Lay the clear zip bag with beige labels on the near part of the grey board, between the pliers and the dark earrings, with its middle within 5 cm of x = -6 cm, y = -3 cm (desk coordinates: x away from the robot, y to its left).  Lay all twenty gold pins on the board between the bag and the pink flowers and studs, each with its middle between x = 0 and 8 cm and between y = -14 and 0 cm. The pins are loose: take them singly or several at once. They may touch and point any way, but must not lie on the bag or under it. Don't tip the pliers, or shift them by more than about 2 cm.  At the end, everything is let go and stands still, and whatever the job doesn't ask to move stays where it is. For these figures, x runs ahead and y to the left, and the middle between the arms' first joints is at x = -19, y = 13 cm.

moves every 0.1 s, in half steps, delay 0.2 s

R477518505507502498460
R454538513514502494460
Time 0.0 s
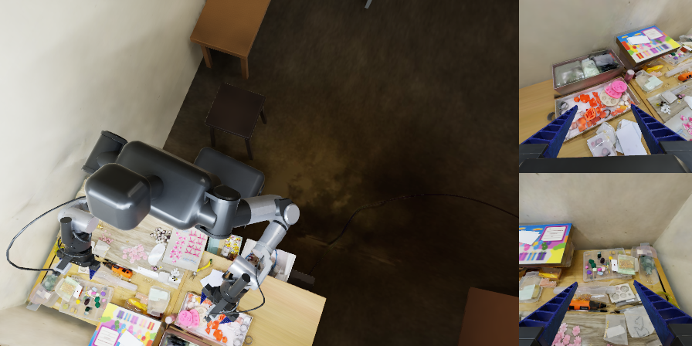C578 R320830214474559424405500532104e357824313 L453830178445558440426501568104e522803274

R440546517516504495460e429482511
R440544517516504495460e426478514
R445546516518502495471
R443544514517504493487
R443544515517504493500
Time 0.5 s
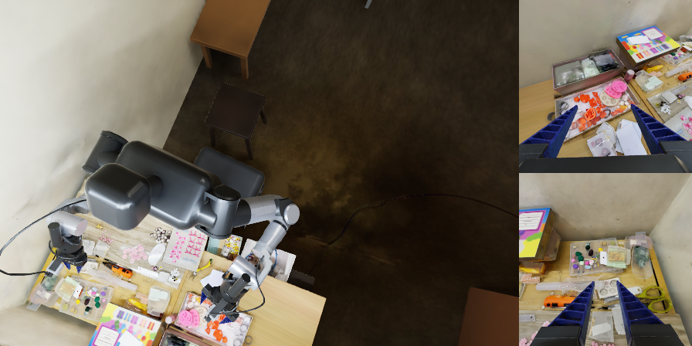C578 R309840217476569432406500534037e347821314 L453830178445558440426501568104e522803274

R442544517516504495500e457480491
R445544516516504495500e459478489
R443546515516504495500
R443544514517504493500
R447540515516504495500
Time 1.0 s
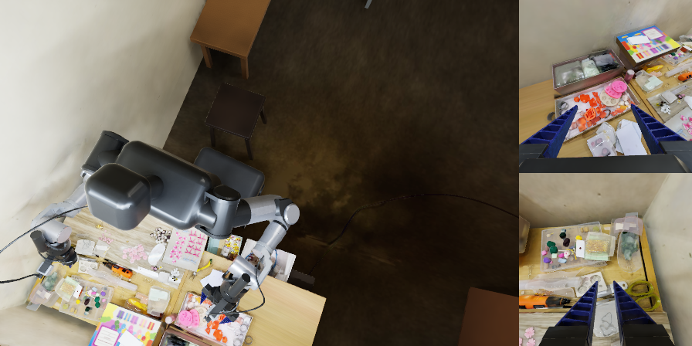C578 R295852221478580444407500537029e337816311 L453830178445558440426501568104e522803274

R466524508509502497500
R473520506508502496500
R471520506508502496500
R473518506507502498500
R479516506507502498500
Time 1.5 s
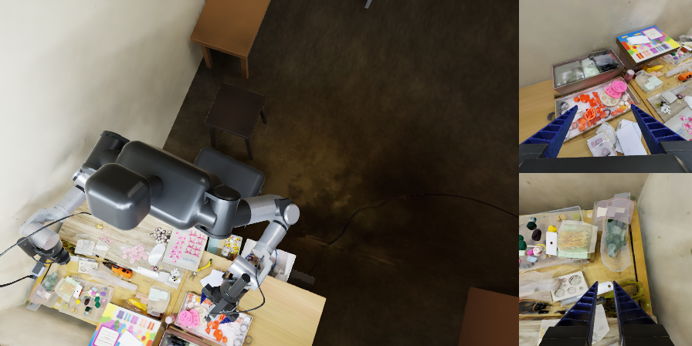C578 R285860224481586453408500539029e331812306 L453830178445558440426501568104e522803274

R482512505
R484510503504500499500
R488508505
R489506501503500499500
R489508503
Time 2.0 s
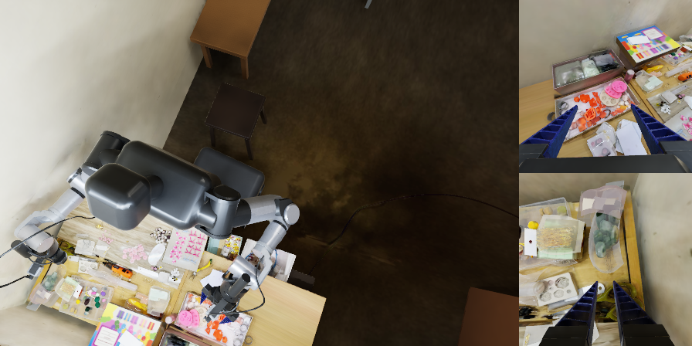C578 R280863225482589458408500540029e329810304 L453830178445558440426501568104e522803274

R489506503503500499500
R491506503
R494500500
hold
hold
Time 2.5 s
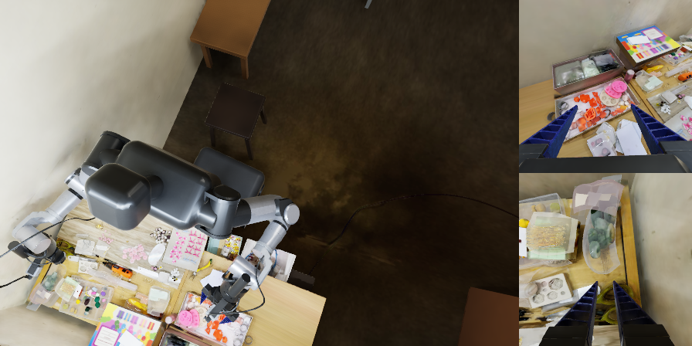C578 R278865226483590459408500540029e328809303 L453830178445558440426501568104e522803274

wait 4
R498506499495496503500
R499510497491494503500
R500514500491494503500
R501512496488492505500
R501510498491494503500
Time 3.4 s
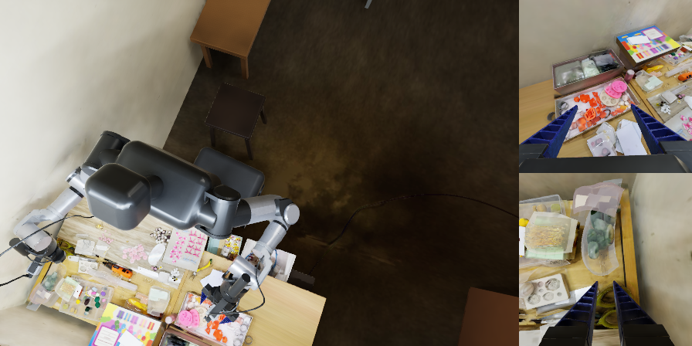C578 R277866225482588455407500537029e328809304 L453830178445558440426501568104e522803274

R500510500
R502510494
R502514494
R502514494
R503510497
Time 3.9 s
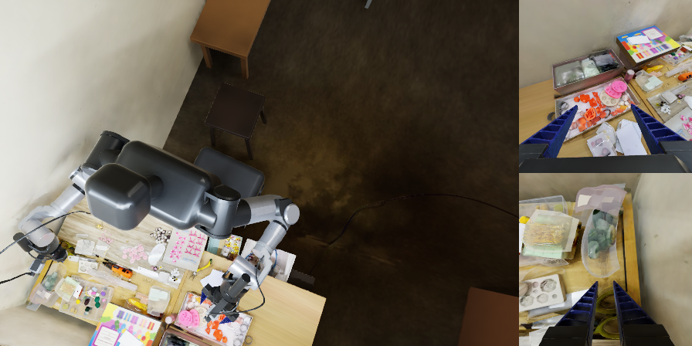C578 R277869225482585450406500534029e330811307 L453830178445558440426501568104e522803274

R502510492
R499510489
R501510490
R502506494
R502504494
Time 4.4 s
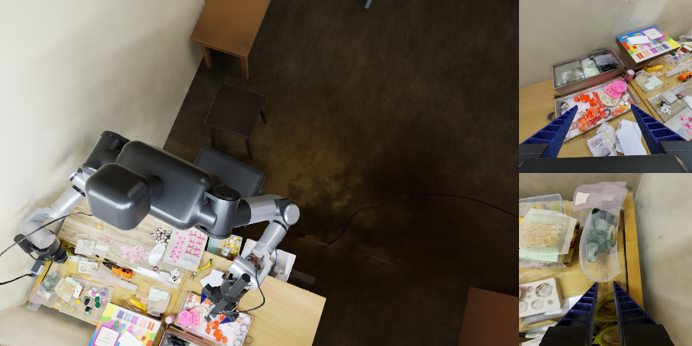C578 R276871223482585450406500534029e330811305 L453830178445558440426501568104e522803274

R502504494
R502504494
R503504497
R504502499
R504502499
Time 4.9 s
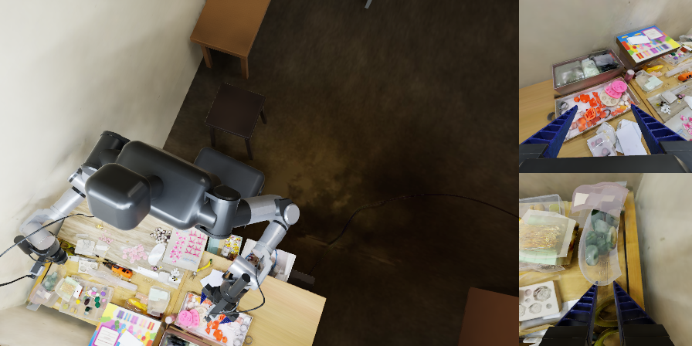C578 R276871222482585450406500534029e329810304 L453830178445558440426501568104e522803274

R503502499
R503504499
R504502499
R504502499
R504502499
R504502499
R503502499
R503502499
R504502499
R504502499
R503502499
R503502499
R504502499
R504502499
R503502499
R503502499
R504502499
R504502499
R504502499
R504502499
R504502499
R504504495
R505506491
R505506491
R503506497
R503506499
R502508501
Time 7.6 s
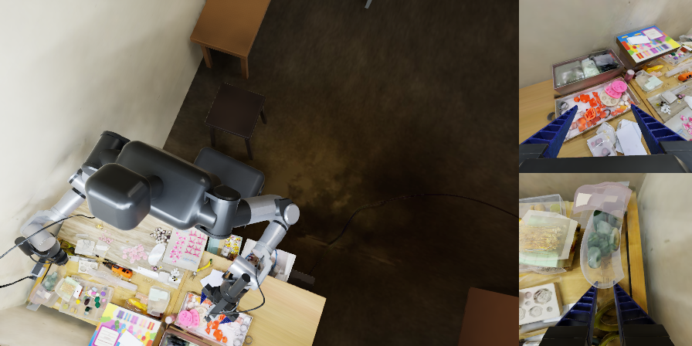C578 R276872221482585450406500534029e330810303 L453830178445558440426501568104e522803274

R502510501
R500500500
R500500500500500500500
hold
hold
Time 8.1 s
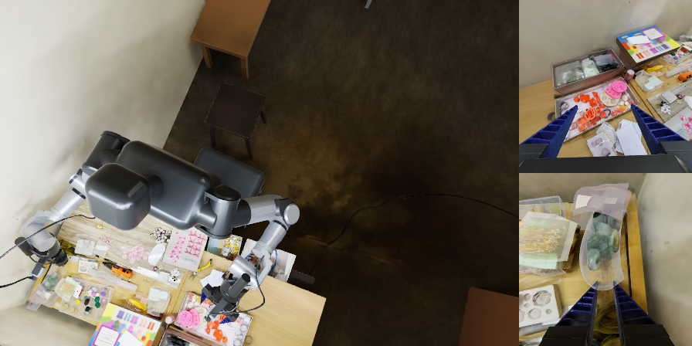C578 R276872220482585450406500534029e330810303 L453830178445558440426501568104e522803274

R500504500
R500506500
R502504501500500500471
R503506503500500500471
R501506503500500500485
R501506503503500499492
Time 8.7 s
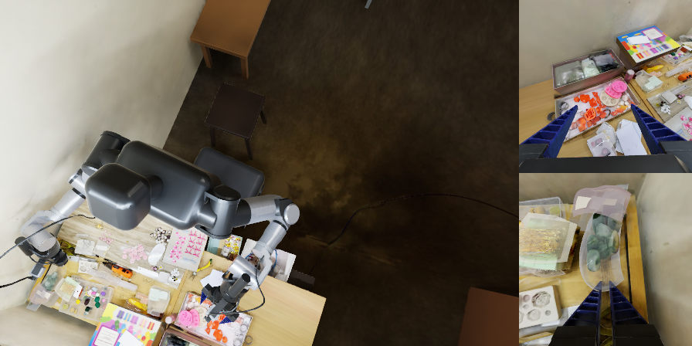C578 R275872220481584449406500534009e330810303 L453830178445558440426501568104e522803274

R503506503503500499492
R503506505503500499492
R510502516
R515496526
R523492526505496497492
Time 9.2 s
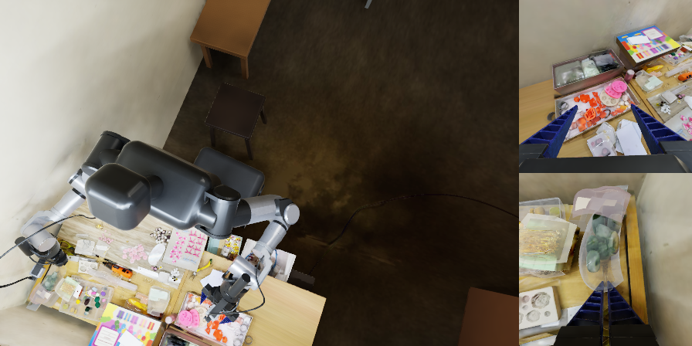C578 R276872221482584449406500534009e330811304 L453830178445558440426501568104e522803274

R529490520507492498492
R538484514504494499492
R542486513504498499492
R531492508
R528464511496508501492
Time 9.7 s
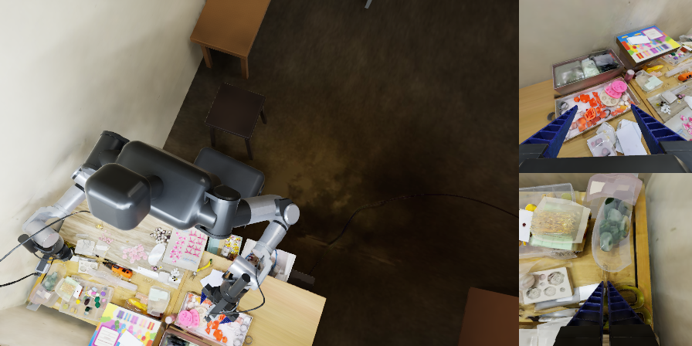C578 R284869227485587453405500531009e332813309 L453830178445558440426501568104e522803274

R532436518489516503492
R520454510491510503492
R506486502
hold
hold
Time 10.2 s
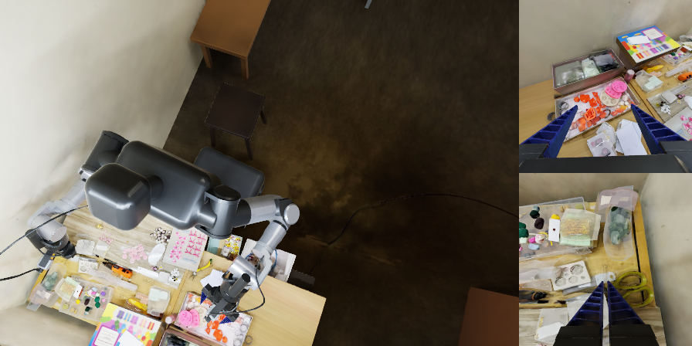C578 R289861229480585450407500537009e337816315 L453830178445558440426501568104e522803274

hold
R526498517
R551496531502502501492
R561498538
R540498519
R539498523
R553496531502502501492
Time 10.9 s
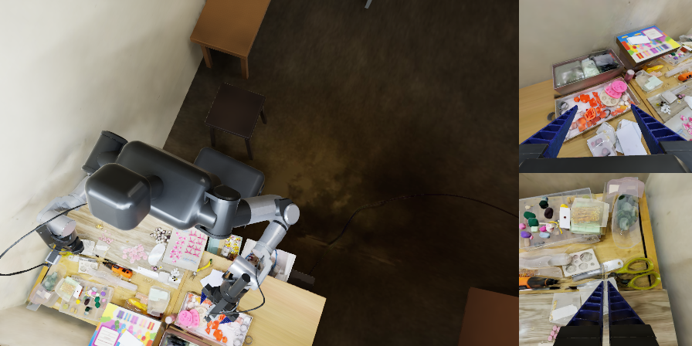C578 R298861235479585451408500538009e341818319 L453830178445558440426501568104e522803274

R566498538
R541498521
R541500523500502500492e509496537
R553498531e515496547
R564498537502500501492
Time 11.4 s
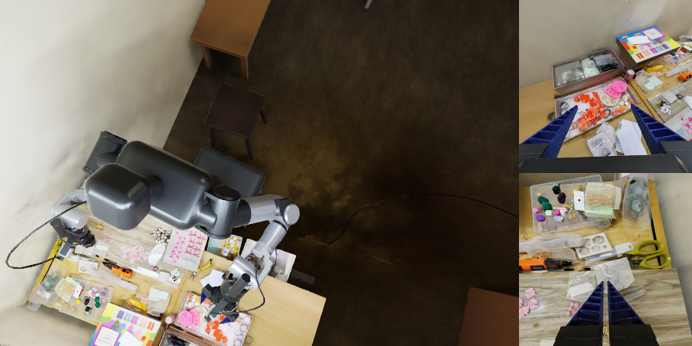C578 R310860242479585453408499540009e349820327 L453830178445558440426501568104e522803274

R539498523
R541500521
R553502531e519490546
R566504536499500497492e522486555
R539500523
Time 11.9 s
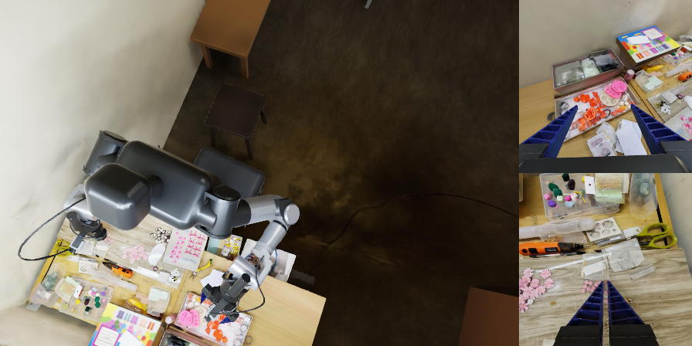C578 R324860250478586453409499542009e355819337 L453830178445558440426501568104e522803274

R541500523
R553502531500502500492
R568504536e533480548
R544502520e507484532
R533514517
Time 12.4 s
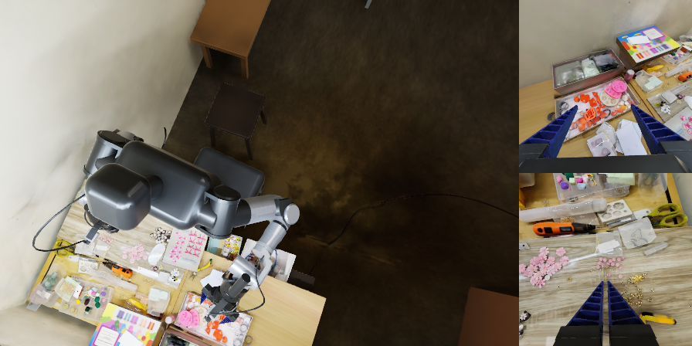C578 R337861258477586454410500544009e362816347 L453830178445558440426501568104e522803274

R532524518
R526518517
R514514509
R510516503
R509518505e491492510
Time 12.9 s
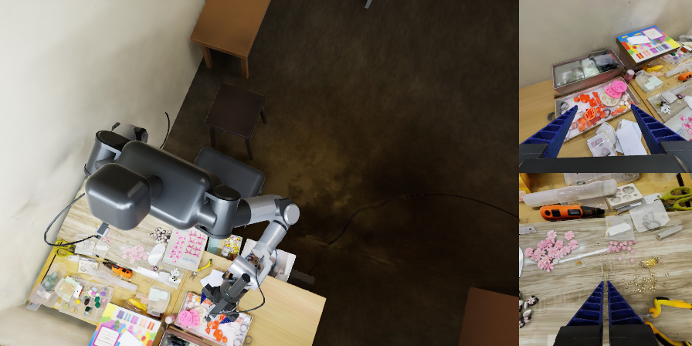C578 R342864261477585453410499543009e366813354 L453830178445558440426501568104e522803274

R506512502e486494506
R500506500500500500514
R500502500500500500512
R499502502500500500508
hold
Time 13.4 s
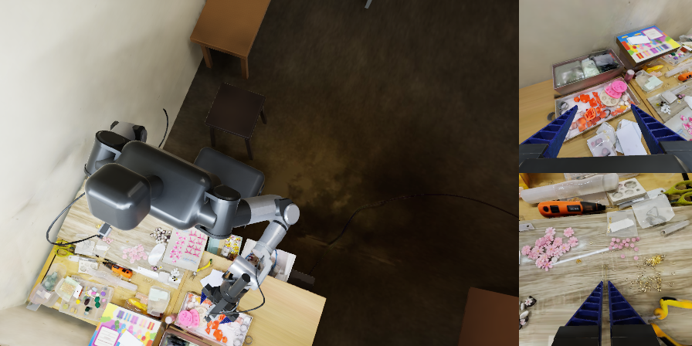C578 R343866262478586453410500543016e365812355 L453830178445558440426501568104e522803274

hold
hold
R499492497
R496482492
R490468478
R485466468
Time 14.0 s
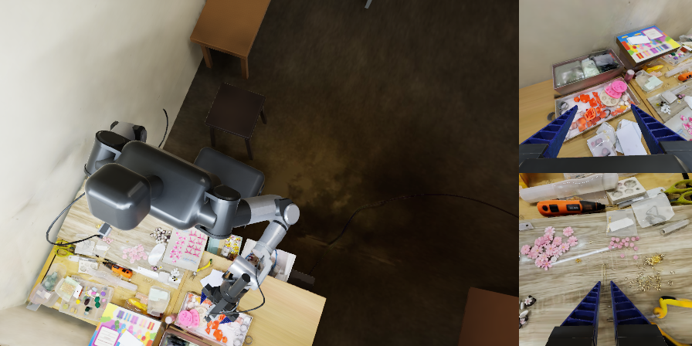C578 R343866262478586454410500543020e365812354 L453830178445558440426501568104e522803274

R491478476
R499492491
R503498499e490500497
Re489500496
hold
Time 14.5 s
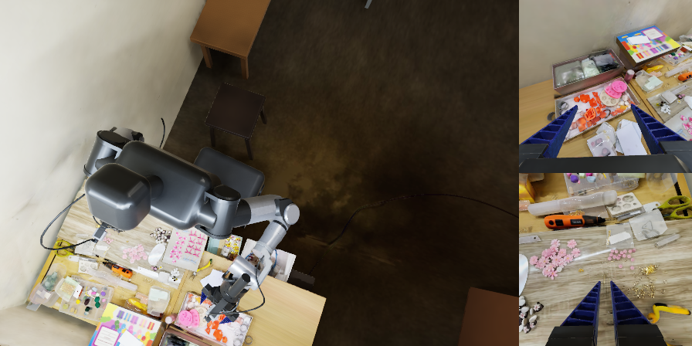C578 R341861258477586453410500543020e362815349 L453830178445558440426501568104e522803274

hold
hold
hold
hold
hold
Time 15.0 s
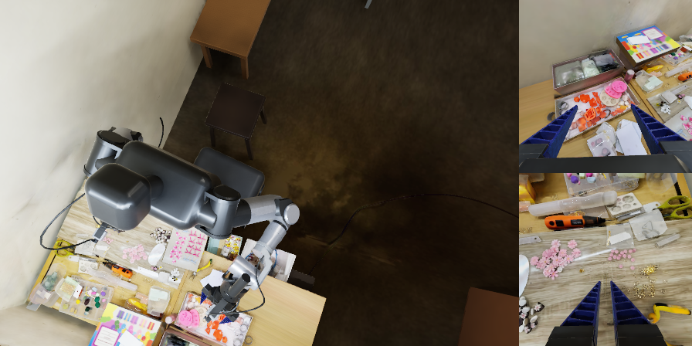C578 R341861258478586453410500543020e360816348 L453830178445558440426501568104e522803274

R476492482499502502540
R452486466497504503540
R436484457494508505540
R459492477497506503540
R462492475497504503538
R450490465497506503522
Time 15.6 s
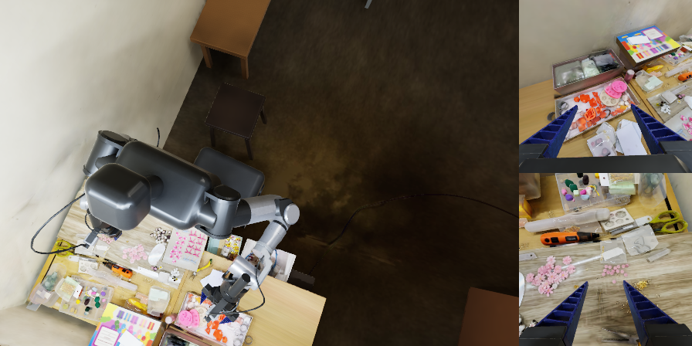C578 R333858251475584452411500546074e356818342 L453830178445558440426501568104e522803274

R438484457496506507507
R462492475497504503500
R462494475497504503500
R448490465496506505500
R439486455496506505500e463496459
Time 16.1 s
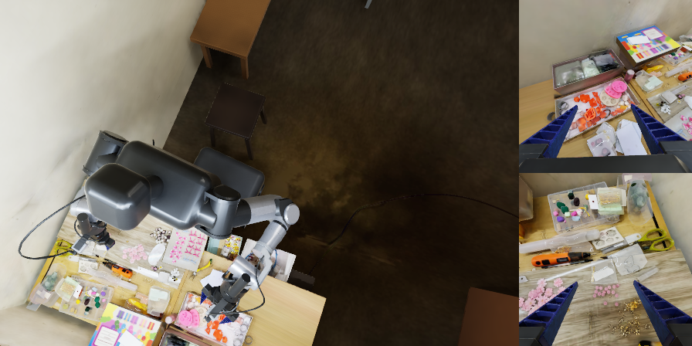C578 R323856243471582450413499549103e350819334 L453830178445558440426501568104e522803274

R462492473e472494476
R460494473497504503500
R451496462497506503500
R441492454496506505500
R463496471
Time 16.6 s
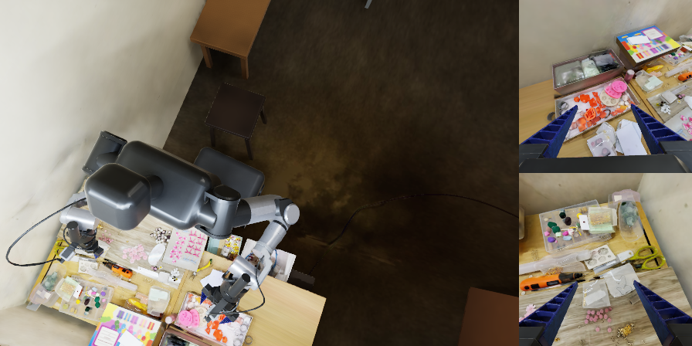C578 R310853233466579449415497553103e343818325 L453830178445558440426501568104e522803274

R463498471497504501500
R452500460497504501500
R444496451497504503500
R465500470
R465500470499504504500
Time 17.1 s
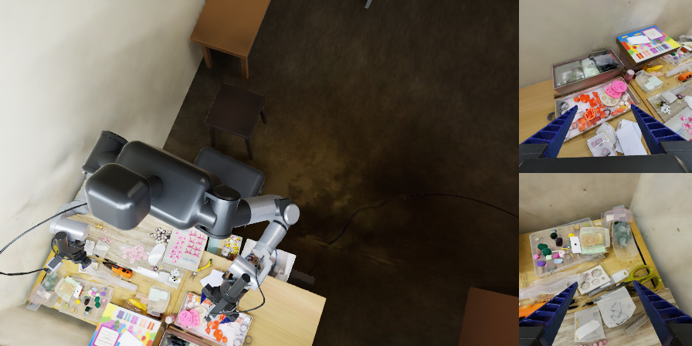C578 R299852223462577448417497555103e338817316 L453830178445558440426501568104e522803274

R452500460497504503500
R446498452497504503500
R462500473
R465498472499504502500
R452500460497504503500
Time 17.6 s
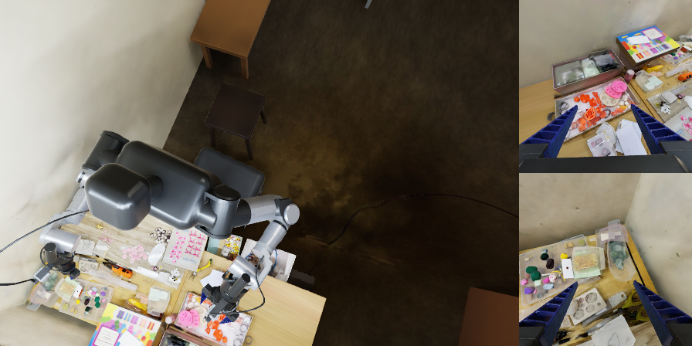C578 R289851213459575447418496558103e334814307 L453830178445558440426501568104e522803274

R447496454497504503500
R464500474
R469498478499502502500
R469502478497504501500
R473500479
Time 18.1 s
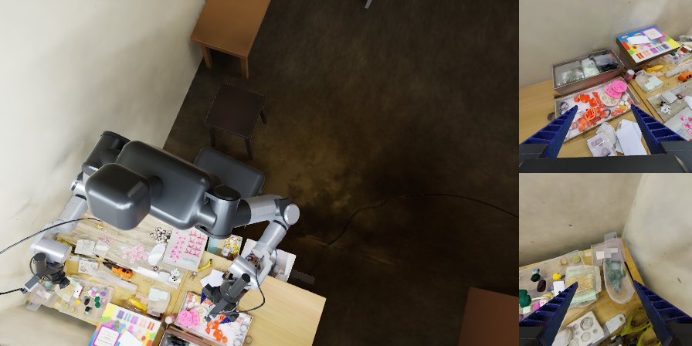C578 R279851205456573447420495560103e332810298 L453830178445558440426501568104e522803274

R478502483499502502500
R481500486
R484502491
R488502492
R490502493499502502500
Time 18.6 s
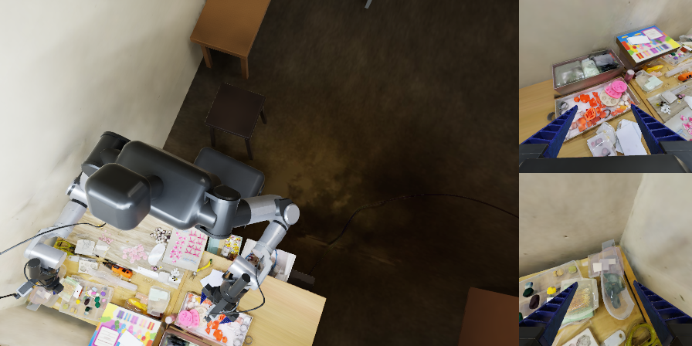C578 R274851200455572447421495561103e330808294 L453830178445558440426501568104e522803274

R490500493
R492502491
R492502491
R497502495
R498502499
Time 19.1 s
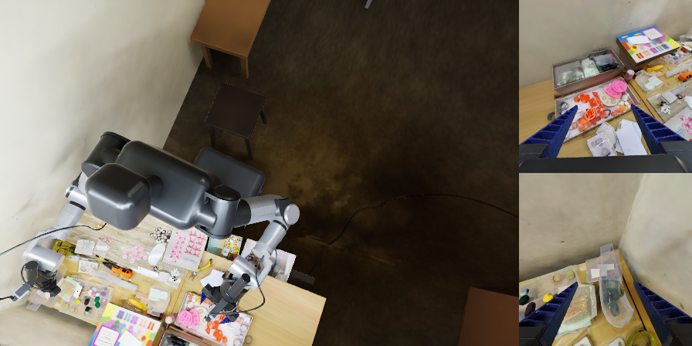C578 R272850198454571447422495562103e330806292 L453830178445558440426501568104e522803274

hold
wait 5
R488524486
R476546471
R487540481
R490530484
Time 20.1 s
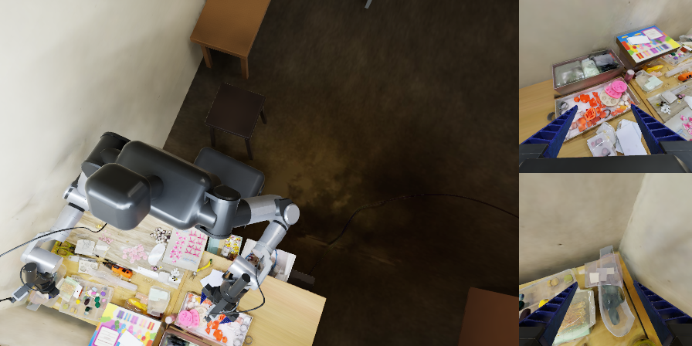C578 R269853195453571447421495562103e330805289 L453830178445558440426501568104e522803274

R484530478
R488530479
R492526485
R497518489
R500512494
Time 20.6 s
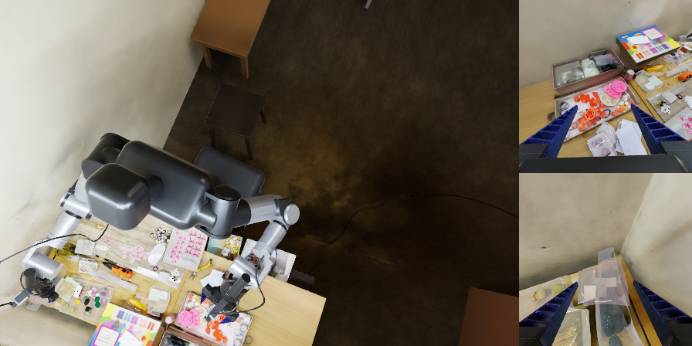C578 R264861191453571447422495562103e330801282 L453830178445558440426501568104e522803274

R503508497500500500465
R503504497500500500465
R505504497501500498479
R504504499501500498488
R503502499500500500488
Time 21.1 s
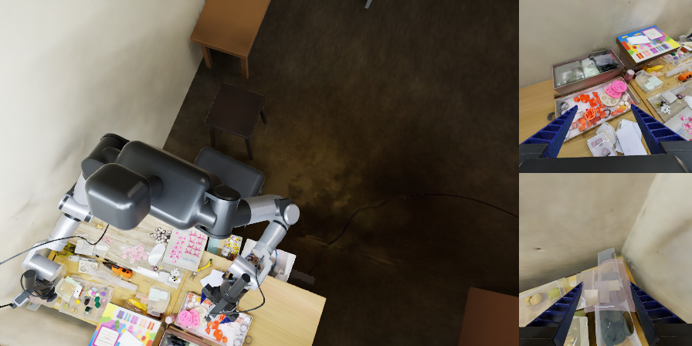C578 R264862189453571447422495562081e330799280 L453830178445558440426501568104e522803274

R503504499500500500488
R504492501
R507482504
R513464511
R517450520
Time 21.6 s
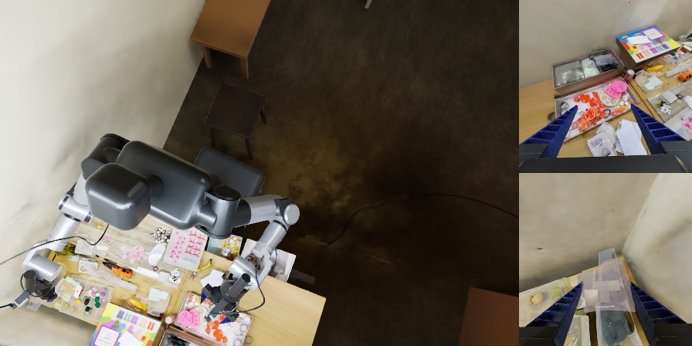C578 R264861189454571447422495562081e330800281 L453830178445558440426501568104e522803274

R528444530
R537444537
R524468522
R505486506
hold
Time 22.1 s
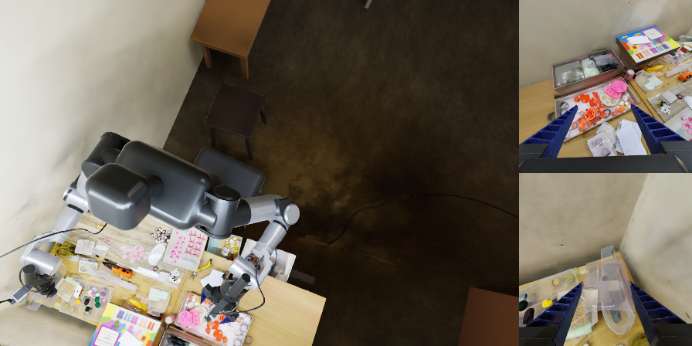C578 R271849196454571447421495562081e329805289 L453830178445558440426501568104e522803274

hold
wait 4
R523500520498496499490
R547502538496490501490
R557504545496490501490
R538502527497494501490
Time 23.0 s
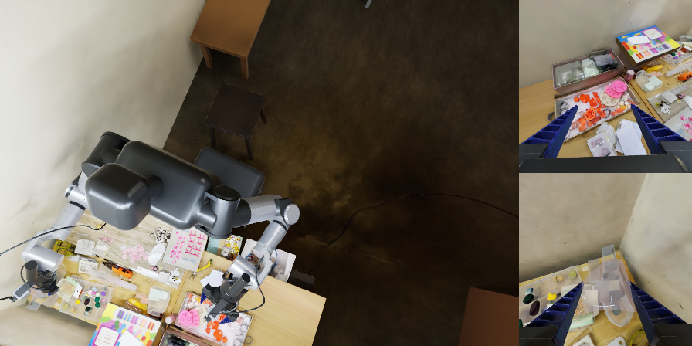C578 R275849200455570445420496560081e330808295 L453830178445558440426501568104e522803274

R538500525497492501490
R552500535496490501490
R561504545496488499490
R542502526498492499490
R538502527497494501490
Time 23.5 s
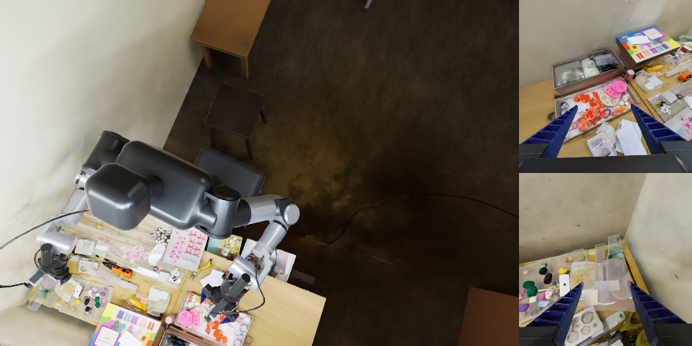C578 R285849209458568440416496554081e334814308 L453830178445558440426501568104e522803274

R552502535496490501490
R562506543496488499490
R540502525498492499490
R542502526498492499490
R554500534496490501490
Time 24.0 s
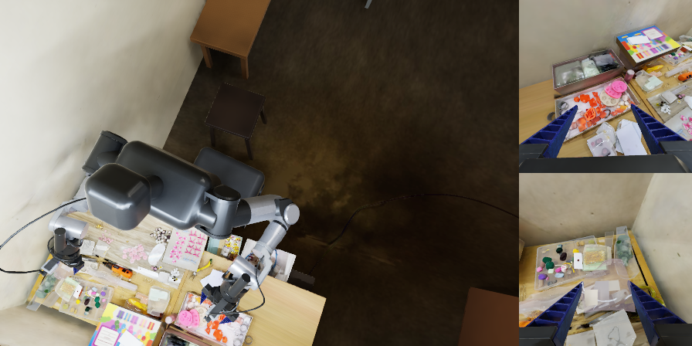C578 R296850218462567436413497548081e339817322 L453830178445558440426501568104e522803274

R562504543496488501490
R540502525498492499490
R540502527498494499490e532502537
R554500536496490501490e541498555
R561504545496490501490
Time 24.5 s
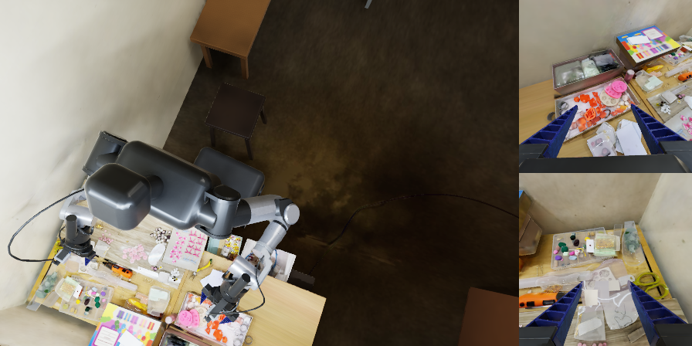C578 R307850226466565431409497542081e345817334 L453830178445558440426501568104e522803274

R540502527498494499490
R540504527496494499490
R552502535496490501490
R563510545498488499490
R540504527498494499490
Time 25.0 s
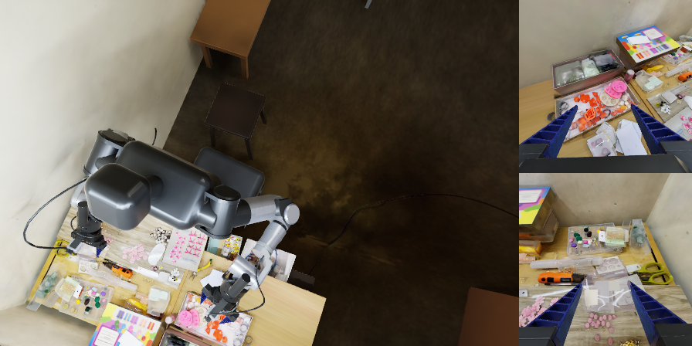C578 R319850235471562427406497535081e354815347 L453830178445558440426501568104e522803274

R537506529499494497490
R552504533496490499490
R561510545496490499490
R539508529498494499490
R539508529498494499490
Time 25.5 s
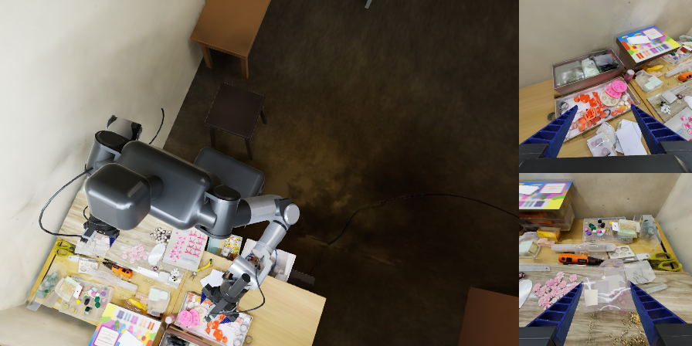C578 R333851246477559423404499527081e363806361 L453830178445558440426501568104e522803274

R552504535496490499490
R561512546499490497490
R540508527498494499490
R540508527499494497490
R551506537498490499490
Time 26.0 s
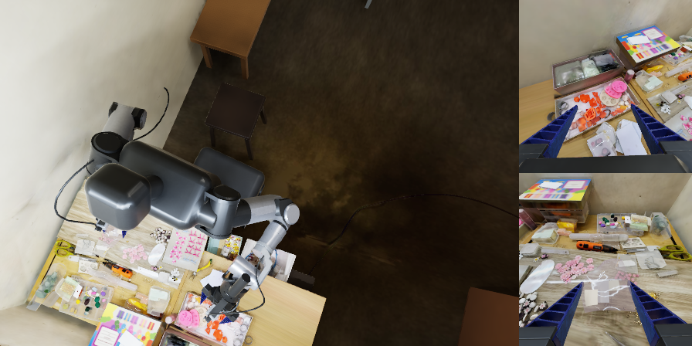C578 R344853254482558421402499521081e370795372 L453830178445558440426501568104e522803274

R561512546498490499490
R539508529
R538512531501494498490
R549510537498490499490
R560514548499490497490
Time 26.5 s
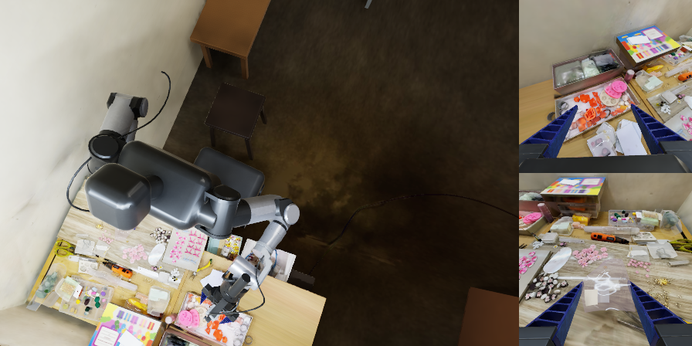C578 R354854262488556418401500515081e374785378 L453830178445558440426501568104e522803274

R538510531
R533522534
R537530541
R532530537
R521524526
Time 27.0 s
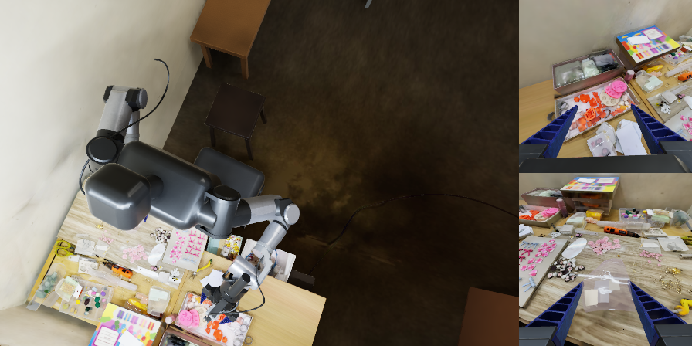C578 R366858272492555417400500509081e377776381 L453830178445558440426501568104e522803274

R517524520
R512524516
R506518508
R504508501500500500518
R503502499498500499518
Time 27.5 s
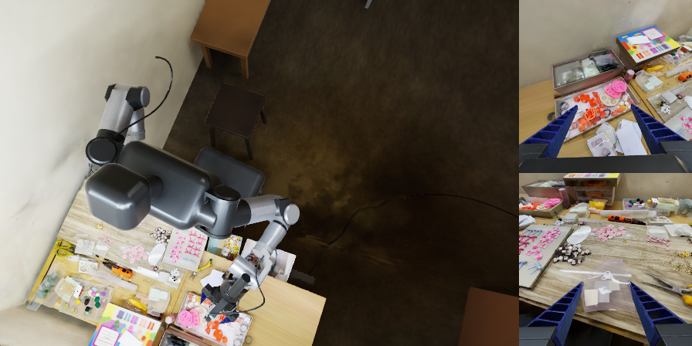C578 R369863277492555417400501510081e379774381 L453830178445558440426501568104e522803274

R503500499498500499512
hold
hold
hold
hold
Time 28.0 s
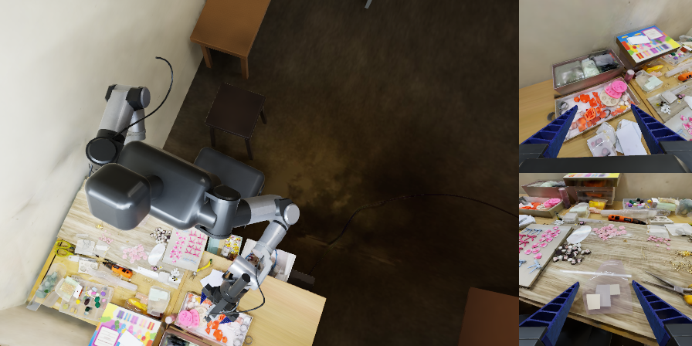C578 R369864277492555417400500509098e379774381 L453830178445558440426501568104e522803274

R501490496
R500476494
R495460482
R489450474
R491464481
R495488494
hold
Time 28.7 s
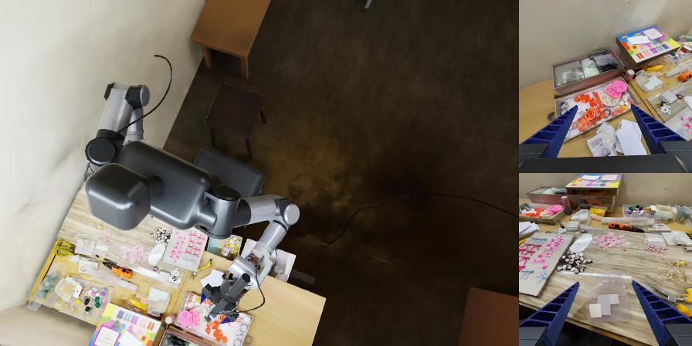C578 R369856273493555417400501509098e380772382 L453830178445558440426501568104e522803274

hold
hold
R486500472504502501460
R473500445506504500460
R466490428502506501460
R478492455502502501467
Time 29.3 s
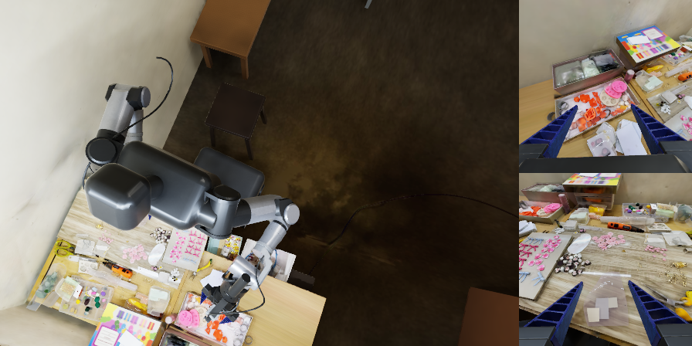C578 R367857270492558419401501510074e380775381 L453830178445558440426501568104e522803274

R479494454502502501479
R470500442504504499492
R464492428503504499500
R479492454
R482492452501502503500
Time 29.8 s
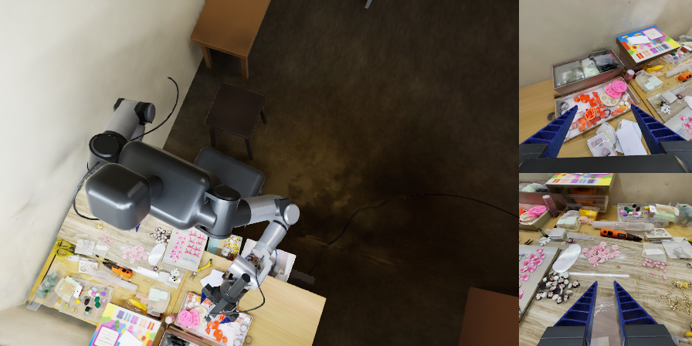C578 R360857256490562422401501513032e379793372 L453830178445558440426501568104e522803274

R476502442506504500500
R470496428504506499500
R480498456
R487500454506500500500e448542444
R487510441513498498500e427554414
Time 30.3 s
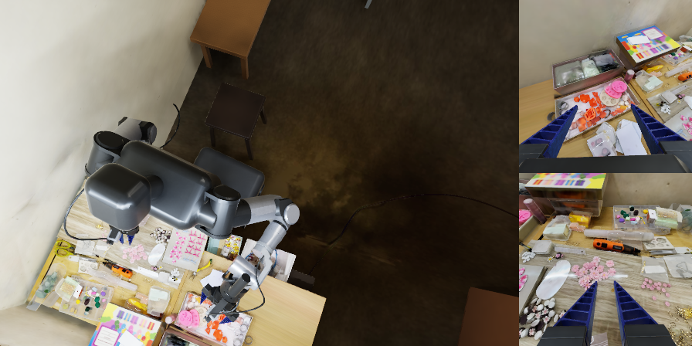C578 R354856241488564424401500516032e374811355 L453830178445558440426501568104e522803274

R487502422512494502500
R492502451506496500500
R494500452507498498500e452518432
R493510441513498498500e440518405
R492506424513494500500
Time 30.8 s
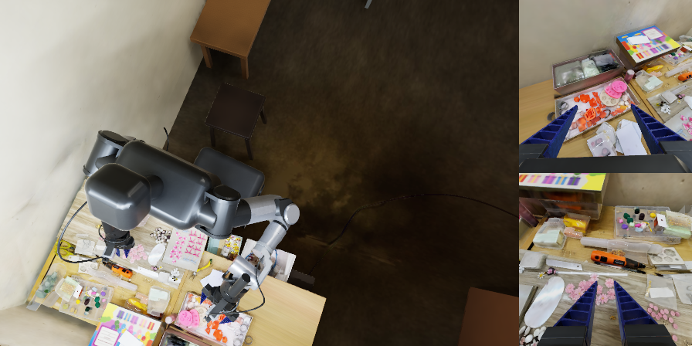C578 R351858229490572431401500515032e363820338 L453830178445558440426501568104e522803274

R495506455508496501500
R494504452508498501500
R496510440515496498500e456490406
R495504429513496498500e450482400
R491506455510496501500
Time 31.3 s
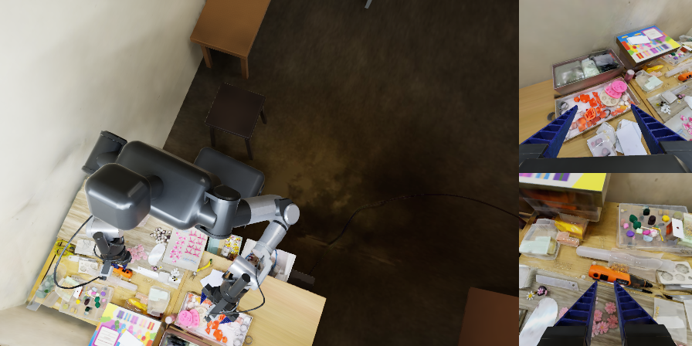C578 R350860213494580440401501511032e353822315 L453830178445558440426501568104e522803274

R496506465508498501500
R498508466509498499500
R501504465507498498500e477480455
R496504474e473480464
R495502477504498501500
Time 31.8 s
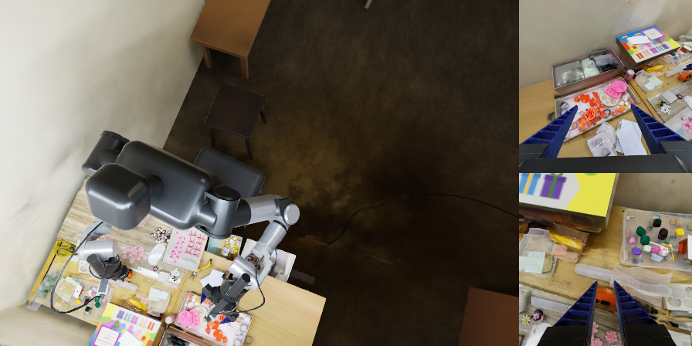C578 R349862204495584446400501510032e347819300 L453830178445558440426501568104e522803274

R501504484504498499500
R500502485
R502502488504498499500
R502502486e483484480
R500500485e483484482
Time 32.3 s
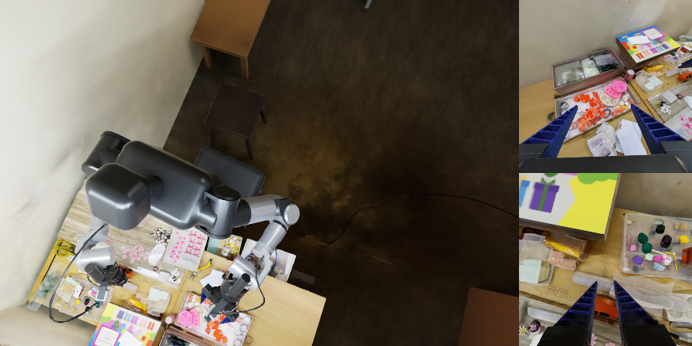C578 R348862199496586449400500509032e344816293 L453830178445558440426501568104e522803274

R497502489504498501500
R502502494
hold
R504502501
R504502501
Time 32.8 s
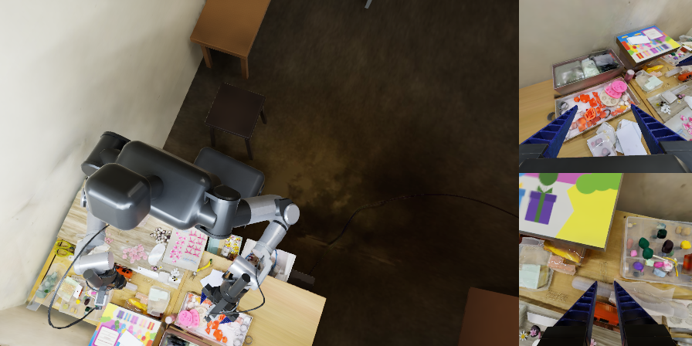C578 R348862196496587451400500508032e341813289 L453830178445558440426501568104e522803274

R504502501
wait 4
R501504496502500501500
R501506492506500500500
R500504487506500500500
R498504487506502500500
R499504489506502500500
R500504487506500500500e489480474
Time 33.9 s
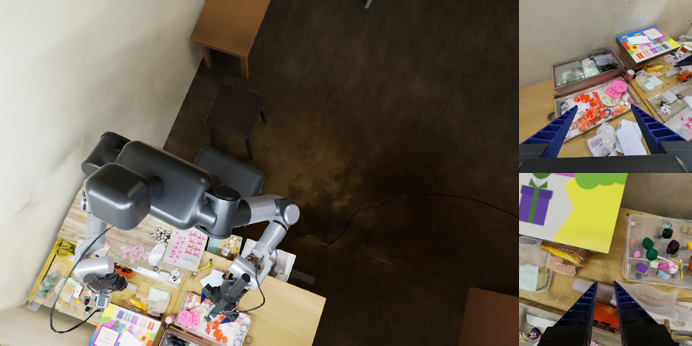C578 R348864195497589455400500508032e342812286 L453830178445558440426501568104e522803274

R499504489507500498500e486476472
R492504487508502501500
R495504488508502501500
R501504490506500500500
R498508493
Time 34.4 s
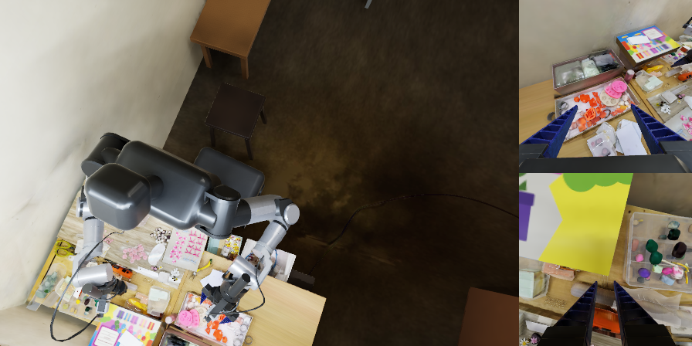C578 R348866192497592462400501509032e341808280 L453830178445558440426501568104e522803274

R499510496
R501510498e490494499
R499510497e487492500
R492510498
R497510497
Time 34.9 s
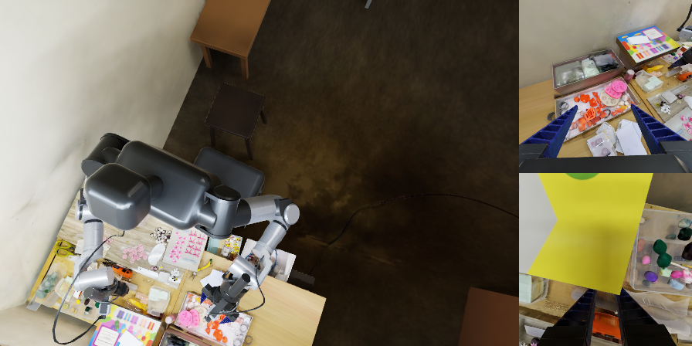C578 R349869192498593463400501508032e341806277 L453830178445558440426501568104e522803274

R496510499
R498512499
R499508497
R499504497
R499504497
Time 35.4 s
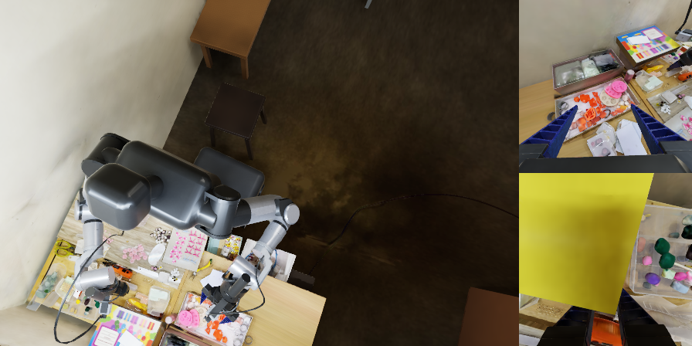C578 R348871192497593463400501509032e341806278 L453830178445558440426501568104e522803274

R501504498e490492499
R500504500e488492498
R500500500
hold
hold
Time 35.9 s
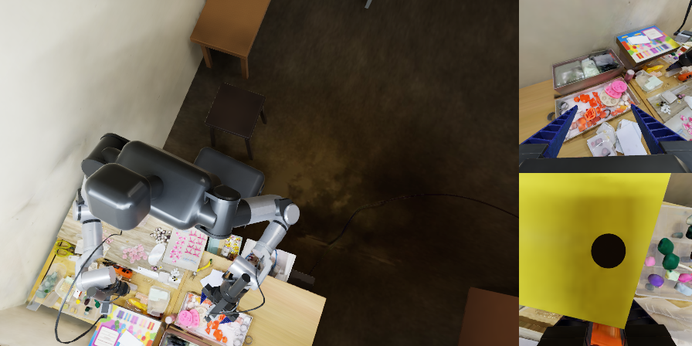C578 R349872192497593463400501508032e340805277 L453830178445558440426501568104e522803274

hold
R500502500
R500504500
R500504500500500500469
R500504500500500500469
R501506503501500498483
R501506503501500498490
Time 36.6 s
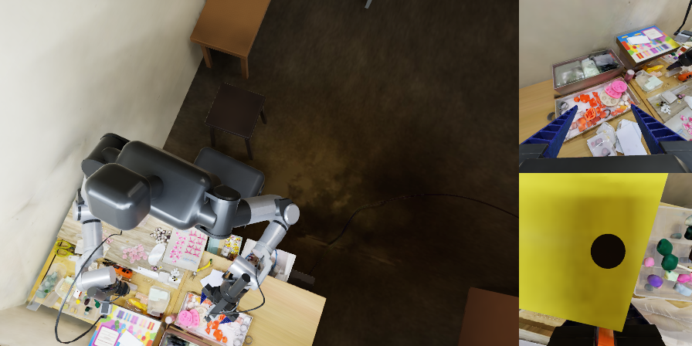C578 R348872191497593463400500509014e340805277 L453830178445558440426501568104e522803274

R501506503500500500490
R501506503500500500490
R496500501
R492494499e489488496
R488490498e485486493
R482488492
R487474494
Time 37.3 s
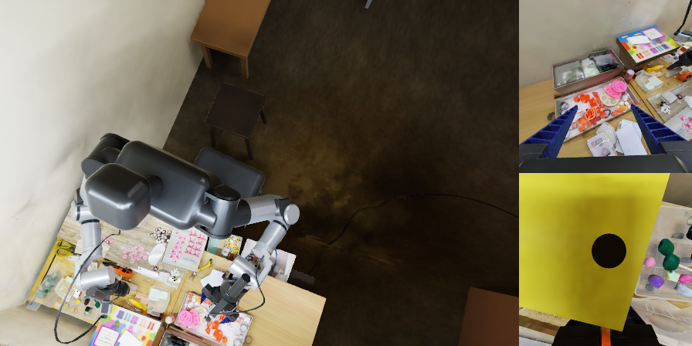C578 R348872191498593463400501508011e339804277 L453830178445558440426501568104e522803274

R489460494
R496448507487502502490
R499446523474502502490
R502470521483498501490
R501488504
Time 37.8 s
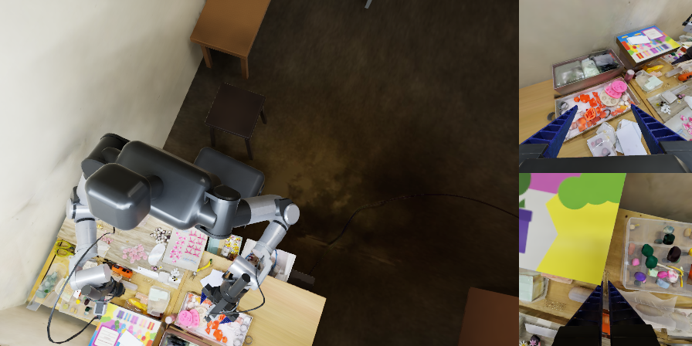C578 R346864192497591458400501509011e335803279 L453830178445558440426501568104e522803274

R497494495
R497496497
R497496497
R495496496
R495496496
R497496497
R496496499
R496496499
R495496496
R495496496
R497494497
R497494497
R497496497
R497496497
R495496496
R495496496
R497494497
R497494497
R497496497
R497496497
R497496497
R495496496
R497496497
R498494527499502504490
R498492558496504505490
R502496572496502505490
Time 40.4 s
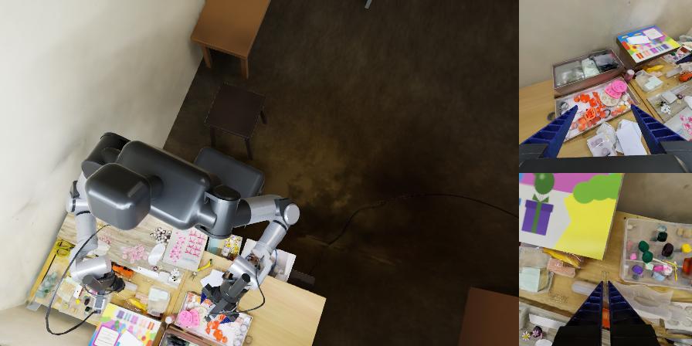C578 R347861195496589454400500508011e333806286 L453830178445558440426501568104e522803274

R505496571498502508490
R507494571498502508490
R507494571496502505490
R505496571496502505490
R506498573498502506490
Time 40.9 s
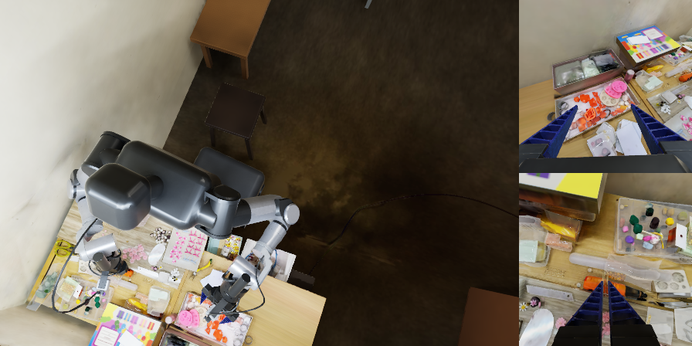C578 R347860213490587452401495512011e330809301 L453830178445558440426501568104e522803274

R506498573
R506498573504502501490
R504500573506502500490
R505500571505502497490
R502500572507502498490
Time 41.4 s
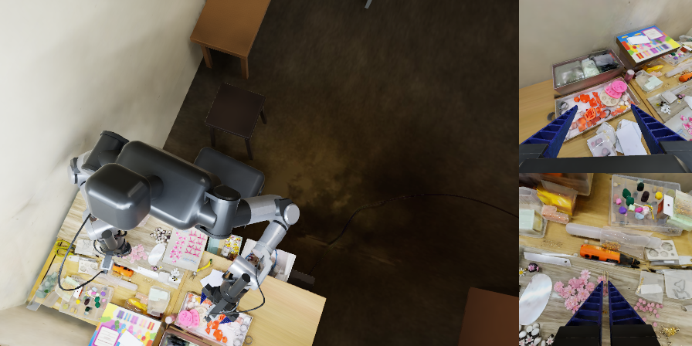C578 R348860232486587453401492514011e328810316 L453830178445558440426501568104e522803274

R503500570506502500490
R503500570504502499490
R504514560e488476551
R505524545e491476548
R504518526
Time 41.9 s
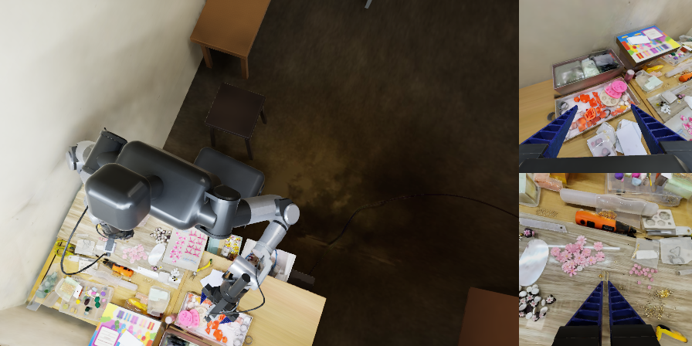C578 R349861250486590458402492516011e327807330 L453830178445558440426501568104e522803274

R502514513
R499514508
R499516508
R499510504
R498504499500500500514
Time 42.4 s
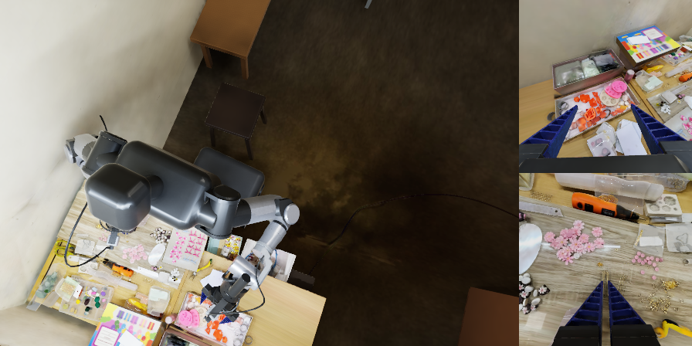C578 R350865255487590458401492515011e326804336 L453830178445558440426501568104e522803274

R500502500500500500510
R500500500500500500506
hold
hold
hold
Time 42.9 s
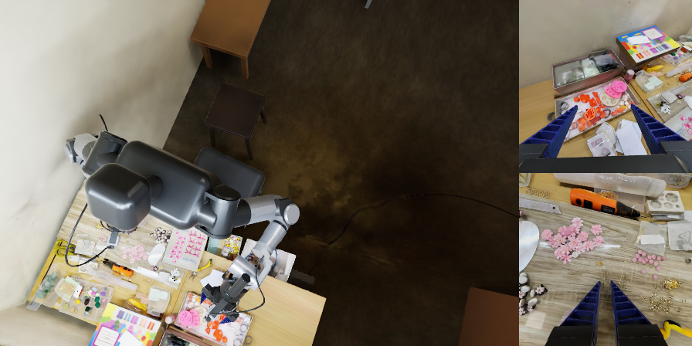C578 R350866256487590458401492515020e326804337 L453830178445558440426501568104e522803274

R497490495
R496480492
R493468477
R489464469
R493476475
R497490489
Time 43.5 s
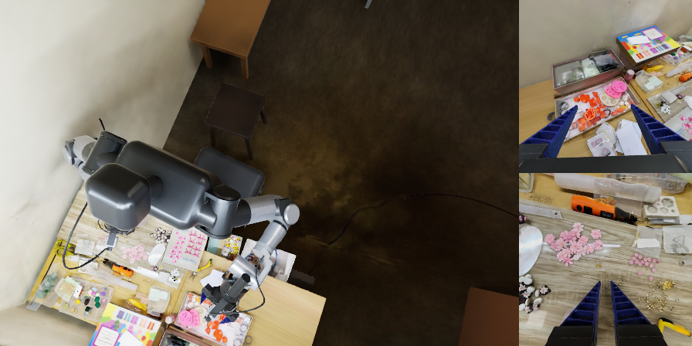C578 R349863254487590459401493515020e325804334 L453830178445558440426501568104e522803274

hold
hold
R511498478499484504506
R522496457498470508506
R527496448497466510500
R527496448497466510500
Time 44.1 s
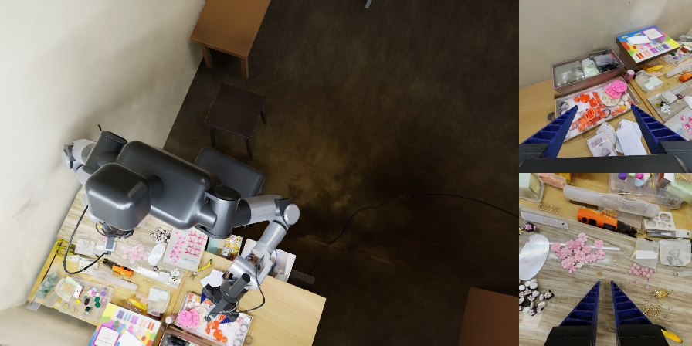C578 R349860249488589457401490508024e324804329 L453830178445558440426501568104e522803274

R526498450498466508500
R524498449499466508500
R522498450499466510500
R524496451497466510500
R522498457497466510500
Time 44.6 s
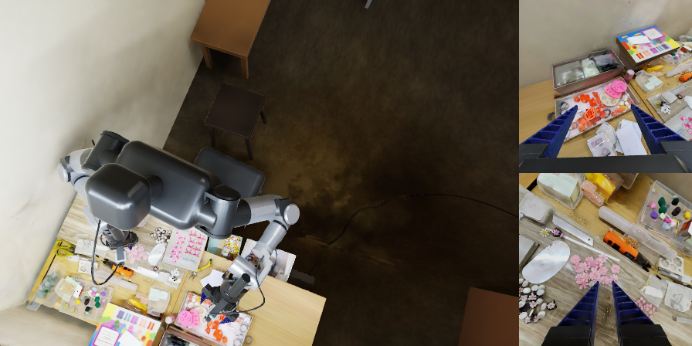C578 R356859236495588452405482476026e322805316 L453830178445558440426501568104e522803274

R520500458497466510500
R518502462500466506500
R518502462501466503500
R515502461504468499500
R510504463509468497500
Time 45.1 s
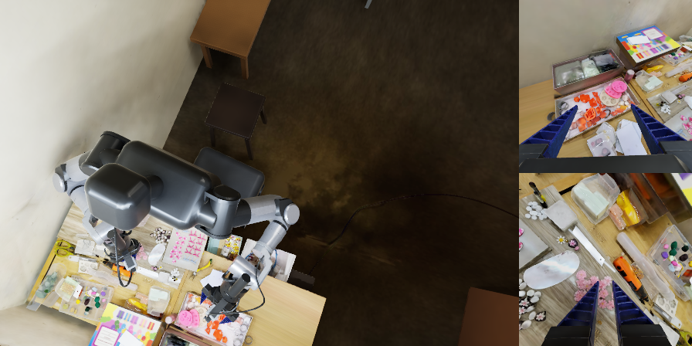C578 R363859225506587451419475447026e320802306 L453830178445558440426501568104e522803274

R508502461509468497500
R507502458509470497500
R512506456510470495500
R513508454510470495500
R512512456510470495500
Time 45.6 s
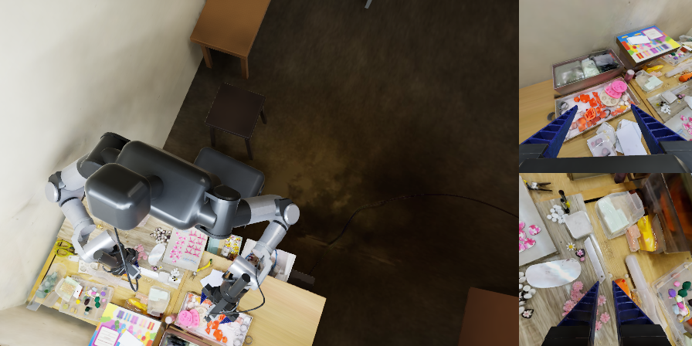C578 R367860216523590464440484422026e319796294 L453830178445558440426501568104e522803274

R513512458510470495500
R506508475507484498500
R504508480507484498500
R510514482509474497500
R505508483507482498500
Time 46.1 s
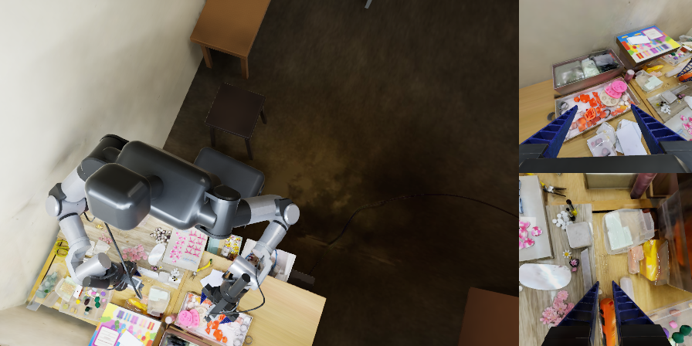C578 R371862207534591478461493408026e324793281 L453830178445558440426501568104e522803274

R502510492504492499500
R504514495503494499500
R508514496503494499500
R506512495502494501500
R506510495503494499500
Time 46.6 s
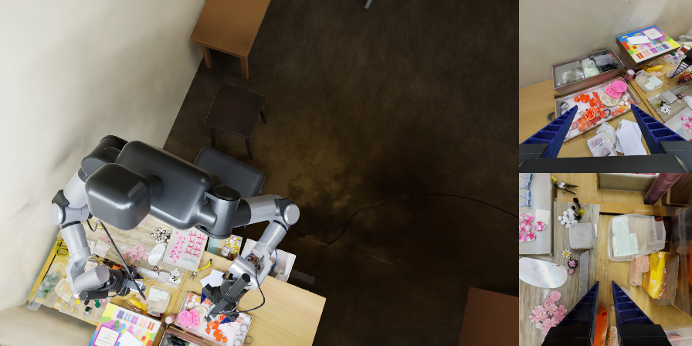C578 R373865204539591487474498403026e328792274 L453830178445558440426501568104e522803274

R505510497503494499500
R505510497502494501500
R504506499e502488488
Re496488492
R492502498
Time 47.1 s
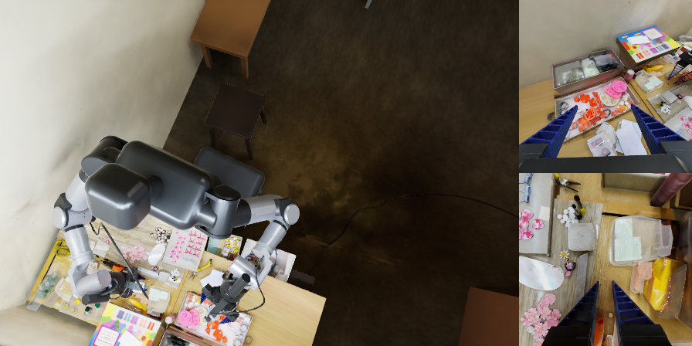C578 R376867203540591491480500402026e331792271 L453830178445558440426501568104e522803274

R494502498
hold
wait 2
R498506499
R499510502
R499514502
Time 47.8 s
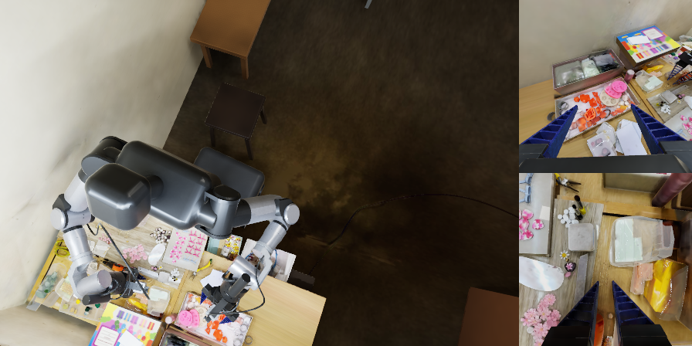C578 R375868203540591491480499402026e331791271 L453830178445558440426501568104e522803274

R501516503
R501510503
R501506503
R500506500e497490495
R500508500e497488495
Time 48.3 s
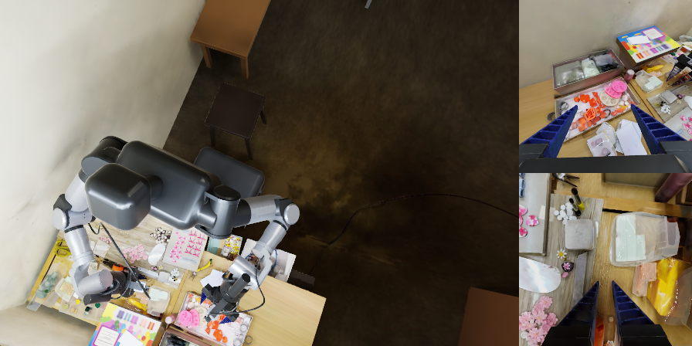C578 R375870203540591491480499402026e331792271 L453830178445558440426501568104e522803274

R494506500
R497506501
R498506499
R498506499
R502506501
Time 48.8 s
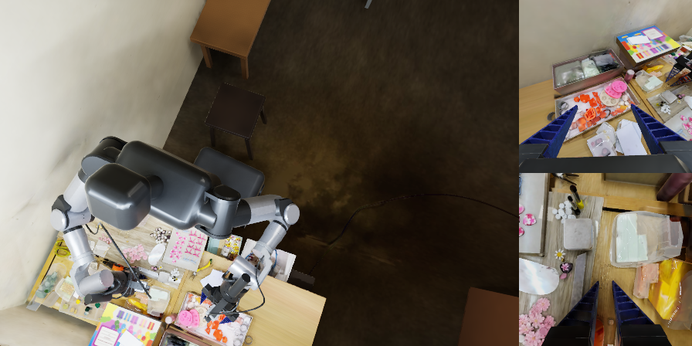C578 R375871203540591491480499402026e331791270 L453830178445558440426501568104e522803274

R502506501
R501508503
R501508503e497492495
R500500500
R500500500500500500500
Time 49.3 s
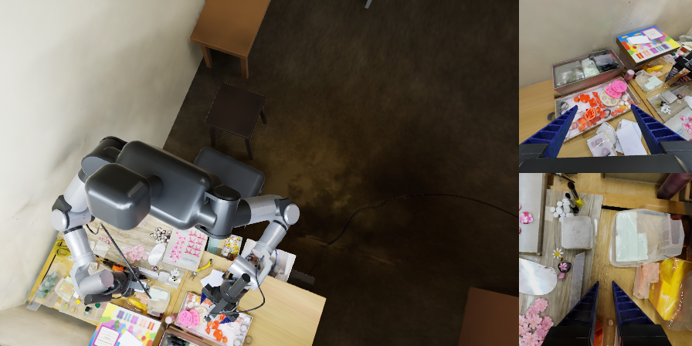C578 R375872203540591491480499402026e331791270 L453830178445558440426501568104e522803274

hold
hold
R499502502
R499504504504500501500
R500500500500500500500
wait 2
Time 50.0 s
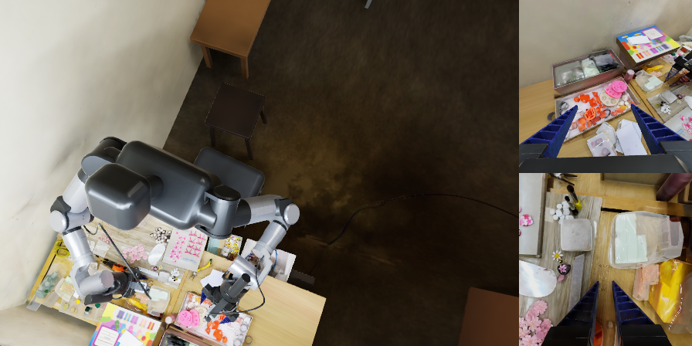C578 R375872203540591491480499402026e331789269 L453830178445558440426501568104e522803274

hold
R499502502
R499504502
R500504500502500501474
R500506500502500501474
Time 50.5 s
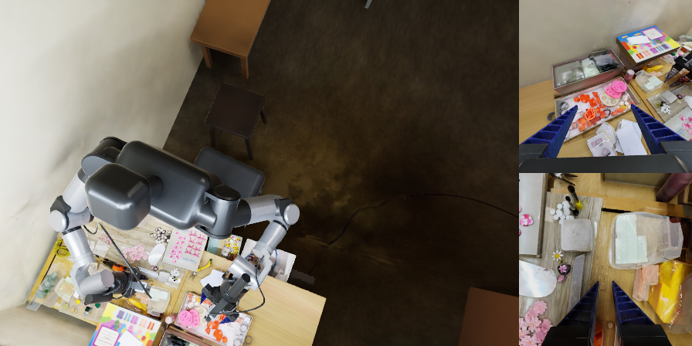C578 R375872203540591491480499402026e331789269 L453830178445558440426501568104e522803274

R500500500
R500500500500500500512
R499500502500500500512
R499502502500500500509
hold
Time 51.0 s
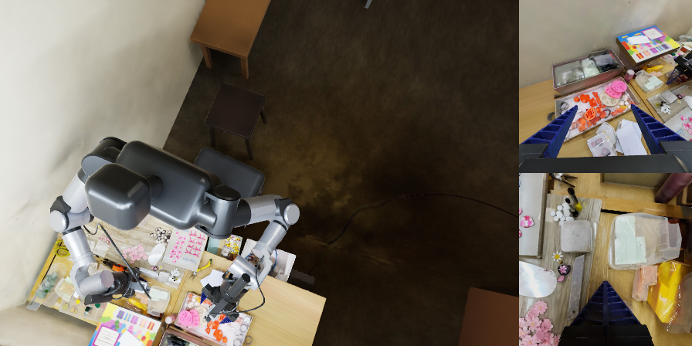C578 R376872202541591491480499402011e331789269 L453830178445558440426501568104e522803274

hold
hold
R497494501
R497486501
R499486496502504501527
R499486489502508501527
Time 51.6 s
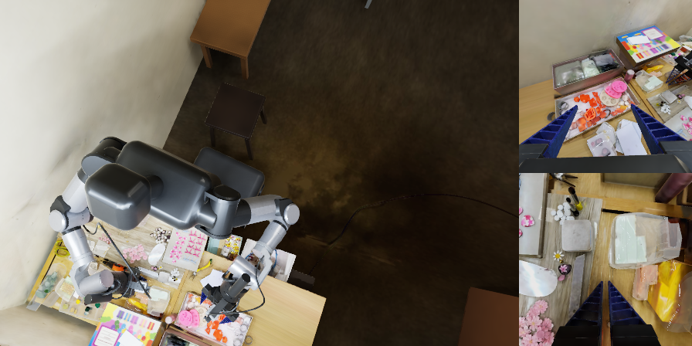C578 R375871203540591491480499402012e331789269 L453830178445558440426501568104e522803274

R499492491502504501515
R500494494
R504496495
R503496497
R503498499
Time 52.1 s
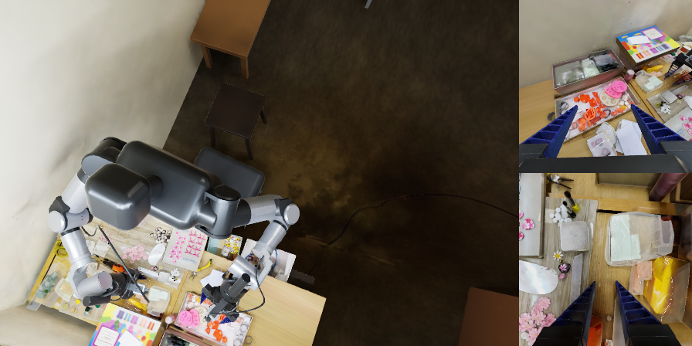C578 R374870202539592491477500403038e331788269 L453830178445558440426501568104e522803274

R503498499
R503498499
R503498499
R503498499
hold
R501504498
R498508499
R497512501
R499512502
R500510500
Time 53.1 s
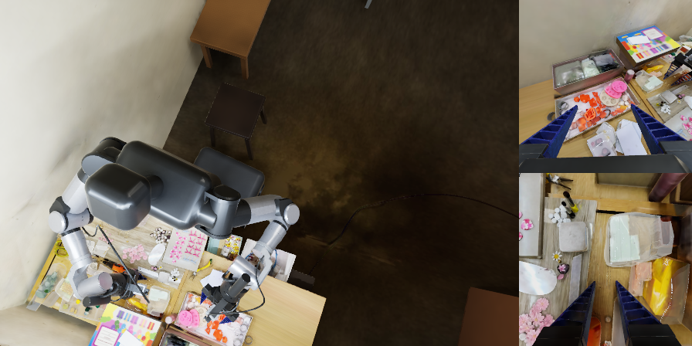C578 R374870201540591491477500403038e331788268 L453830178445558440426501568104e522803274

R500508500
R499508502
R499508502
R499508502
R499508502
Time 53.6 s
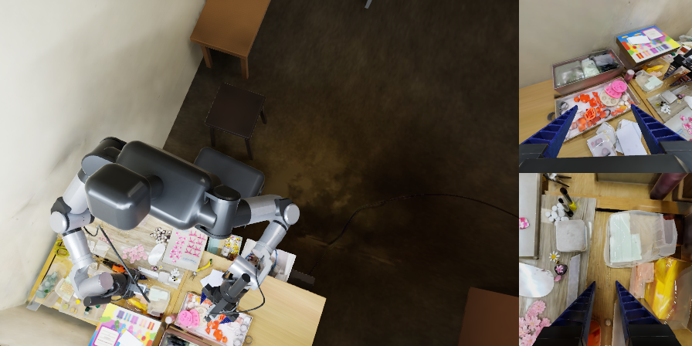C578 R375872201540591491477500403038e332789268 L453830178445558440426501568104e522803274

R497508501e497492497
R497508501e497492497
R500500500500500500500
hold
hold
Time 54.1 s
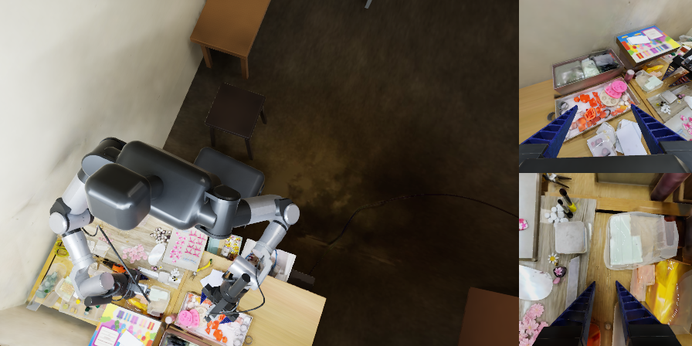C578 R376872201541591491477500403038e332788268 L453830178445558440426501568104e522803274

hold
R498504499
R498506499
R497504501500500500462
R497504501499500502462
R497506501499500502476
R497506501500500500490
R497506501500500500490
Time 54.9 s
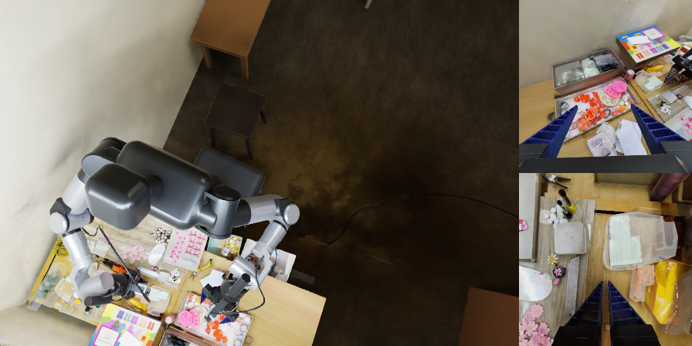C578 R376872201541591490477500403011e332788268 L453830178445558440426501568104e522803274

R497506503502500501490
R492500504
R487496507
R483492507
R486488506
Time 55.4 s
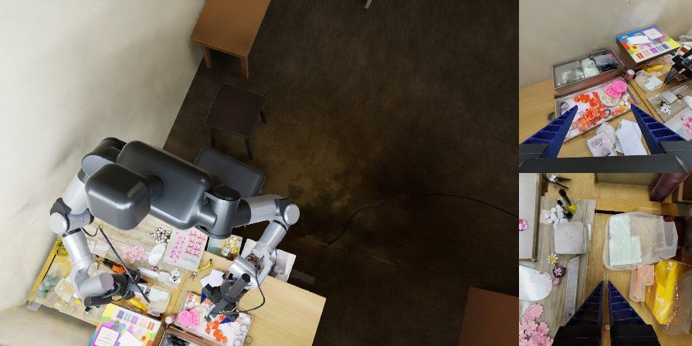C578 R375872201541591491477500403011e331788268 L453830178445558440426501568104e522803274

R492476504500502500490
R495464503
R485454502495512494490e462476520
R469450505495522488490
R475474507498512493490
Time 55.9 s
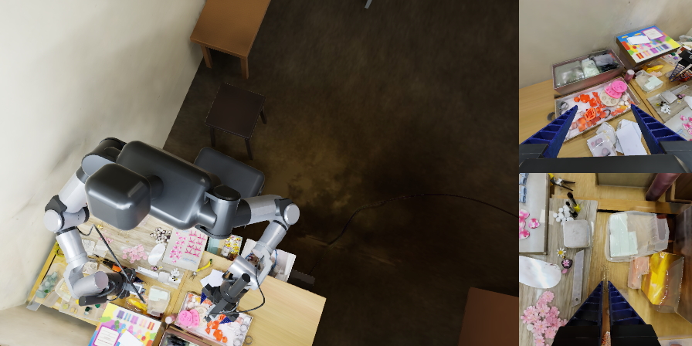C578 R372866202541591489474501403011e328785270 L453830178445558440426501568104e522803274

R497492501
R504498499
R504500499
hold
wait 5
R496498518494514505490
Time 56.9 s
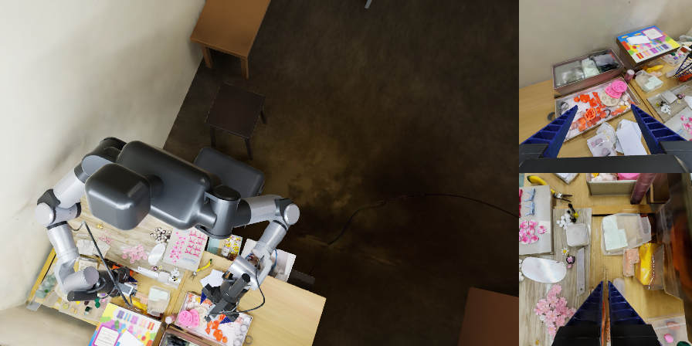C578 R368861203544589485467501406011e321783275 L453830178445558440426501568104e522803274

R492498537491528508490
R491500554491530508490
R496498551491530508490
R496498551491530508490
R494498551489530507490
R494500553489530507490
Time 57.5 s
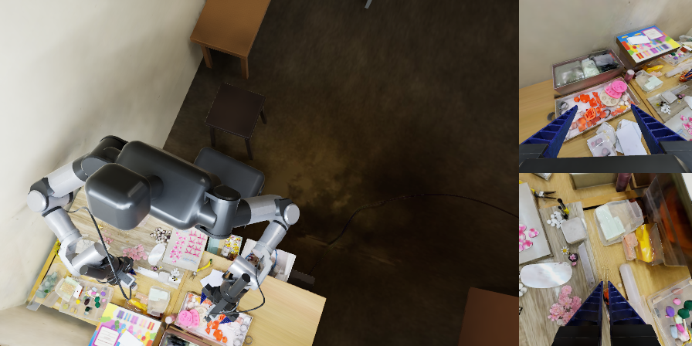C578 R366860211531589467442490419011e313782287 L453830178445558440426501568104e522803274

R493502555491530508490
R496502553493530508490
R494500551493530508490
R496500551495530503490e511540537
R498502552498532499490e513538538
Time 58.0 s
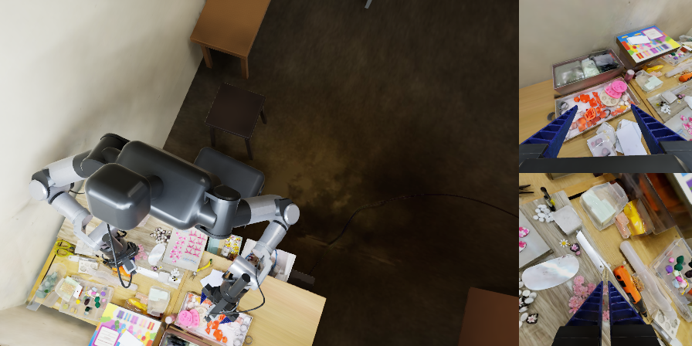C578 R362860224509586450420476444011e311787300 L453830178445558440426501568104e522803274

R495502549502534494490
R496502547506532489490
R490502545505534491490
R486502544505534491490
R492502546506532489490
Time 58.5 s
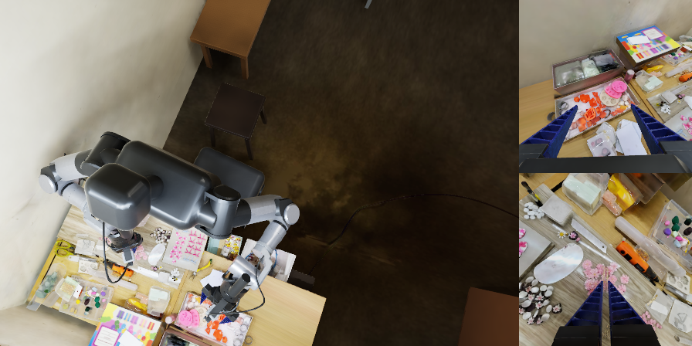C578 R361860235499587451407481468011e313794307 L453830178445558440426501568104e522803274

R490502545505534491490
R490502545505534491490e510516535
R492502544506534489490
R491514543502520494490
R491526543
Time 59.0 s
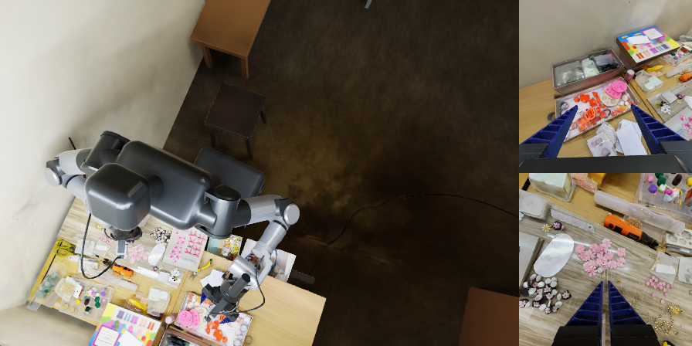C578 R359861247492590456400491499011e315797315 L453830178445558440426501568104e522803274

R495530536
R498524520
R495516509
R496512507
R497508503502500501514
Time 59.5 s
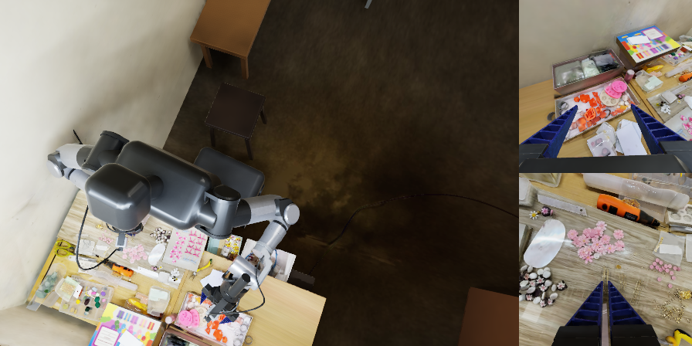C578 R358866253492590456400493504011e316797323 L453830178445558440426501568104e522803274

R497506503502500501509
R497502501500500500506
hold
R495502503
R495502503
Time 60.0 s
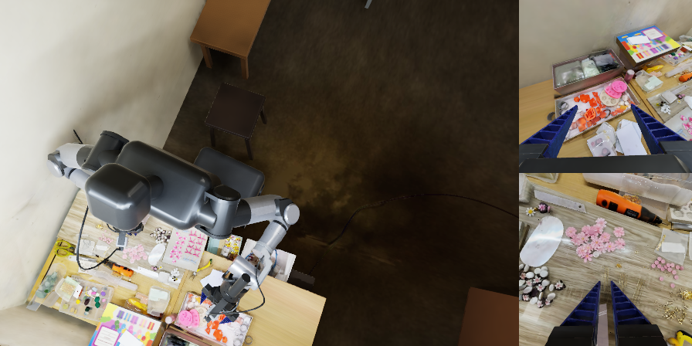C578 R358867254492590457400493504020e316797323 L453830178445558440426501568104e522803274

R496492499
R495480494
R484462478499508502540
R470450468497516503540
R461440452491522501540
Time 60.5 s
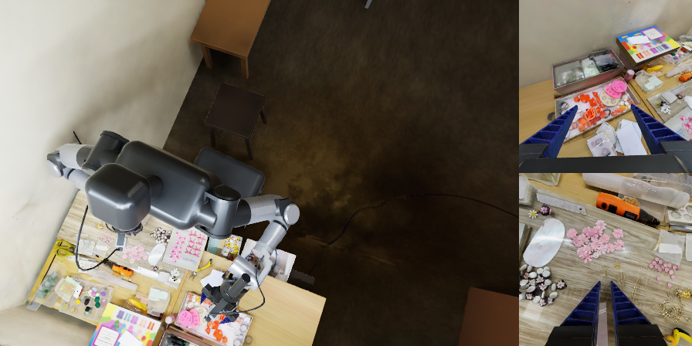C578 R357864253491590457400493505027e315796322 L453830178445558440426501568104e522803274

R456436448488526498540
R471460466492516499538
R489488488497504501521
R497500501501500503507
hold
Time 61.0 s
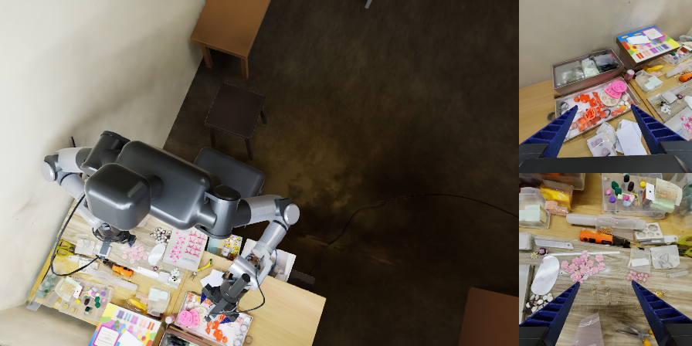C578 R349852244484587454403494522099e313794316 L453830178445558440426501568104e522803274

hold
hold
hold
hold
hold
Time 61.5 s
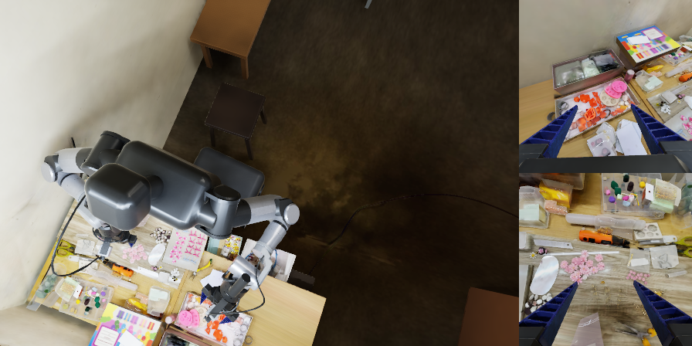C578 R349852244484587454403493521103e313795316 L453830178445558440426501568104e522803274

hold
hold
hold
hold
hold
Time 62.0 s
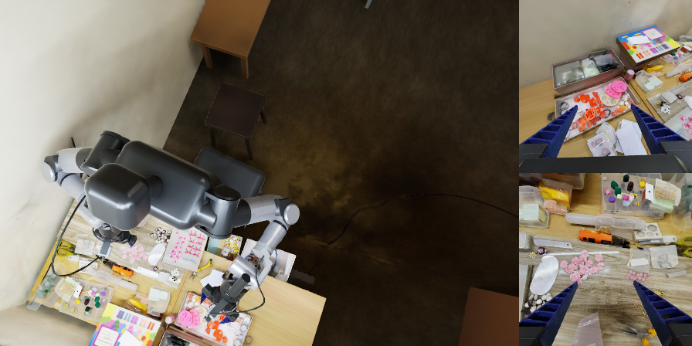C578 R349852244483587454403493521103e313795315 L453830178445558440426501568104e522803274

hold
hold
hold
hold
hold
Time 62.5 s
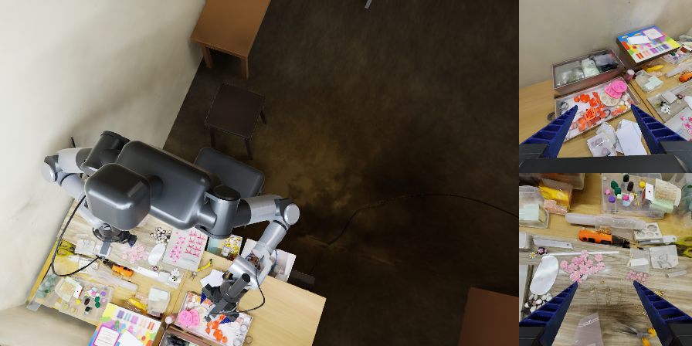C578 R349852244483587454403493521103e313795315 L453830178445558440426501568104e522803274

done
